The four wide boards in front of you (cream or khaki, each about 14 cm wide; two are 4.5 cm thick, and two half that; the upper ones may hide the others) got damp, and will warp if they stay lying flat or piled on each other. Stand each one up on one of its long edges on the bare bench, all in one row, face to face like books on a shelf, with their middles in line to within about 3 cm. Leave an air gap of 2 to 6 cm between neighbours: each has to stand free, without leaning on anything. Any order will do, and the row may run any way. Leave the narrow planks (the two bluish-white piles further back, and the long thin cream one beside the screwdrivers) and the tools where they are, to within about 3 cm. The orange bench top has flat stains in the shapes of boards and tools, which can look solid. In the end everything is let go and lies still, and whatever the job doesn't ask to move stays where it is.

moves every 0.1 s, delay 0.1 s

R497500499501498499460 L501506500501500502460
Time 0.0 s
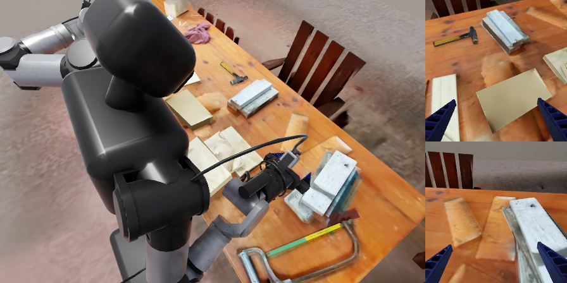C555 R577668347573528562565499424104e478658257 L448639455580558517522497403103e354597392

R494499499501497497460 L502513500502501504460
R487501496502493495460 L504529497505504508460
R480500496503489494460 L505541496509505511460
R474503492502484494460 L507551489513509515460
R469502492502480495460 L507557485515513517460
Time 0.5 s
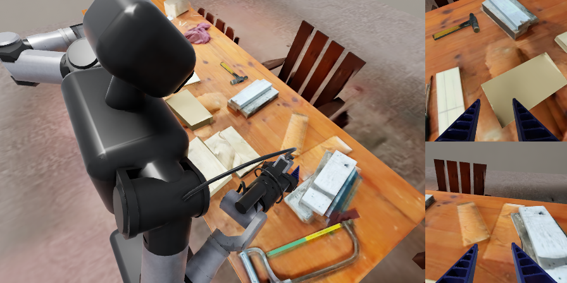C555 R569666346564517575577497436027e481648245 L449655455570568522515516402026e354596395

R468506490498479498474 L509557478517518515474e505498519
R468507491497479500491 L510554475520521512491e503517513
R467507491495478502500 L521542466519524501500
R466509490493478503500 L528535458518527493500
R466509490492478504500 L528521453508525484500
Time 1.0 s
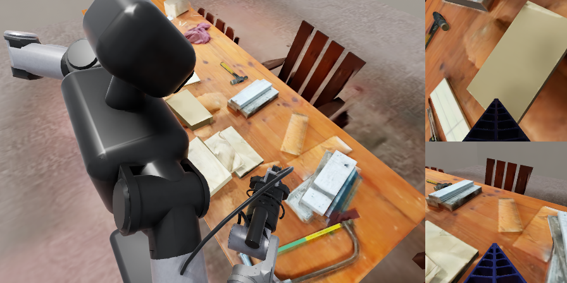C555 R554667342534519592594495466000e500620226 L456677444568570522478548415000e358596404

R466510490491478505500 L528509451497523480500e535461569
R467512490489478504500 L521504447489524480500e561458591
R468512490489479504500 L519500437482527481500e566483579
R470512490490479504500 L512496433475529487500e558500558
R471512490491479503500 L506495438474530494500e537515533
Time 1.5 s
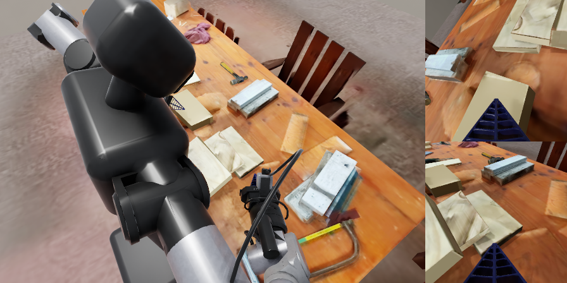C555 R534673337490538592599503510000e522594231 L470678414589539475458545421000e375590430

R486507494495488501500 L502498467485518498500
R486508495495488501500 L500501471487516506500
R476512492492483502500 L496503459483521513500
R473513492491479501500 L495505464487520519500
R472514492491478501500 L494510471492516524500
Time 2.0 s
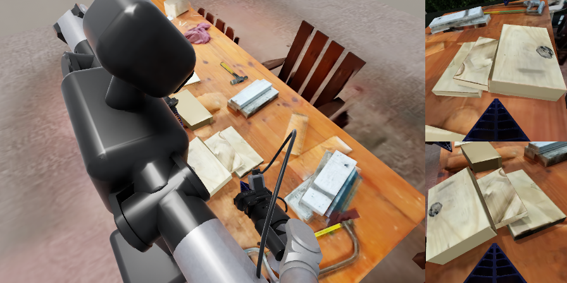C555 R522679332462549578592510538000e528593235 L468680394566538435427510432000e387594439

R476513493492481500500 L495511481498510523500
R479512494493483500500 L497510488502505521500
R485508496495488500500 L498506493503502514500
R491505498497493499500 L500503496502501508500
R496502498498497499500 L499502498501501504500
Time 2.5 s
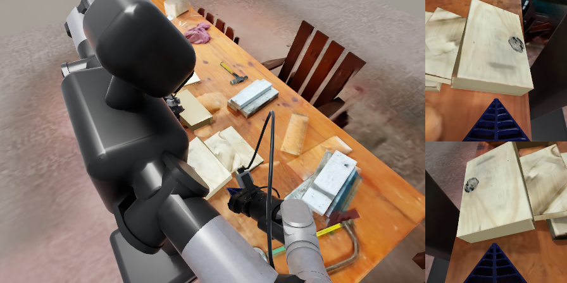C555 R513685329445557561580515558000e532598240 L466684388545555430422486439000e394592443

R498500500
hold
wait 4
R498510504 L504510496
R496519509 L508520492499499500500
R493526512 L510527489
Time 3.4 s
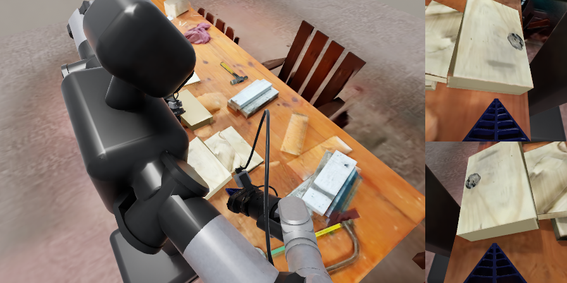C555 R511688330444558559579515560000e533600241 L467687387543556430422485440000e395595443

R493530512 L510531490
R493522509 L508521492
R495512506 L506512495
R497505504 L504505497
R498502503 L503502497
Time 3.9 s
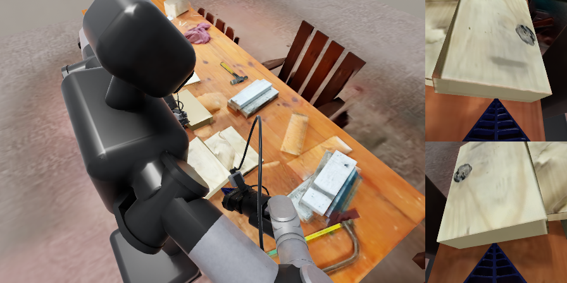C555 R508698335444558559579515560000e535609245 L471697382544556429422484439000e397607443

R498500503 L502500497
R497499503 L502499496
R496497504 L502497496
R495496504 L503496495
R494494506 L504494493
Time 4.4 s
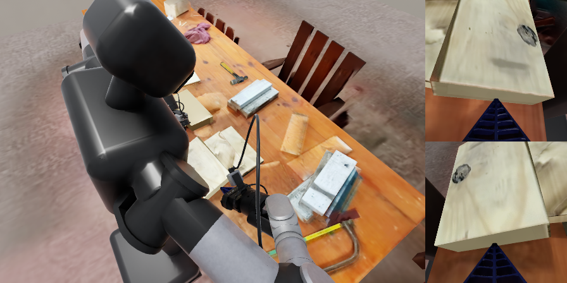C555 R508698336444559559579515559000e535609246 L471698382544557430423484439000e398607444

R492493507 L504493491
R492485506 L504485492
R493477506 L504477492
R494473507502498502500 L504473492
R494473507502499502500 L504472493
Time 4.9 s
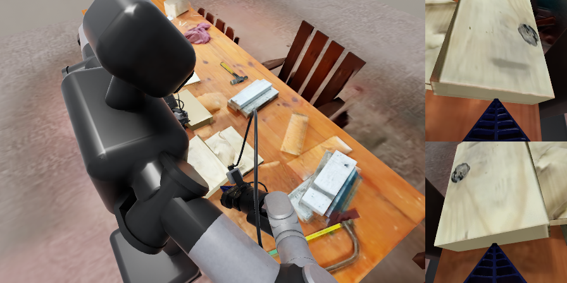C555 R508693335445560558579516559000e535605245 L471692382544558431423484438000e398602444

R497473508 L508472495
R499473509503500500500 L511473496499501498500
R504473512504500498500 L515474499501502495500
R507474514505500497500 L518474502502503494500
R512475517507500496500 L524475505503503492500
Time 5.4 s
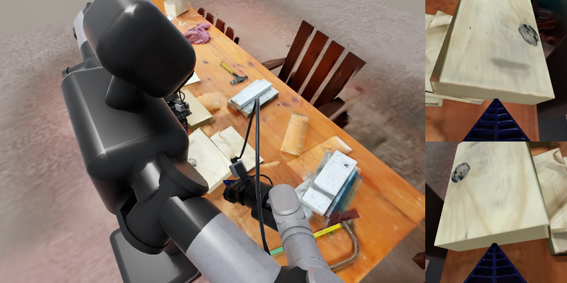C555 R512683338448560560580511559000e535599243 L476682384545558433422489438000e398595445

R515476518508500494500 L527476507504503491500
R519477521509500492500 L531477509505503489500
R521478523510500490500 L534478512506504487500
R522480524511500489500 L535480512507504486500
R523481523511499488500 L535481511508504486500
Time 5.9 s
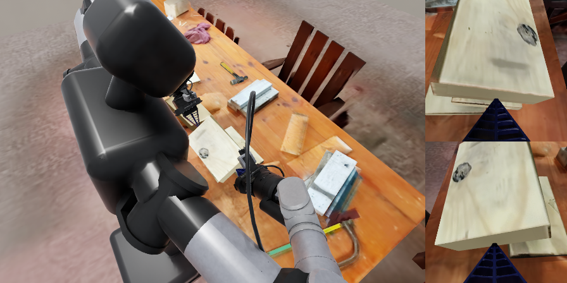C555 R525675346459560569581488558000e535595243 L490674393553558438419511442000e401593445

R522484523511499488500 L536483511508505486500
R522486523510499488500 L536485511508505485500
R521489523510498488500 L536487511508505485500
R521489524510498488500 L535489511508505486500
R521492524510498488500 L536491511508506486500
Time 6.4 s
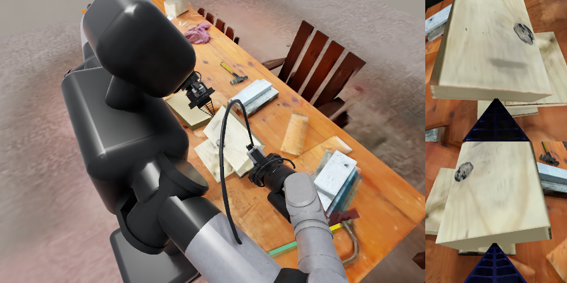C555 R540670355473557578574460554000e536598244 L507670403562555445422540452000e405599446

R520494524510497487500 L535493511508506486500
R520498525509496487500 L535496510508506486500
R520500525509495488500 L534498510508506486500
R521503526509495487500 L534501509508506487500
R521505526508495487500 L534504508508506487500
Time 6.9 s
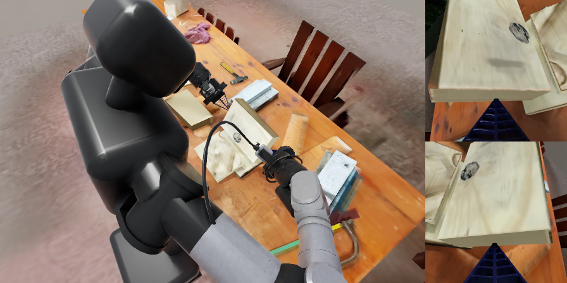C555 R555672365483552584557435551000e537608249 L523672414569551449430565469000e412610446

R521507526508494487500 L534506507509507487500
R520508527508494487500 L534507507509507487500
R517510525507494488500 L532507505508507488500
R515510524506493488500 L529507503508507489500
R511509521506493489500 L525506501507507490500
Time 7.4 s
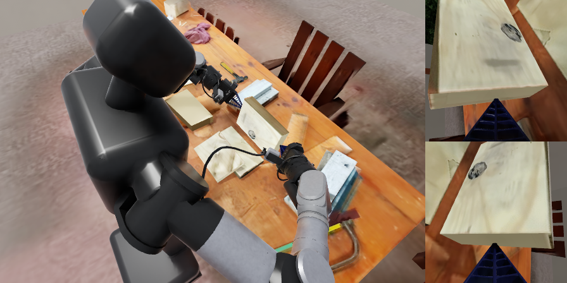C555 R570679374489547587532418548000e538622258 L537679423574547452443582491000e422624443

R508507520505493490500 L522506499506506491500
R503505517504494493500 L517505496505506493500
R500504515504495495500 L512504493504505495500
R496500513504496497500 L509500491501504496500
R493498511503497499500 L506498489500504497500
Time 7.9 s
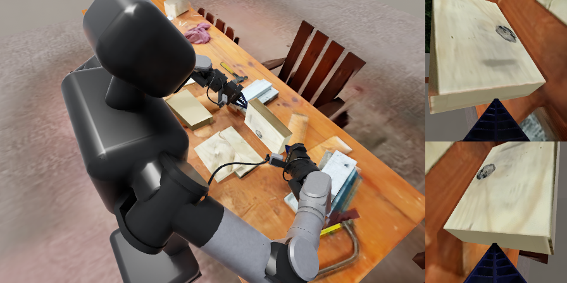C555 R576685378490546588516413547000e537630266 L544685427576546454451587505000e429630439

R490495509502497500500 L504496488499503498500
R489495509502497501500 L503494487498503498500
R490494509502497501500 L503494487498503498500
R490494509502498501500 L503495487497503499500
R490493509502498501500 L503495487497502499500
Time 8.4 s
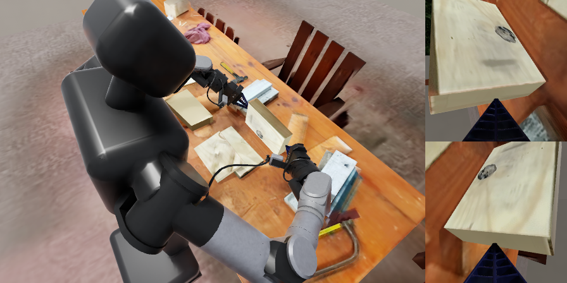C555 R576685378491546588515413547000e537631267 L544685427576545453452587506000e430631439

R489494508502497501500 L503494487498502499500
R489495508502497501500 L503494486498502499500
R489494508502497502500 L502495486498503499500
R489494509502498502500 L502495487498503499500
R490494509502498501500 L502495487498503499500
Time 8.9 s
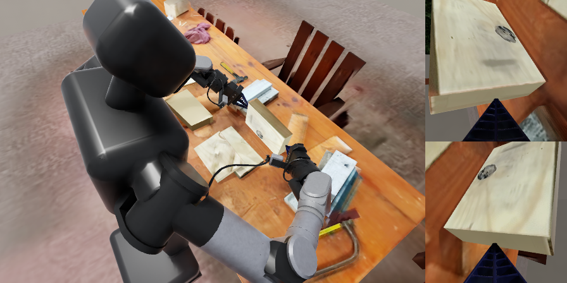C555 R576685378491546588515413547000e537630267 L544685427576546454451587506000e430631439

R490494509503497501500 L503494487498503499500
R489494509502497501500 L503494487498503499500
R489494509502498502500 L503494487498503499500
R489494509502498501500 L502495487497502499500
R489493509502497501500 L502495486497502499500
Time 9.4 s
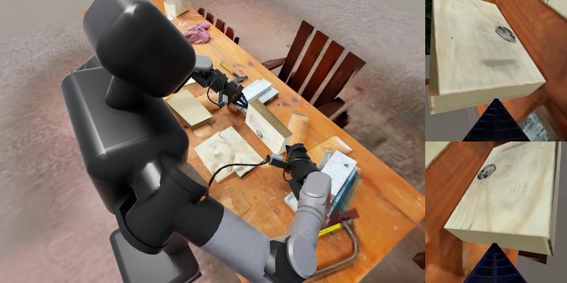C555 R577685378491546588515413547000e537631267 L544685427576546453451587506000e430631439

R489494508502497501500 L502495486498503499500
R489494508502497501500 L503494486498503498500
R489494508502497501500 L503494486498503498500
R489494508502497501500 L503494486497503499500
R489494508502498501500 L502495486497503499500
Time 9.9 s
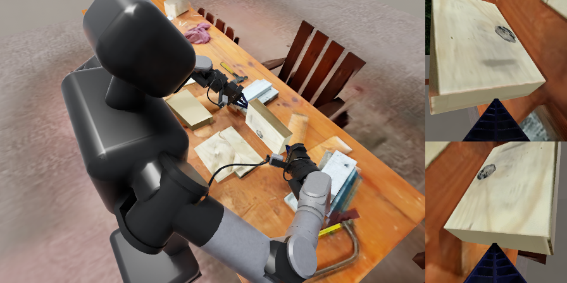C555 R576685378491546588515413547000e537631267 L544685427576546454452587507000e430631439

R490494508502498501500 L503494486497502499500
R489494508502497502500 L503494486498502499500
R489495508502497502500 L503494486498503499500
R490494509502498501500 L502495486498503499500
R490493509503498501500 L502495487498503499500
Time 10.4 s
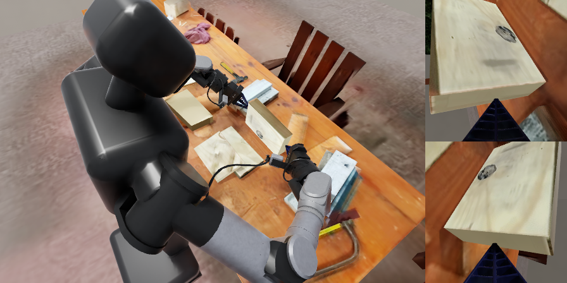C555 R576685378491546588515413547000e537630267 L544685427576546453451587506000e430631439

R489493509502497501500 L502495487498503498500
R489494509502497502500 L502495487498503498500
R489494509502497501500 L503495487497502499500
R490494508502498501500 L503495486497502499500
R489494509502498501500 L503495487497502499500
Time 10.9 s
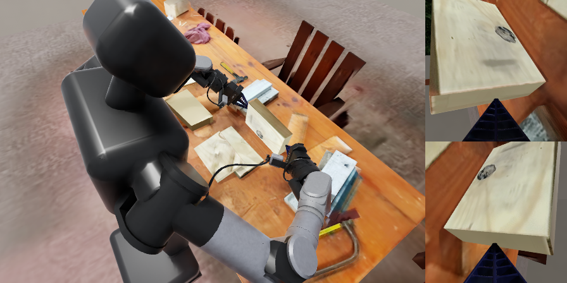C555 R576685378491546588515413547000e537630267 L544685427576545454452587506000e430631439

R489495508502497501500 L502495486498503499500
R489495508502497501500 L502495486498503499500
R489495508502498502500 L502495486497503499500
R490494509503498502500 L503494486497503499500
R489494509502497501500 L503494487498502499500
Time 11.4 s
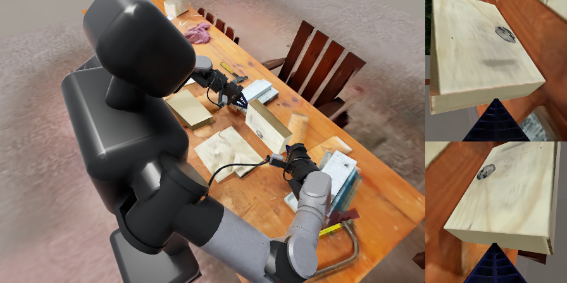C555 R576685378491546588515413547000e537630267 L544685427576545453451587506000e430631439

R489495508502498502500 L503494487498502499500
R489494508502498502500 L503494487498503499500
R489494508502497501500 L502495486498503499500
R489494508502497501500 L503495486498503499500
R489494508502497501500 L503495486498503499500
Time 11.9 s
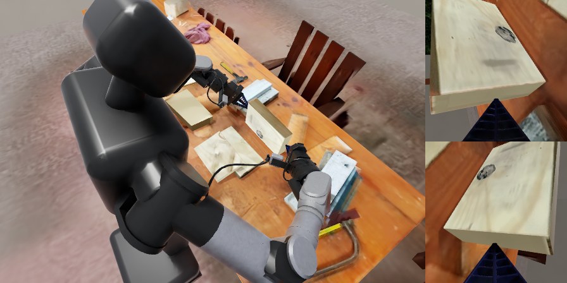C555 R576685378491546588515413547000e537630267 L544685427576546454451587506000e430631439

R490494508502498501500 L502494486498503498500
R490494508502498501500 L502494486498503498500
R489494508502497502500 L502495486497502499500
R489495508502497502500 L503495486497503499500
R490494508502498501500 L503495486498503499500
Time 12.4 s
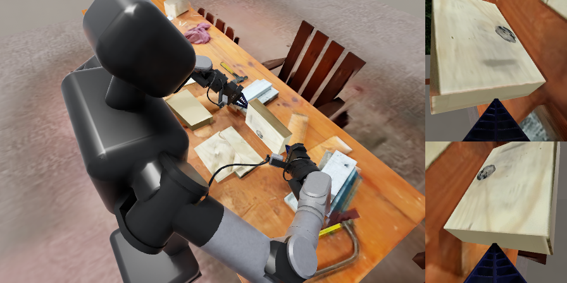C555 R576685378490546588515413547000e537630267 L544685427576545453452587506000e430631439

R490494509502498501500 L503494487498502499500
R489494508502497501500 L503494487498502499500
R489495508502497501500 L503494486498503499500
R489495508502498501500 L502494486498503499500
R490494509502498501500 L502494486498503499500
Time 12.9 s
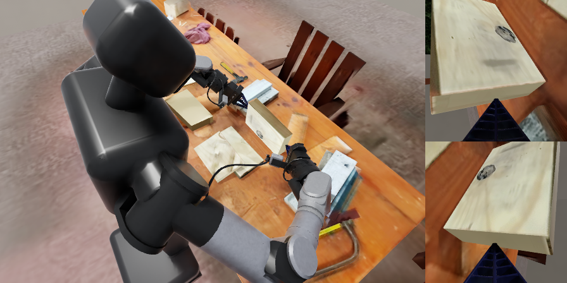C555 R576685378491546588515413547000e537630267 L544685427576546454451587506000e430631439

R489495508502497502500 L502494486498503498500
R489495508502497502500 L503495486498503498500
R490494509502498501500 L503495486497503499500
R490493509503498501500 L503494487497502499500
R489494509502497501500 L503494487497502499500
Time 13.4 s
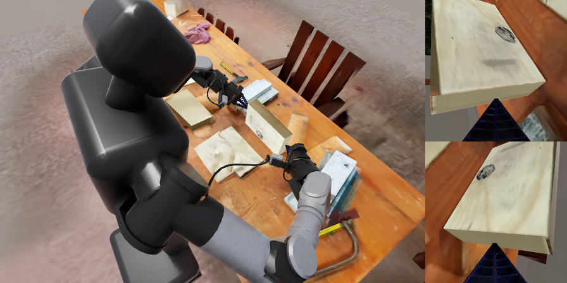C555 R576685378491546589515413547000e537630267 L544685427576546453452587506000e430631439

R489494508502497502500 L503494486498503499500
R489494509502497501500 L502494487498503499500
R489494509502498501500 L502494487498503499500
R489494509502498501500 L502494487498503499500
R489494508502497502500 L502494487497503499500
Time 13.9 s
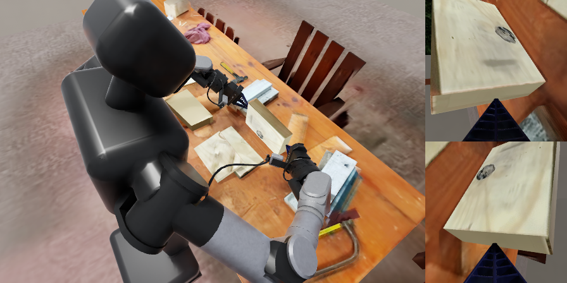C555 R577685378491546588515413547000e537630267 L544685427576546454451587506000e430631439

R489495508502497502500 L503494486497503499500
R490494509502498501500 L504494487498502498500
R490493509503498501500 L504493488498502498500
R489494509502497501500 L503494487498502499500
R489494508502497501500 L502494486498503499500
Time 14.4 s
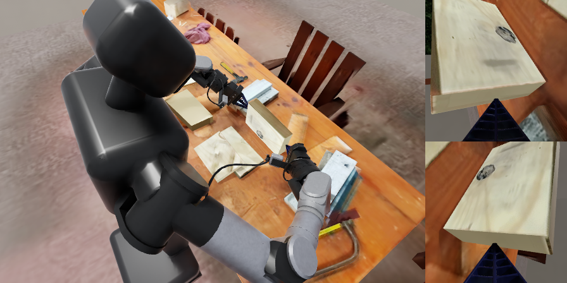C555 R576685378491546589515413547000e537631267 L544685427576545454451587506000e430631439

R489494509502497501500 L502494486498503499500
R489494509502497501500 L502494487498503499500
R489498509502498503500 L503498487497502499500
R489501509502499504500 L503501486496502500500
R489502509502499504500 L503503487495502500500
R489503509502499504500 L503503487496502500500
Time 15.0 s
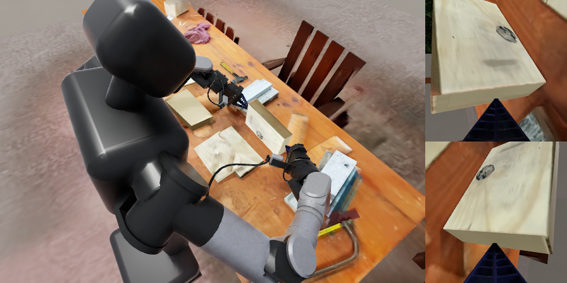C555 R576686378491546588517413547000e537631268 L544687427576545453450587504000e430632438

R490503508502499503500 L503501488497502499500
R491502506502498502500 L503500490497502499500
R494503503502497501500 L501502494497502499500
R497505500501498501500 L499504498498503500500
R499504497 L497503501
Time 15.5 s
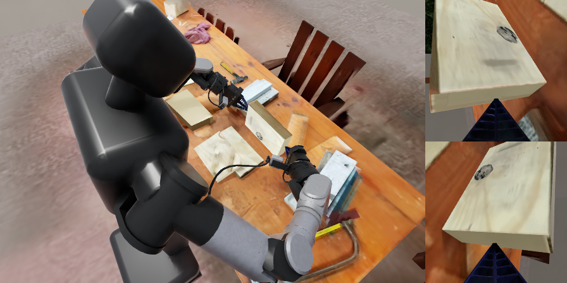C555 R577689378490544589518413546000e536633269 L544689427575544451451587503000e432633437

R501501495 L496501504
R505499492 L496499508
R507498490 L495498510
R506499492 L496498508
R503500496 L498499504
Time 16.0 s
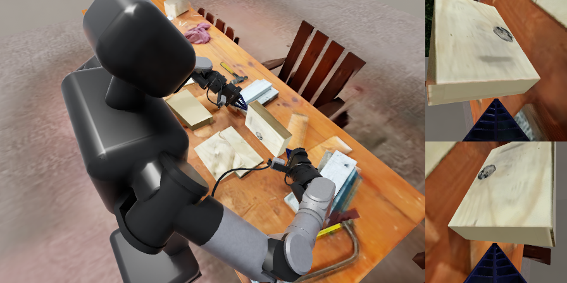C555 R577688376488544589518413545000e536633269 L542689429575544450451587503000e433633437

R501500498
hold
hold
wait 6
R492494496499501505500 L492493496497498503500
R484488492497502509500 L484487491494497507500
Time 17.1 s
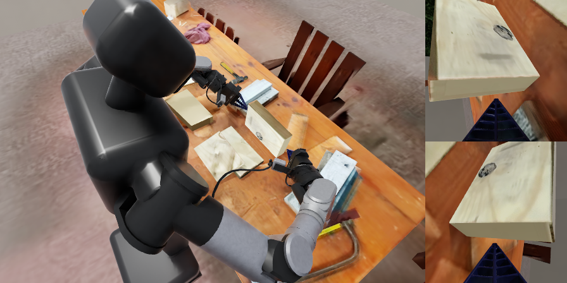C555 R577687374488544589522414545000e536630266 L541688430575544450449586500000e430631438

R465490482492503518500 L467489479488497515500
R449495475489504526500 L454494470482495521500
R441502471487505529500 L445501467481494525500
R439505471486506530500 L442503464480494526500
R438507471485506530500 L442506463480493527500
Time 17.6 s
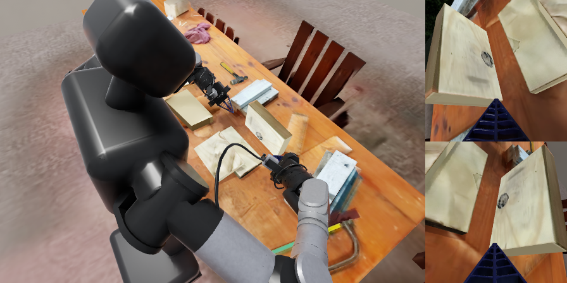C555 R555685362476553581561443555000e537618253 L518684418563553443424557469000e416618445

R438508472484507530500 L443508463480492528500
R440509475485507529500 L446510463482492527500
R441511476485506527500 L448512464483492526500
R456512483489504519500 L463512472487495519500
R471511490493502512500 L476512481492497512500
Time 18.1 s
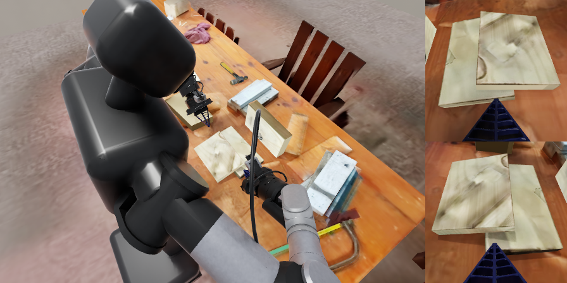C555 R529690350460557572584491554000e537609248 L495689402547558434415509448000e408608446

R488507496496501506500 L489506490496498505500
R495502499 L496502495
hold
hold
hold
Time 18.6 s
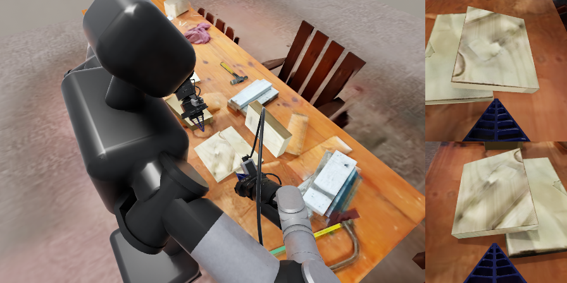C555 R524692348456557569585500553000e537610248 L490691399544558432416500446000e408609446

R498507503 L502507497
R496514506 L503513495500500501500
R494518509500500501500 L503519492
R495520509 L505520492
R496515508 L505515492
R496509506 L504508494
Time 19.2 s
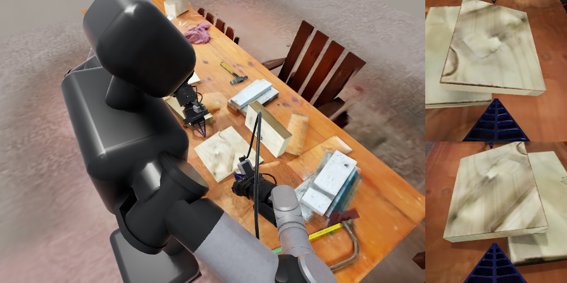C555 R521700351456557569585501553000e537616252 L492699395544558432416499446000e410614445

R497503505 L504503495
R497501505 L503501496
R497500504 L502500496
R496499504 L502499496
R497498504 L502498494
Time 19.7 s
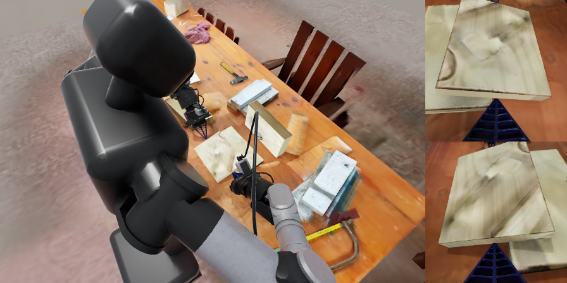C555 R520701353456557569585501553000e538617253 L494699394544558432416499445000e412615445

R496497505 L503497493
R494495506 L503496492
R493493507 L503494490
R493488507 L503489490
R493483507 L503484491
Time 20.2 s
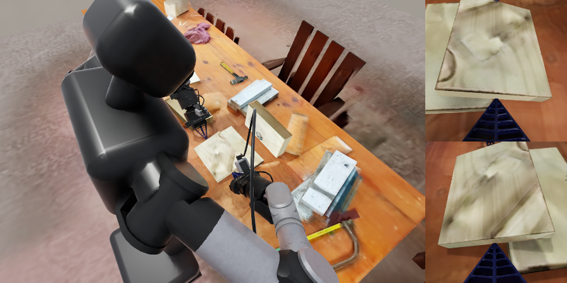C555 R520700353457559569585501552000e538615253 L494699394544560433417499444000e412613446

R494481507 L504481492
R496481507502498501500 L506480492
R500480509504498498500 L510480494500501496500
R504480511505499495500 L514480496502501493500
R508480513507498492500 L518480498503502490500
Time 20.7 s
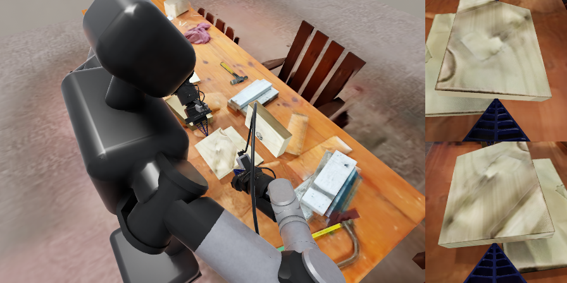C555 R522694354458559569585498553000e539611252 L495693394545560434417502444000e411610447

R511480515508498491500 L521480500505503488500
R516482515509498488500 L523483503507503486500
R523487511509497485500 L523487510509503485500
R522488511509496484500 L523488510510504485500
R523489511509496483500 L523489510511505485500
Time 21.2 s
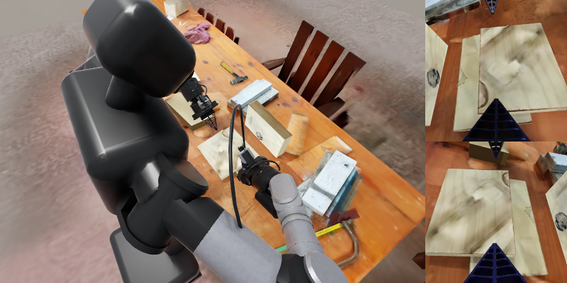C555 R531685361468555577577469555000e538610251 L507684397557556440418532452000e411609447

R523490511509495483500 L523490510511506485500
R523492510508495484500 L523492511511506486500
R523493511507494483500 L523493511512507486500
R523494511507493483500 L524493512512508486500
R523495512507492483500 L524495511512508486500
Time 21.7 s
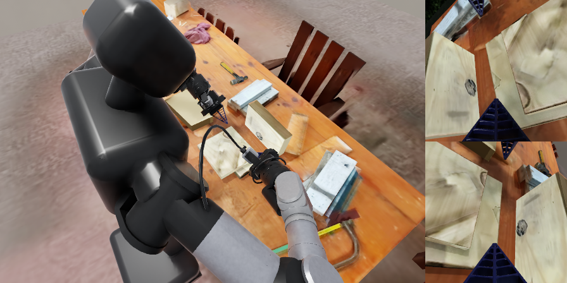C555 R543680367476552582556439556000e538613251 L519680403563553443425561473000e414613446

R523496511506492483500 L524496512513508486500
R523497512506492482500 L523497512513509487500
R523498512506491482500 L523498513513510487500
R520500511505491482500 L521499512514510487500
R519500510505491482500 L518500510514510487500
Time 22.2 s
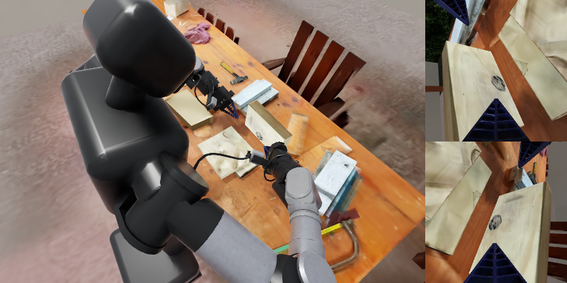C555 R554679373479551583522419555000e538619255 L530679409566551445441581504000e419620444

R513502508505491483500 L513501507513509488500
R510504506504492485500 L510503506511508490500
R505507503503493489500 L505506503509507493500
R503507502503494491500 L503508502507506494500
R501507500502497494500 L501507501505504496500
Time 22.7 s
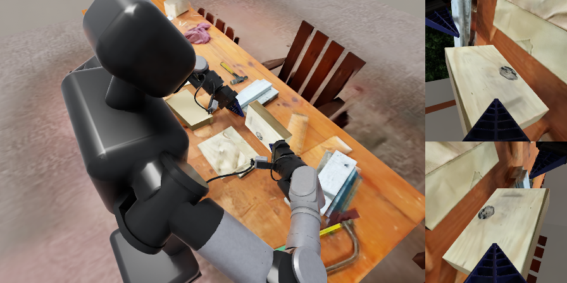C555 R558680376479550584492414550000e537625259 L534681411567550445458586528000e422625442

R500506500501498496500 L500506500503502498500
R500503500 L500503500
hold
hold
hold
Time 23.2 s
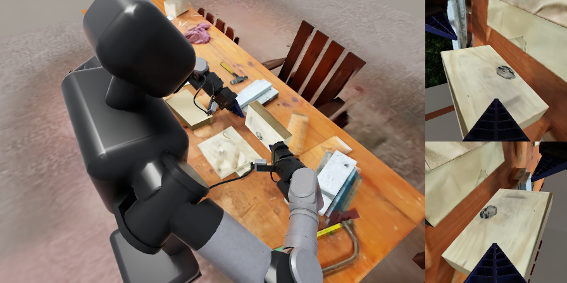C555 R558682376479550584488414549000e536626259 L534682412567551445460586531000e422626442

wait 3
R501505492498502506500 L492504504496497504500
R501509484496504511500 L485508509492495508500
R493510472491510521500 L468510508485491517500
R483508465487513530500 L457509505478486525500
R471509468484513534500 L454510493476485529500
R465510475483514535500 L457510484476485530500
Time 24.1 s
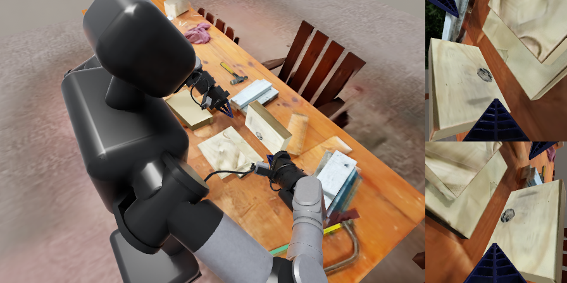C555 R552687363472554579534429561000e536621254 L518686413560554441430571494000e416621444

R461508480483515534500 L459509479476484530500
R461508481482515533500 L460508479477484530500
R462507482482514532500 L462508479479484529500
R464507482482514530500 L464508480480485529500
R474505487487510521500 L474505486485489521500
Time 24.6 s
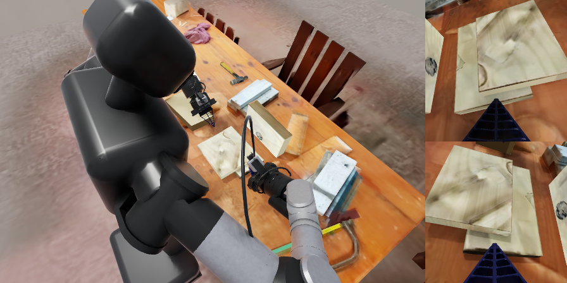C555 R533691353458558570580486559000e538613251 L499690403549557434415514449000e410612446

R483503491492506513500 L483503491491493514500
R493501496496503506500 L492501496496497507500
R498500498 L497500498
hold
hold
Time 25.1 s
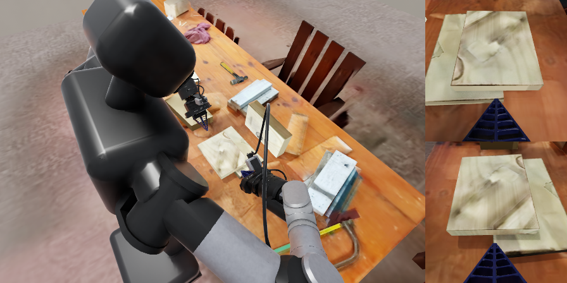C555 R528692350455558568584500555000e538612251 L494691400546557432417499444000e410611446

hold
R499506502 L502506498
R497513505 L503513496
R495518508 L505518493
R495520509 L506520492
R494515508 L505514492
R495509506 L505508494
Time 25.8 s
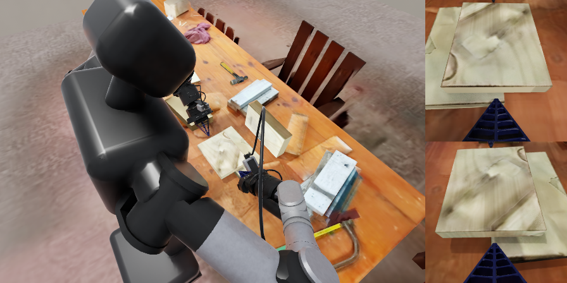C555 R526699354455558568584499555000e538616254 L496699397545557432417499444000e413616445

R497504504 L504503496
R498501504 L503501496
R498499504 L503499497
R496499504 L502499496
R495498505 L502498495
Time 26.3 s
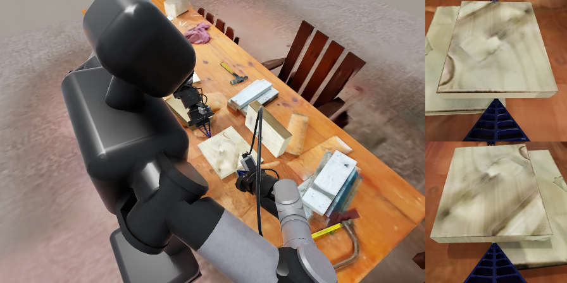C555 R525700356456558568584500555000e539618256 L498699396546557432417500444000e414617445

R495496505 L503496493
R493494506 L504494491
R492493508 L504493490
R491489508 L503489490
R492485507502498502500 L503485490
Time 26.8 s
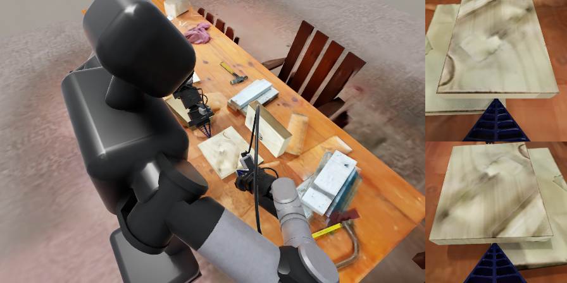C555 R525700356457560568584500554000e539616256 L498699396546559434418499443000e414615446

R493482507502498501500 L505482491499501498500
R494481508 L506482491499501497500
R496482509504499498500 L508482493500501495500
R498483510506498497500 L511482494501502494500
R502482511507498494500 L514481496503502491500
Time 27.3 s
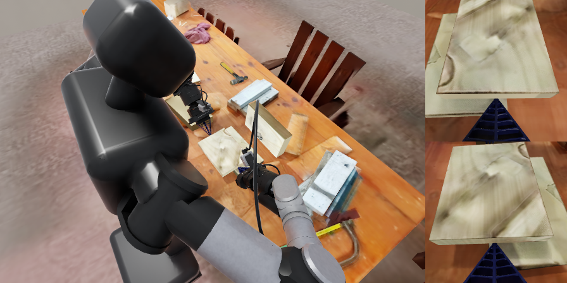C555 R527694356459560569584495555000e540613254 L499694396548559435418504444000e413612446

R504482512508498492500 L517481497504503488500
R507482514510496489500 L519482498506504486500
R509483515510495487500 L521483499508505485500
R511484515511495485500 L522482499509506484500
R510484515511494485500 L522483499509507484500
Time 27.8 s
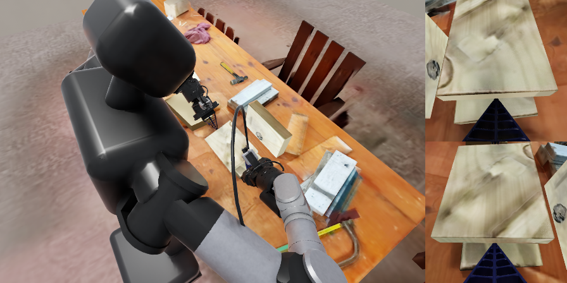C555 R535688361469558576576467556000e539611252 L508688401557557441418532452000e412611446

R510485514510493485500 L522484498510509484500
R511485515510492484500 L522485499510509484500
R511487516510491483500 L523486499511509483500
R510488517510491483500 L523487500511510484500
R510488516509490483500 L522488499511511485500
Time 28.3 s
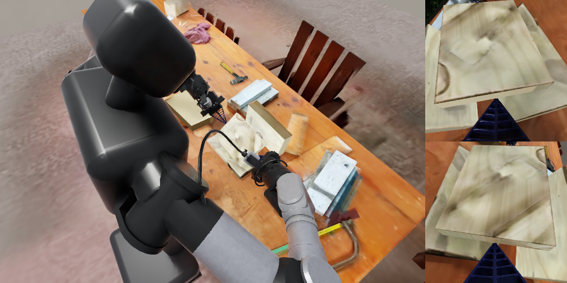C555 R544684365476555580555440558000e538613251 L517684405563555445425560473000e413614446

R510489516509490483500 L522488500512511485500
R510490517509489483500 L522489499512511485500
R510492517508489483500 L522490499512512485500
R510492517507488483500 L522491499512513485500
R508493517507488483500 L521491499512513485500
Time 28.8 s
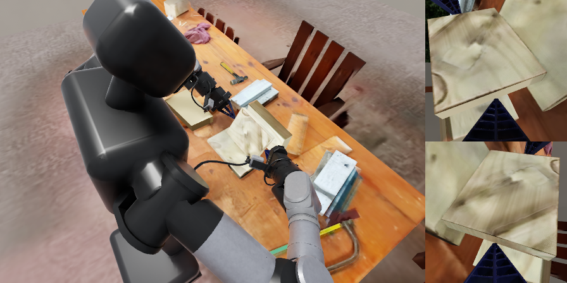C555 R554681370481553582515419556000e537620254 L527681410566553447443581509000e417620444

R506493517507487483500 L519492499513512486500
R504494516507487482500 L517492497513512486500
R501495514507488483500 L514493495512513486500
R498496512507488485500 L511494493512513487500
R493498510506489488500 L507497491509510489500
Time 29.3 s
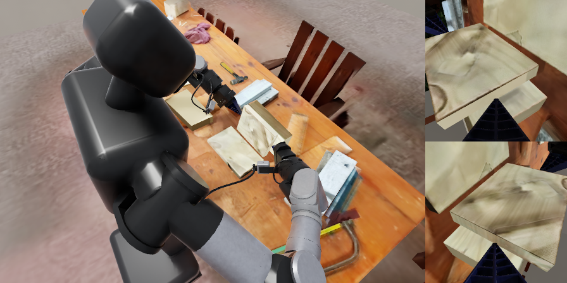C555 R560680374482552583474416547000e536625258 L534681415567552447468584543000e421626442

R492499509505491490500 L504499489507509491500
R490501508504493493500 L502501488505508493500
R489501508503494495500 L503500488503506494500
R489500507503495498500 L503499488501504497500
R489498508503496500500 L502498488499503498500
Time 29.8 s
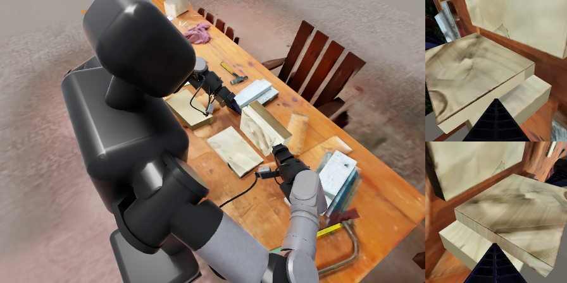C555 R561683374482552583457419541000e535629259 L534683415567552448481581556000e422629441

R490497508502498501500 L502496488498503499500
R490495507502498502500 L502495488498502499500
R489495507502498502500 L503494488498502499500
R490495507502498502500 L503494488498502499500
R490495507502498502500 L502494488498502499500
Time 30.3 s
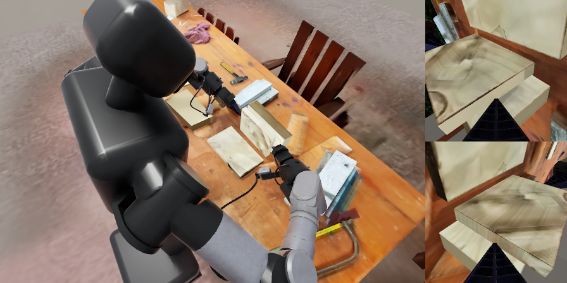C555 R561683374481552583457419541000e535630260 L534684415567552447481581556000e422629440

R489495507502498502500 L502494488498502499500
R490495508502498502500 L502494488498502499500
R490495508502498501500 L502494488498502499500
R490495508502498501500 L502494488498502499500
R489495508502498502500 L502494488498502499500
R489495507502498502500 L503494488498502499500
R489495507502498502500 L503494488498502498500
R489495507502498502500 L502494488498502498500
R489495508502498502500 L502494488497502499500
R489495507502498502500 L503494488498502499500
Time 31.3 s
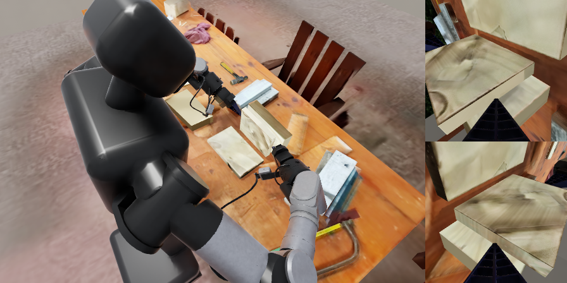C555 R561683374481552583457420541000e535630260 L534684415567552447481581556000e422629440

R489495507502498502500 L503493488
R489495507502498502500 L503493489
R489495507502498502500 L503493488498502499500
R489495507502498502500 L503493488498502499500
R489500507502500504500 L503498489496501500500
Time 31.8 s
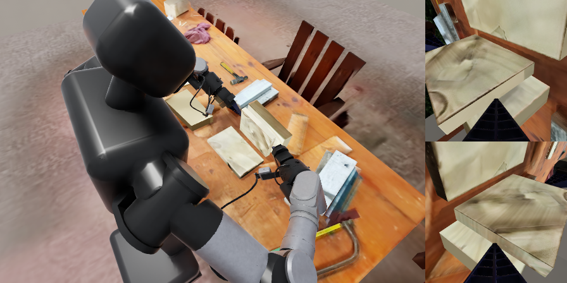C555 R561683374481552583457419541000e535630260 L534684415567552447481581556000e422629440

R489504508501502506500 L504503490495500501500
R488507508501502506500 L504505490495501501500
R489506507501500504500 L503504489496501501500
R491505506501499503500 L503502490496501500500
R493504505 L503502492497502499500
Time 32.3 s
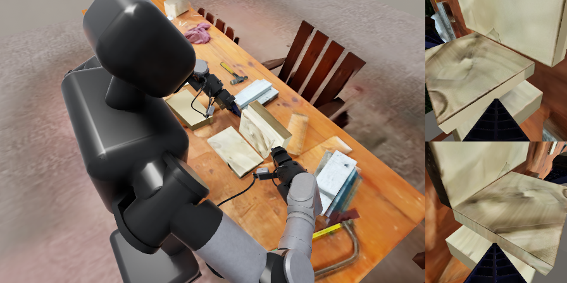C555 R561687374483552584463418543000e534631260 L534688415566552446478582552000e424631439

R495503503502498502500 L502502496498502499500
R496503501 L500503499
R498503498 L498502502
R501502496 L497500504
R504500493 L496499508
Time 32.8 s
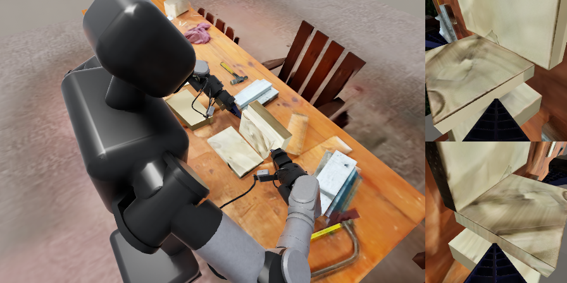C555 R560688374480550584463417541000e533633261 L534689415566551444480583551000e425633438

R506498491 L495498510
R504499493 L497499508
R503500497 L499500503
hold
hold
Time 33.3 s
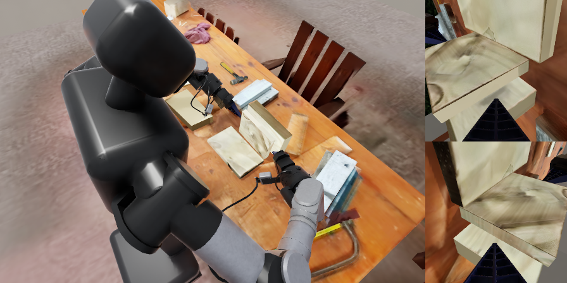C555 R562688372480550584463417541000e534631260 L533689418566551444480583551000e425631439

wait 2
R503500495497504507500 L497499505495496505500
R505500491494507514500 L495499509490493511500
R507500486488513526500 L490501514482487523500
R508501482484519537500 L487501516474481533500
R501503482480521541500 L481504509473477537500
R492507483478521541500 L477507500474475538500
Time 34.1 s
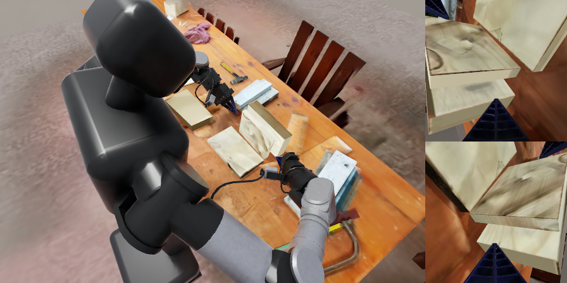C555 R564689364473557578524426563000e538624261 L527689424558557442433574506000e426624442

R483508487477521540500 L473509490474475538500
R480510488476522539500 L473509486474474538500
R478510489478519534500 L472510484478476534500
R479510488479517530500 L472510484481478531500
R479510489486509518500 L473510484488486519500
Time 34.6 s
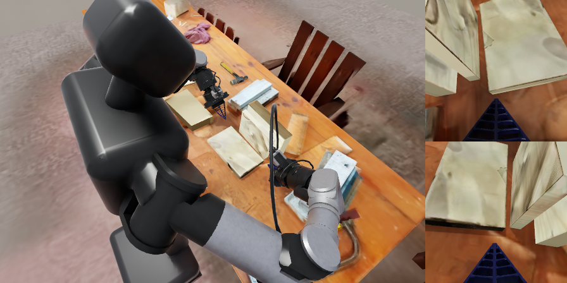C555 R554694357459564565580492559000e543617265 L513693417546564438416508446000e424616446

R478509491494502507500 L474510485495493508500
R483507492497500503500 L478509488498497504500
R488507492 L484506491
R495503496 L494502496
R498502497 L497501499
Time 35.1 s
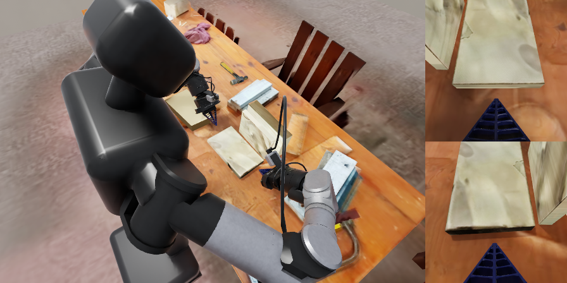C555 R547697354455565562581500558000e543617264 L504696412545564438419500441000e419614446

hold
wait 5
R498507503 L502507498
R497513505 L504513495
R493518508 L505518492
R494520509 L505520492
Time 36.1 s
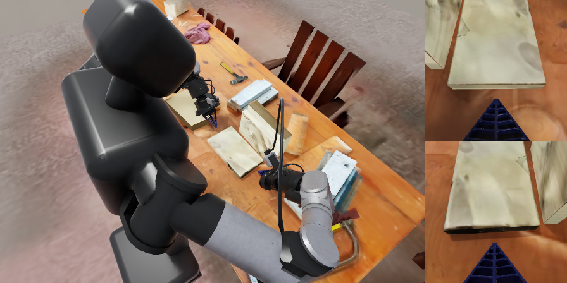C555 R546701355456565562581500558000e543619266 L505701410545564438419500441000e420616446

R494514508 L505515493
R495508507 L505509494
R497503505 L504503496
R496501505 L504500497
R497499504 L504499497
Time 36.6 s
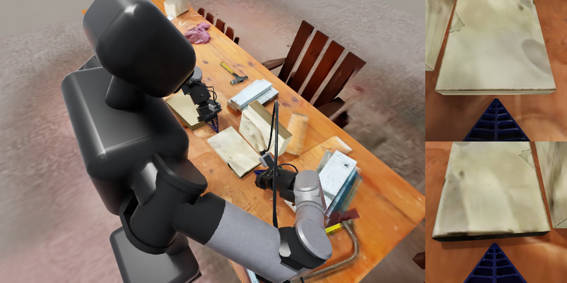C555 R544706358456565562582501558000e542622268 L507705408545564438419500441000e423620445

R496498505 L503498496
R496496507 L504497494
R495495508 L504496493
R494494509 L505494492
R492492511 L506492490
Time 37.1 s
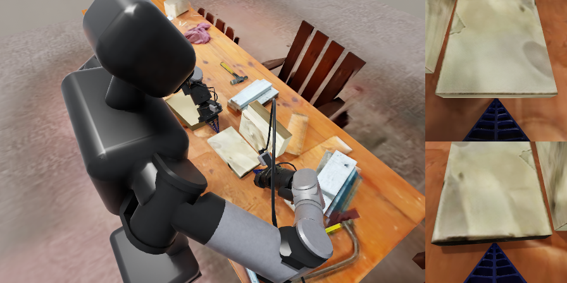C555 R543706359457566561582501557000e542621268 L508705407545565439420500440000e423619445

R492487510 L506487490
R491482509503498501500 L505483490
R491480509503498501500 L505481490
R492480509503498501500 L505481490
R492480510504498499500 L504481490500501496500
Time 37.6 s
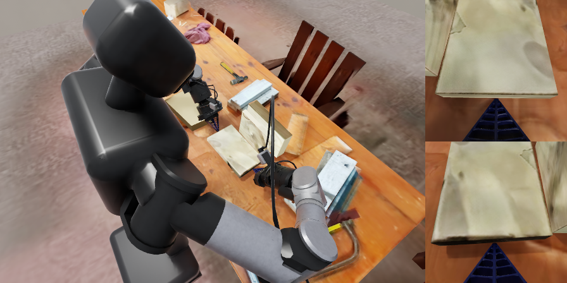C555 R543701358457567561582500558000e543618266 L507700407545566440420500440000e422615446

R491480509505498498500 L503482490501501494500
R491480508507497495500 L502483489502503492500
R491482508509496493500 L502483489504504490500
R490483507511494489500 L502482489507505487500
R489483506511493487500 L501483489509507486500
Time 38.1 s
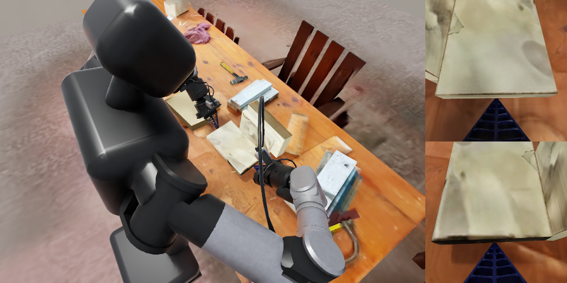C555 R543695358464566566578483560000e542614259 L507695406552565445419518444000e416610447

R490484506512491485500 L502484489510509484500
R491484506513490484500 L504484490511510483500
R493485506512490484500 L506485491512511483500
R494485507511489483500 L507485492512512483500
R496486508511488482500 L509486494513513484500
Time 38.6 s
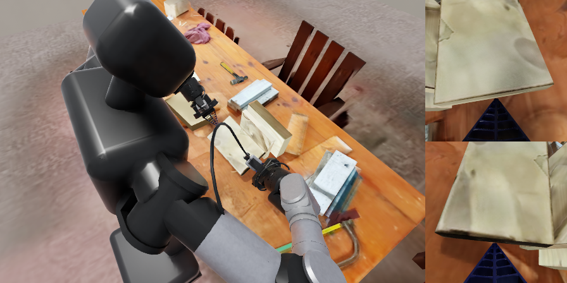C555 R543690358473564572556449565000e538612251 L507690406561562451421551467000e410608447

R497487508511488482500 L511486494514514484500
R498488509510488482500 L512487495514515484500
R499488509509487481500 L512488494513516485500
R499488509509486481500 L513489495514517485500
R499489509509486481500 L514490496515517485500
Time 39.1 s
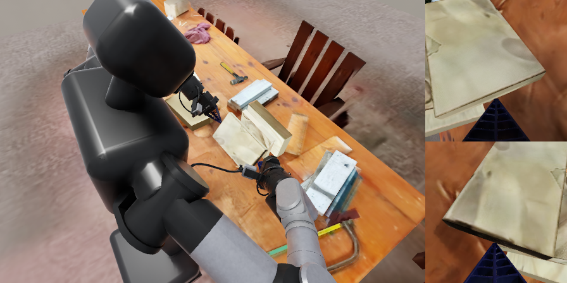C555 R546686359480561576517426565000e536613248 L511686408563561452434575507000e408611446

R499490511508485481500 L513491496515516485500
R500491511508485481500 L513492496514517485500
R500492511508485481500 L513493495514518485500
R499493511508485481500 L514493496514517485500
R499494511507486483500 L513494495513516487500
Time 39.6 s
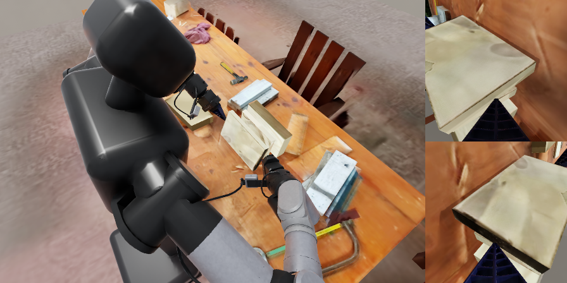C555 R549685360483560578471421554000e533617247 L516685411564560451463579549000e409616444

R499495511506487485500 L512494494511514489500
R498496511505489488500 L511494494508511490500
R497496511504491491500 L510494493506509492500
R495495510504494495500 L506496492503506495500
R494494509504496498500 L505495491501505496500
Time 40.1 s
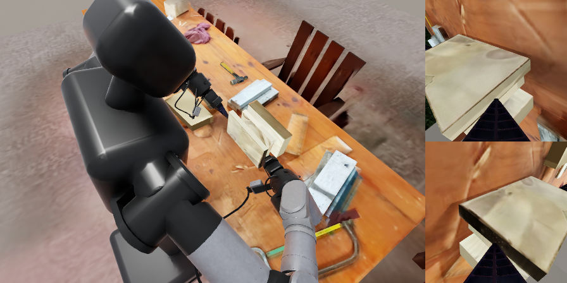C555 R552685362483560578446428544000e532621248 L519686412563560451483572567000e410621443

R493494508503497500500 L504494491499503497500
R492495508502498501500 L503495490
R492494508 L503495490
R493494508 L503495490
R492494508502498501500 L503495490
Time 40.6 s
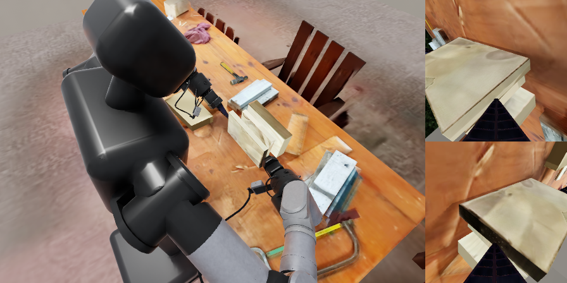C555 R552685362483560578445429543000e532621248 L519686412563560451485572568000e411621443

R492494508502498501500 L503495490
R492494508502499501500 L504494490
R492494508502499501500 L503494490
R492494508502498502500 L503494490
R492494508502498502500 L503494490
R493493509503498501500 L503494490
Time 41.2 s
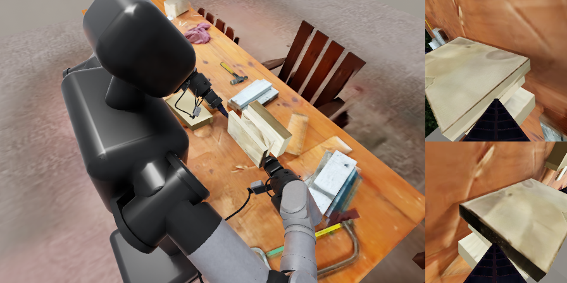C555 R552686362483560578445429543000e532621248 L519686412563560451485572568000e411621443

R493493509503499501500 L504494490
R493493508502499501500 L503494490
R492494508 L503494490
R491494508502498501500 L503494490
R492494508502498502500 L503494490
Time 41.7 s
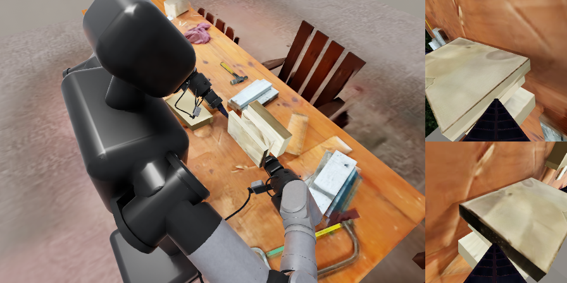C555 R552685362484560578445429543000e532621248 L520686412563560451485572568000e411621443

R492493508502498502500 L503494490
R492493508503498501500 L503494490
R492493508503499501500 L503494490
R492494508502499502500 L503494490
R492494508 L503494490
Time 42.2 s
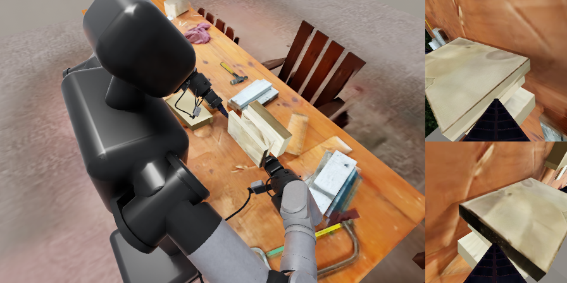C555 R552685362483560578445429543000e532621248 L520686412563560451485572568000e411621443

R492494508502498501500 L503494490
R492494508502498501500 L503494490
R492494508502498501500 L503494490
R492497508502500502500 L504497491497501500500
R492499508502501504500 L504500491496500501500
R491500508502501504500 L504501492496500501500
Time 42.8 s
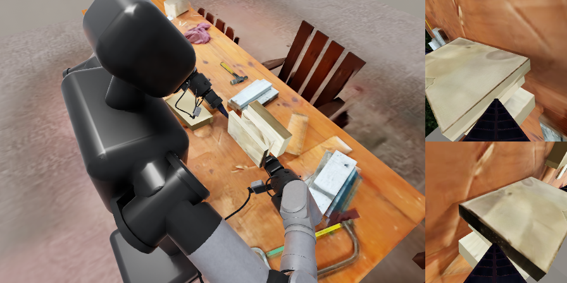C555 R552686362484560578446428544000e532622248 L520687413563560451483572567000e411622443

R491501508502500504500 L503500491496500500500
R492502506502499503500 L503500492497501499500
R494502505 L502501493
R497501504 L502501497
R498502502 L500503499
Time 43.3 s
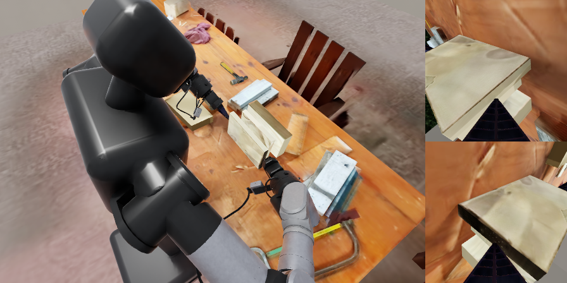C555 R552688362483559579448426544000e532624249 L520688413563559450484574566000e412624442

R499502499 L498503501
R502500496 L497501504
R505498493 L496498508
R507497492 L495497510
R505498494 L497499507
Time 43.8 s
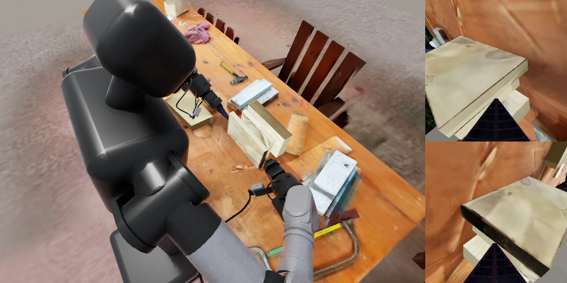C555 R553688360481558579449425542000e531625249 L518688415563558448484574565000e411625442

R503499498 L499500503
hold
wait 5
R497499498499502503500 L497500503498498502500
R494499495499505507500 L494500506496496503500
R484498489498513520500 L486499513492490507500
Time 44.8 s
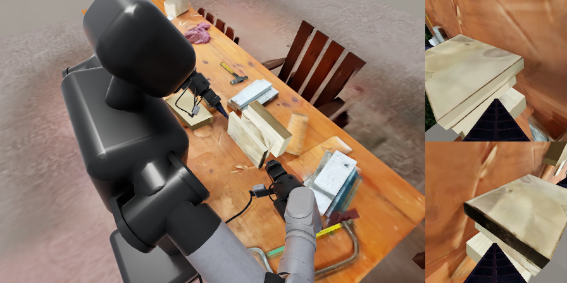C555 R553687359482558580452424544000e530624247 L517688416563558448482576563000e409623442

R476498485498519533500 L480499518488485510500
R463498493496522542500 L472498525483480513500
R456498502494525547500 L466497530479476515500
R452498518494523549500 L462496536478474517500
R454499530493521550500 L460495537477473517500
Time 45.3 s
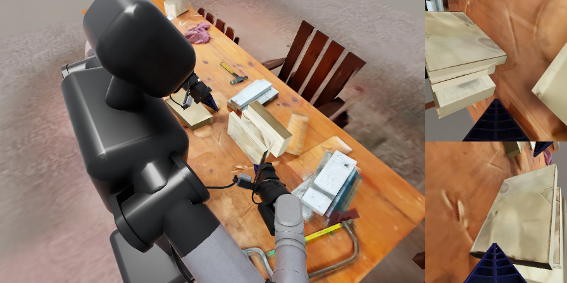C555 R536686358476548584541426554000e530619244 L502686430568557454445581520000e399614442

R458499539492519550500 L459495537476472516500
R460501541491517550500 L458497537475472516500
R464503543491515544500 L458497537475473515500
R467504544491513538500 L458497537475473514500
R469504545495507522500 L457499536474473514500
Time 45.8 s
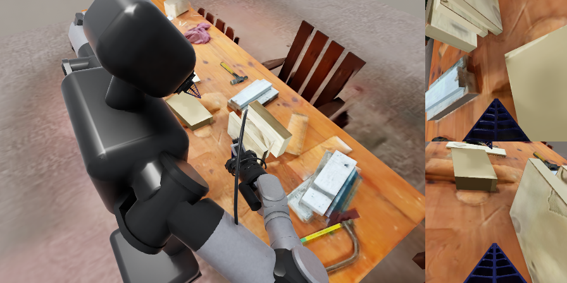C555 R517687379467537587593497537000e538623260 L482683448574556462433557453000e390601441

R470505546498502509500 L456500536473473514500
R470504546499500503500 L454504535474474513500
R471505546 L453507534475475512500
R473505544 L454511530479480510500
R476506543 L456514526482484507500
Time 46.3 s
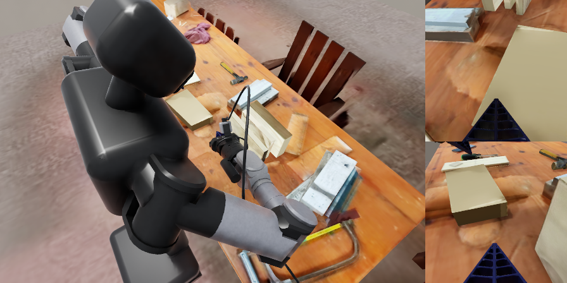C555 R502690403466536587594505534000e541628284 L459684464577556469457511411000e388599440

R481505536 L465515519489489505500
R485504529 L472515514494493503500
R491503518 L483511508497497501500
R494502512 L489509505
R498502505 L497503502
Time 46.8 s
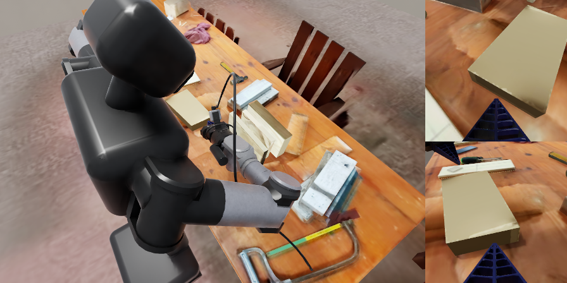C555 R495691415466536587594505535000e539630299 L447690470578556471467498406000e389608439

hold
hold
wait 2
R498509503 L502509499
R496518505 L504518497
R494525507 L506525495
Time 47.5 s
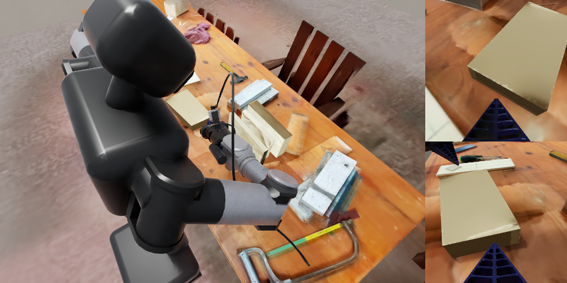C555 R494694417466536587594504535000e538632301 L447693470578556471467498406000e389611439

R494527508 L507527494
R495520507 L506519494
R496511506 L505510495
R498504505 L504503497
R497501503 L503502496
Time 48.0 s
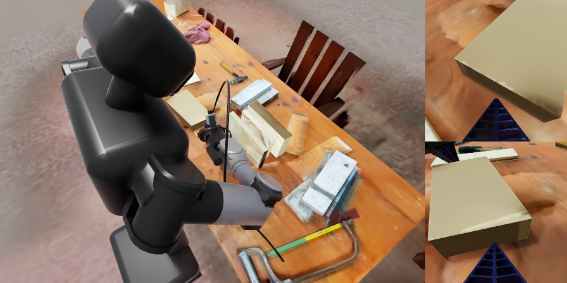C555 R491703420466536587594505535000e531640303 L450702467578556471467498406000e391618438

R498500502 L502500497
R497499502 L503499497
R495498502 L504498496
R493496502 L505497494
R490494502 L507496492
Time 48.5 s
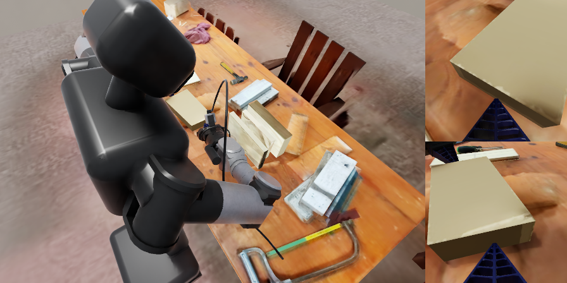C555 R490703421467537587594504534000e530640304 L451702466577557473468498405000e390616438

R488493502 L509495490
R488491502 L509493490
R488489502 L508491490498502497500
R489487500501498502500 L510490488498502497500
R489487497 L511490486498502497500
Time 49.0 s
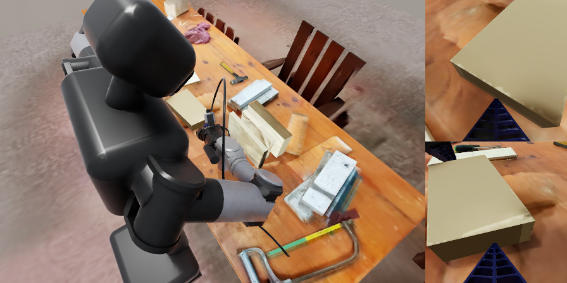C555 R490702420469538587595504532000e532638304 L451701466577559474468499405000e388612438

R491487490501499501500 L514490481498504498500
R492487484 L517490477498506498500
R495489477500500500500 L521491470498510498500
R497491472499501499500 L523493465498512499500
R500492465498500499500 L528493459498514499500
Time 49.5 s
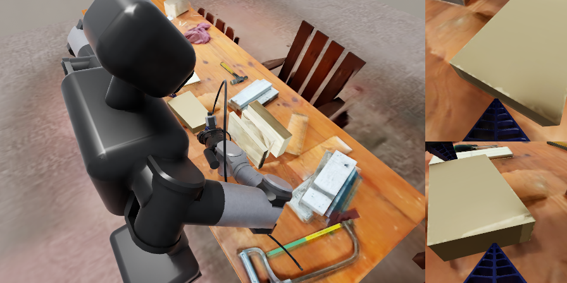C555 R493700410473540587596504528000e537634296 L456699457573560467459500409000e389607439

R504492462497499498500 L530493455499516499500
R508493460497497498500 L532494451499516499500
R509492461497496498500 L532494451498515499500
R513493462497495498500 L532493449498514499500
R514493464498493498500 L531493450498512498500
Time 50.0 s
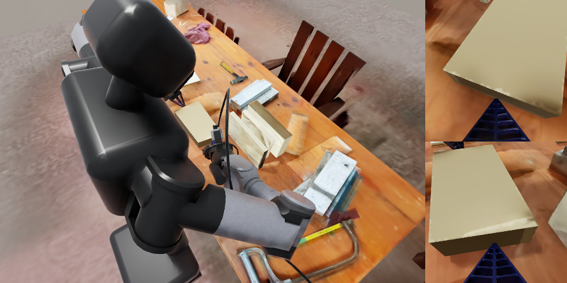C555 R502699388473549583595501530000e543624281 L469699439561563452438500421000e393605442

R517494465498492498500 L530493448497512498500
R517493465498492499500 L530494448497512498500
R519493466498492498500 L531493449497511497500
R519493467498492498500 L530493449496511497500
R519494467499492499500 L529493449496511498500
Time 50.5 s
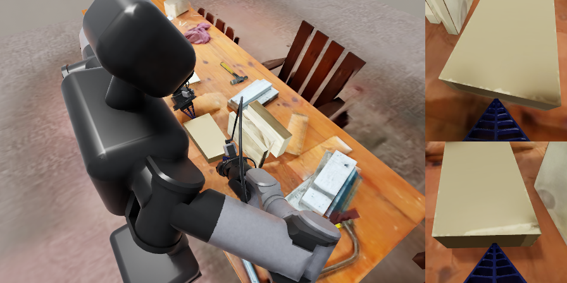C555 R514700367466555576591500541000e545613266 L482699418552562442425500433000e400609444

R519493469499492499500 L530493451496510497500
R516495473499493500500 L527492455496509497500
R512494478500493500500 L523493460496508497500
R508494484500494500500 L519492466496507497500
R505495488500496501500 L516493470496505498500
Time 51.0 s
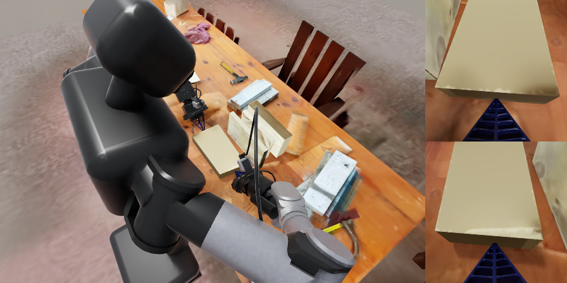C555 R525699352459559570586500551000e543607258 L492699402545560434418500443000e408614445

R501494495502497501500 L512493477497503499500
R499494500502498501500 L509493481497502498500
R495494504 L506493486497501498500
R493494505 L505493488498501499500
R492493506502498502500 L504493489
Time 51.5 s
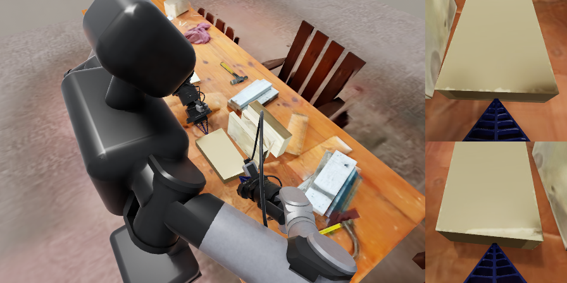C555 R527699348459560569586499552000e542606256 L495699399545560433417500444000e411616445

R492493507502498502500 L504493489497502499500
R492494507502498502500 L504493490497501498500
R492494507 L505493490498501498500
R491494508 L504493491
R491494508502499502500 L504493491
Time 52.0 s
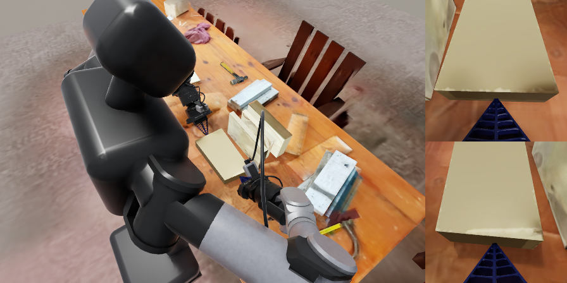C555 R528699348459560569585500552000e542605256 L495699398544559433416501445000e411616445

R491494508502499502500 L504494491
R490493507502498502500 L504494491
R490493507502498502500 L504494491
R490493507502498502500 L504494491
R490493507502498502500 L504494491
R490493507502498502500 L504494491
R490493507502498502500 L504494491
R490491507502498502500 L504492491
R490490507502498501500 L504490491
R490487507504497499500 L504487491499501496500
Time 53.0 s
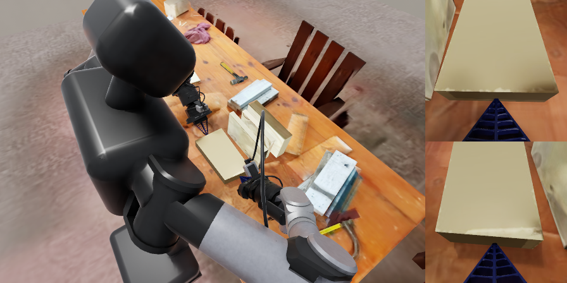C555 R528699348459560569586500551000e542605255 L495698398544560433416501445000e410616445

R490487506505497497500 L505486491500502494500
R490486506507497494500 L504485490502503491500
R490485505508496491500 L504484490504503489500
R490484505510494488500 L503484489507504486500
R490484505511493486500 L503484489508506483500
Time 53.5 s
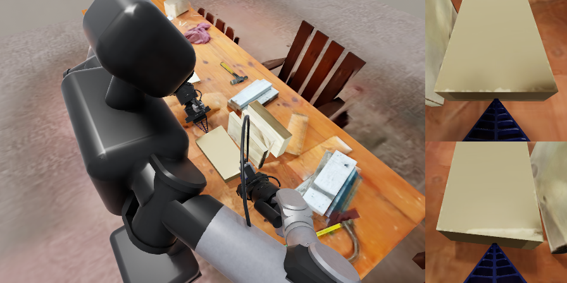C555 R528694348466559573581479554000e539603250 L495694398552559438416520449000e406613445

R490484505511492485500 L502484489509508483500
R490484505511491484500 L502484490509508484500
R491484506510491484500 L503484490510509483500
R492484506510490484500 L504484491510509483500
R494485508510489483500 L506485492511510484500
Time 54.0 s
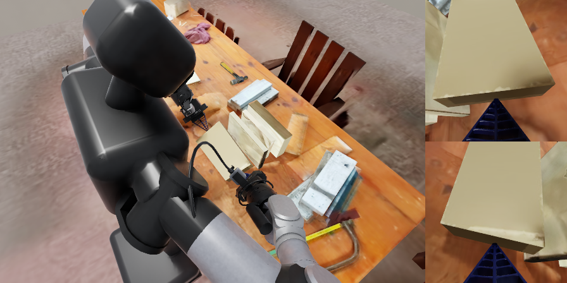C555 R529689348475557578561447558000e534603243 L496689398560556443421553469000e399611443

R495486508510489483500 L507486492511511484500
R496487509509488483500 L508487493512512484500
R497489509509487483500 L508489493512512484500
R497491510509486482500 L508490494512512485500
R497493509508487482500 L508492494512512485500
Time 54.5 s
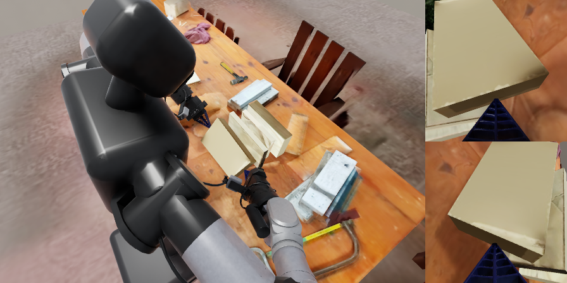C555 R532686349478555581526423559000e531605240 L499686400564554445436577502000e396613441

R497493510508487483500 L509493494512513485500
R496493510508486483500 L508494494512513485500
R496493511508486482500 L508494495513513485500
R496493511508486482500 L508494495513513486500
R496494510507486483500 L508494494512513487500
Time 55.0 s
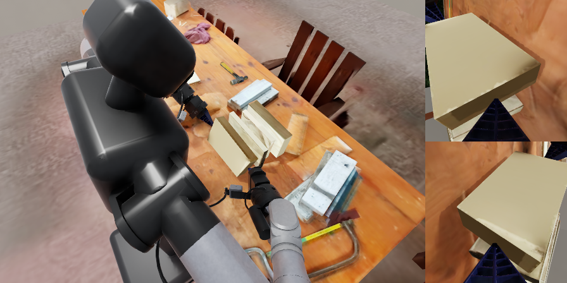C555 R535685351480554582483416551000e529610239 L502686402565554446461584537000e395619439

R496494510507487485500 L507494494511513487500
R494494509506489488500 L506494493508511489500
R493494509505491491500 L505494493506508492500
R492494508504493495500 L504495492503506495500
R492494507503495497500 L503494491501504496500
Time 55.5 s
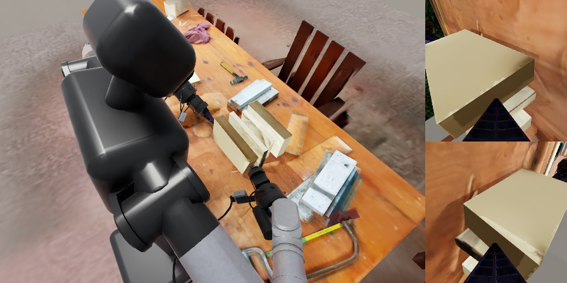C555 R537685353479553582457420541000e527614239 L504686403564554445481580556000e396622438

R491494506503497499500 L503494491500503497500
R490494506502497501500 L502494491
R490494506502498502500 L502494491
R490494506502498502500 L502494491
R490494506502498502500 L502494490
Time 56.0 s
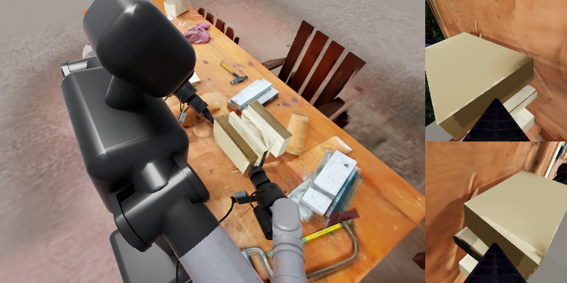C555 R537685353479553582455420541000e527616239 L505686403565554446483580558000e396623438

R490494506502498502500 L502494490
R490494506502498502500 L502494490
R490494506502498502500 L502494490
R490494506502498502500 L502494490
R490494506502498502500 L502494490
R490494506502498502500 L502494490
R490494506502498502500 L502494490
R490494506502498502500 L502494490
R490500506504498501500 L503497491500502499500
R490506506505498501500 L503500491502504499500
R489508505504498502500 L503501490501504499500
R490505506504498502500 L503502490500503499500
R492503505503498502500 L502502491
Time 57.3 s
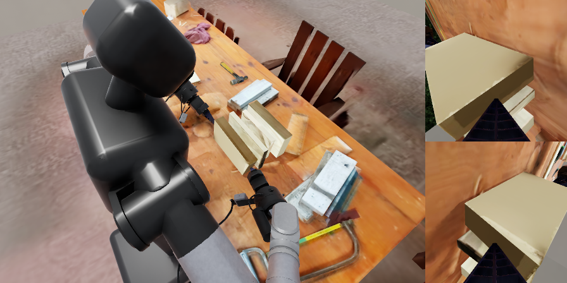C555 R537690353479551584454420538000e525620239 L505688403563556447484577562000e397623438

R493501504503498502500 L502502493
R496501503502498502500 L501501496
R498503501 L500502498
R500501498 L498501501
R502500496 L497501504
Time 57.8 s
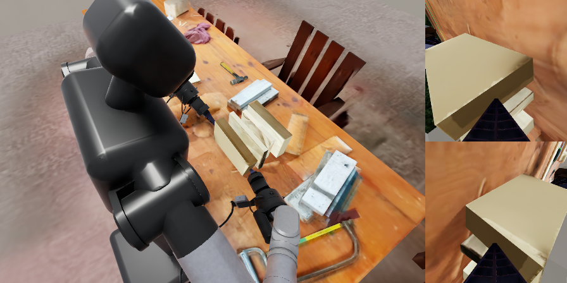C555 R537691353477549584455418535000e524624240 L505689403563554445486578561000e398625438

R505499493 L496499508
R506499490 L495498510
R504499493 L496499507
R502500496 L498500503
R501500499
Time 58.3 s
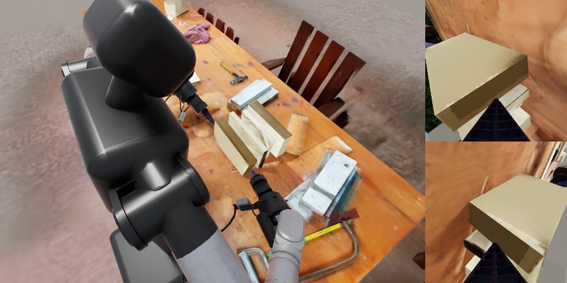C555 R539691350477548584455418535000e523623239 L504689406563554444486578561000e396624437

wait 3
R501497495 L497496503
R502493492 L494492505
R504487486500500499530 L491487509500500500530
R504483483500500500530 L488483511500500500530
R505482480500500500540 L486480513501500500540
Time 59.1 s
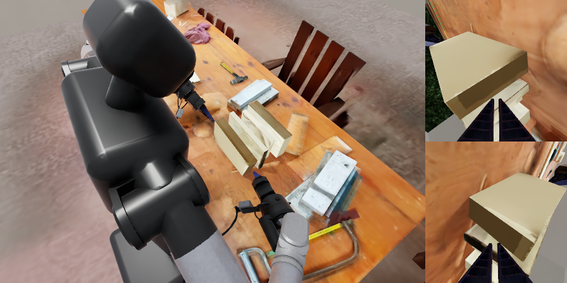C555 R540686345477548584455418535026e522619236 L500684410563554444486578560026e393620438

R505481480500500500534 L486480512501500500534
R505482481500500500540 L487481511500500500540
R504483482500500499528 L487483511500500500528
R503487486500500499513 L489486510500500500513
R502490489 L492490507
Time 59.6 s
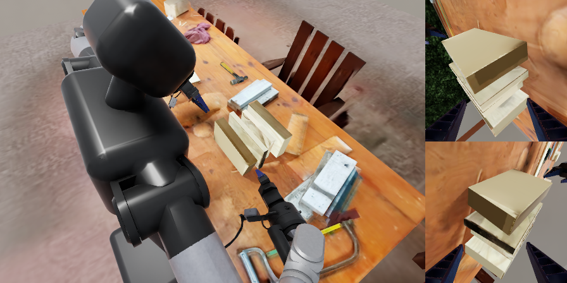C555 R543677336477548585455418535080e520610231 L493674415563554445486578561079e388611438

R501494493 L495494504
R500497495 L497496503
R499498497 L498498501
R500499499
hold
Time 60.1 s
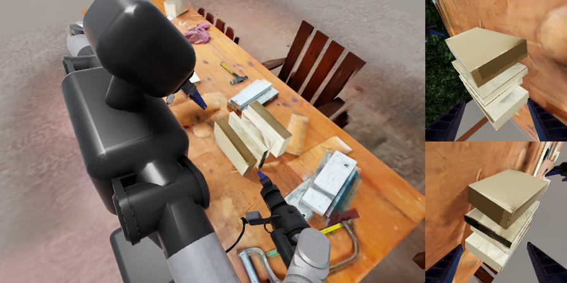C555 R543675334477548585455418535080e519607230 L492672416563554445486578560079e387609438

hold
hold
hold
hold
hold
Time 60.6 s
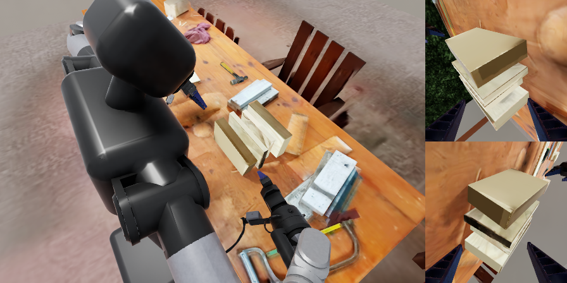C555 R543675334477548585455418535080e519607230 L492672416563554444486578561079e387609438

hold
hold
hold
hold
hold
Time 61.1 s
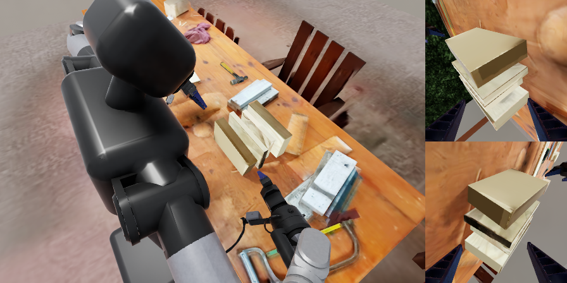C555 R543675334477548585455418535080e519607230 L492672416563554444486578561079e387609438

hold
hold
hold
hold
hold
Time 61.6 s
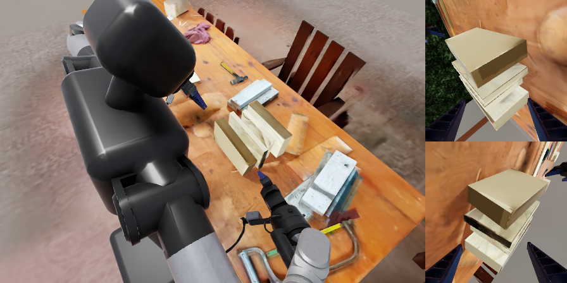C555 R543675334477548585455418535080e519607230 L492672416563554444486578561079e387609438

done
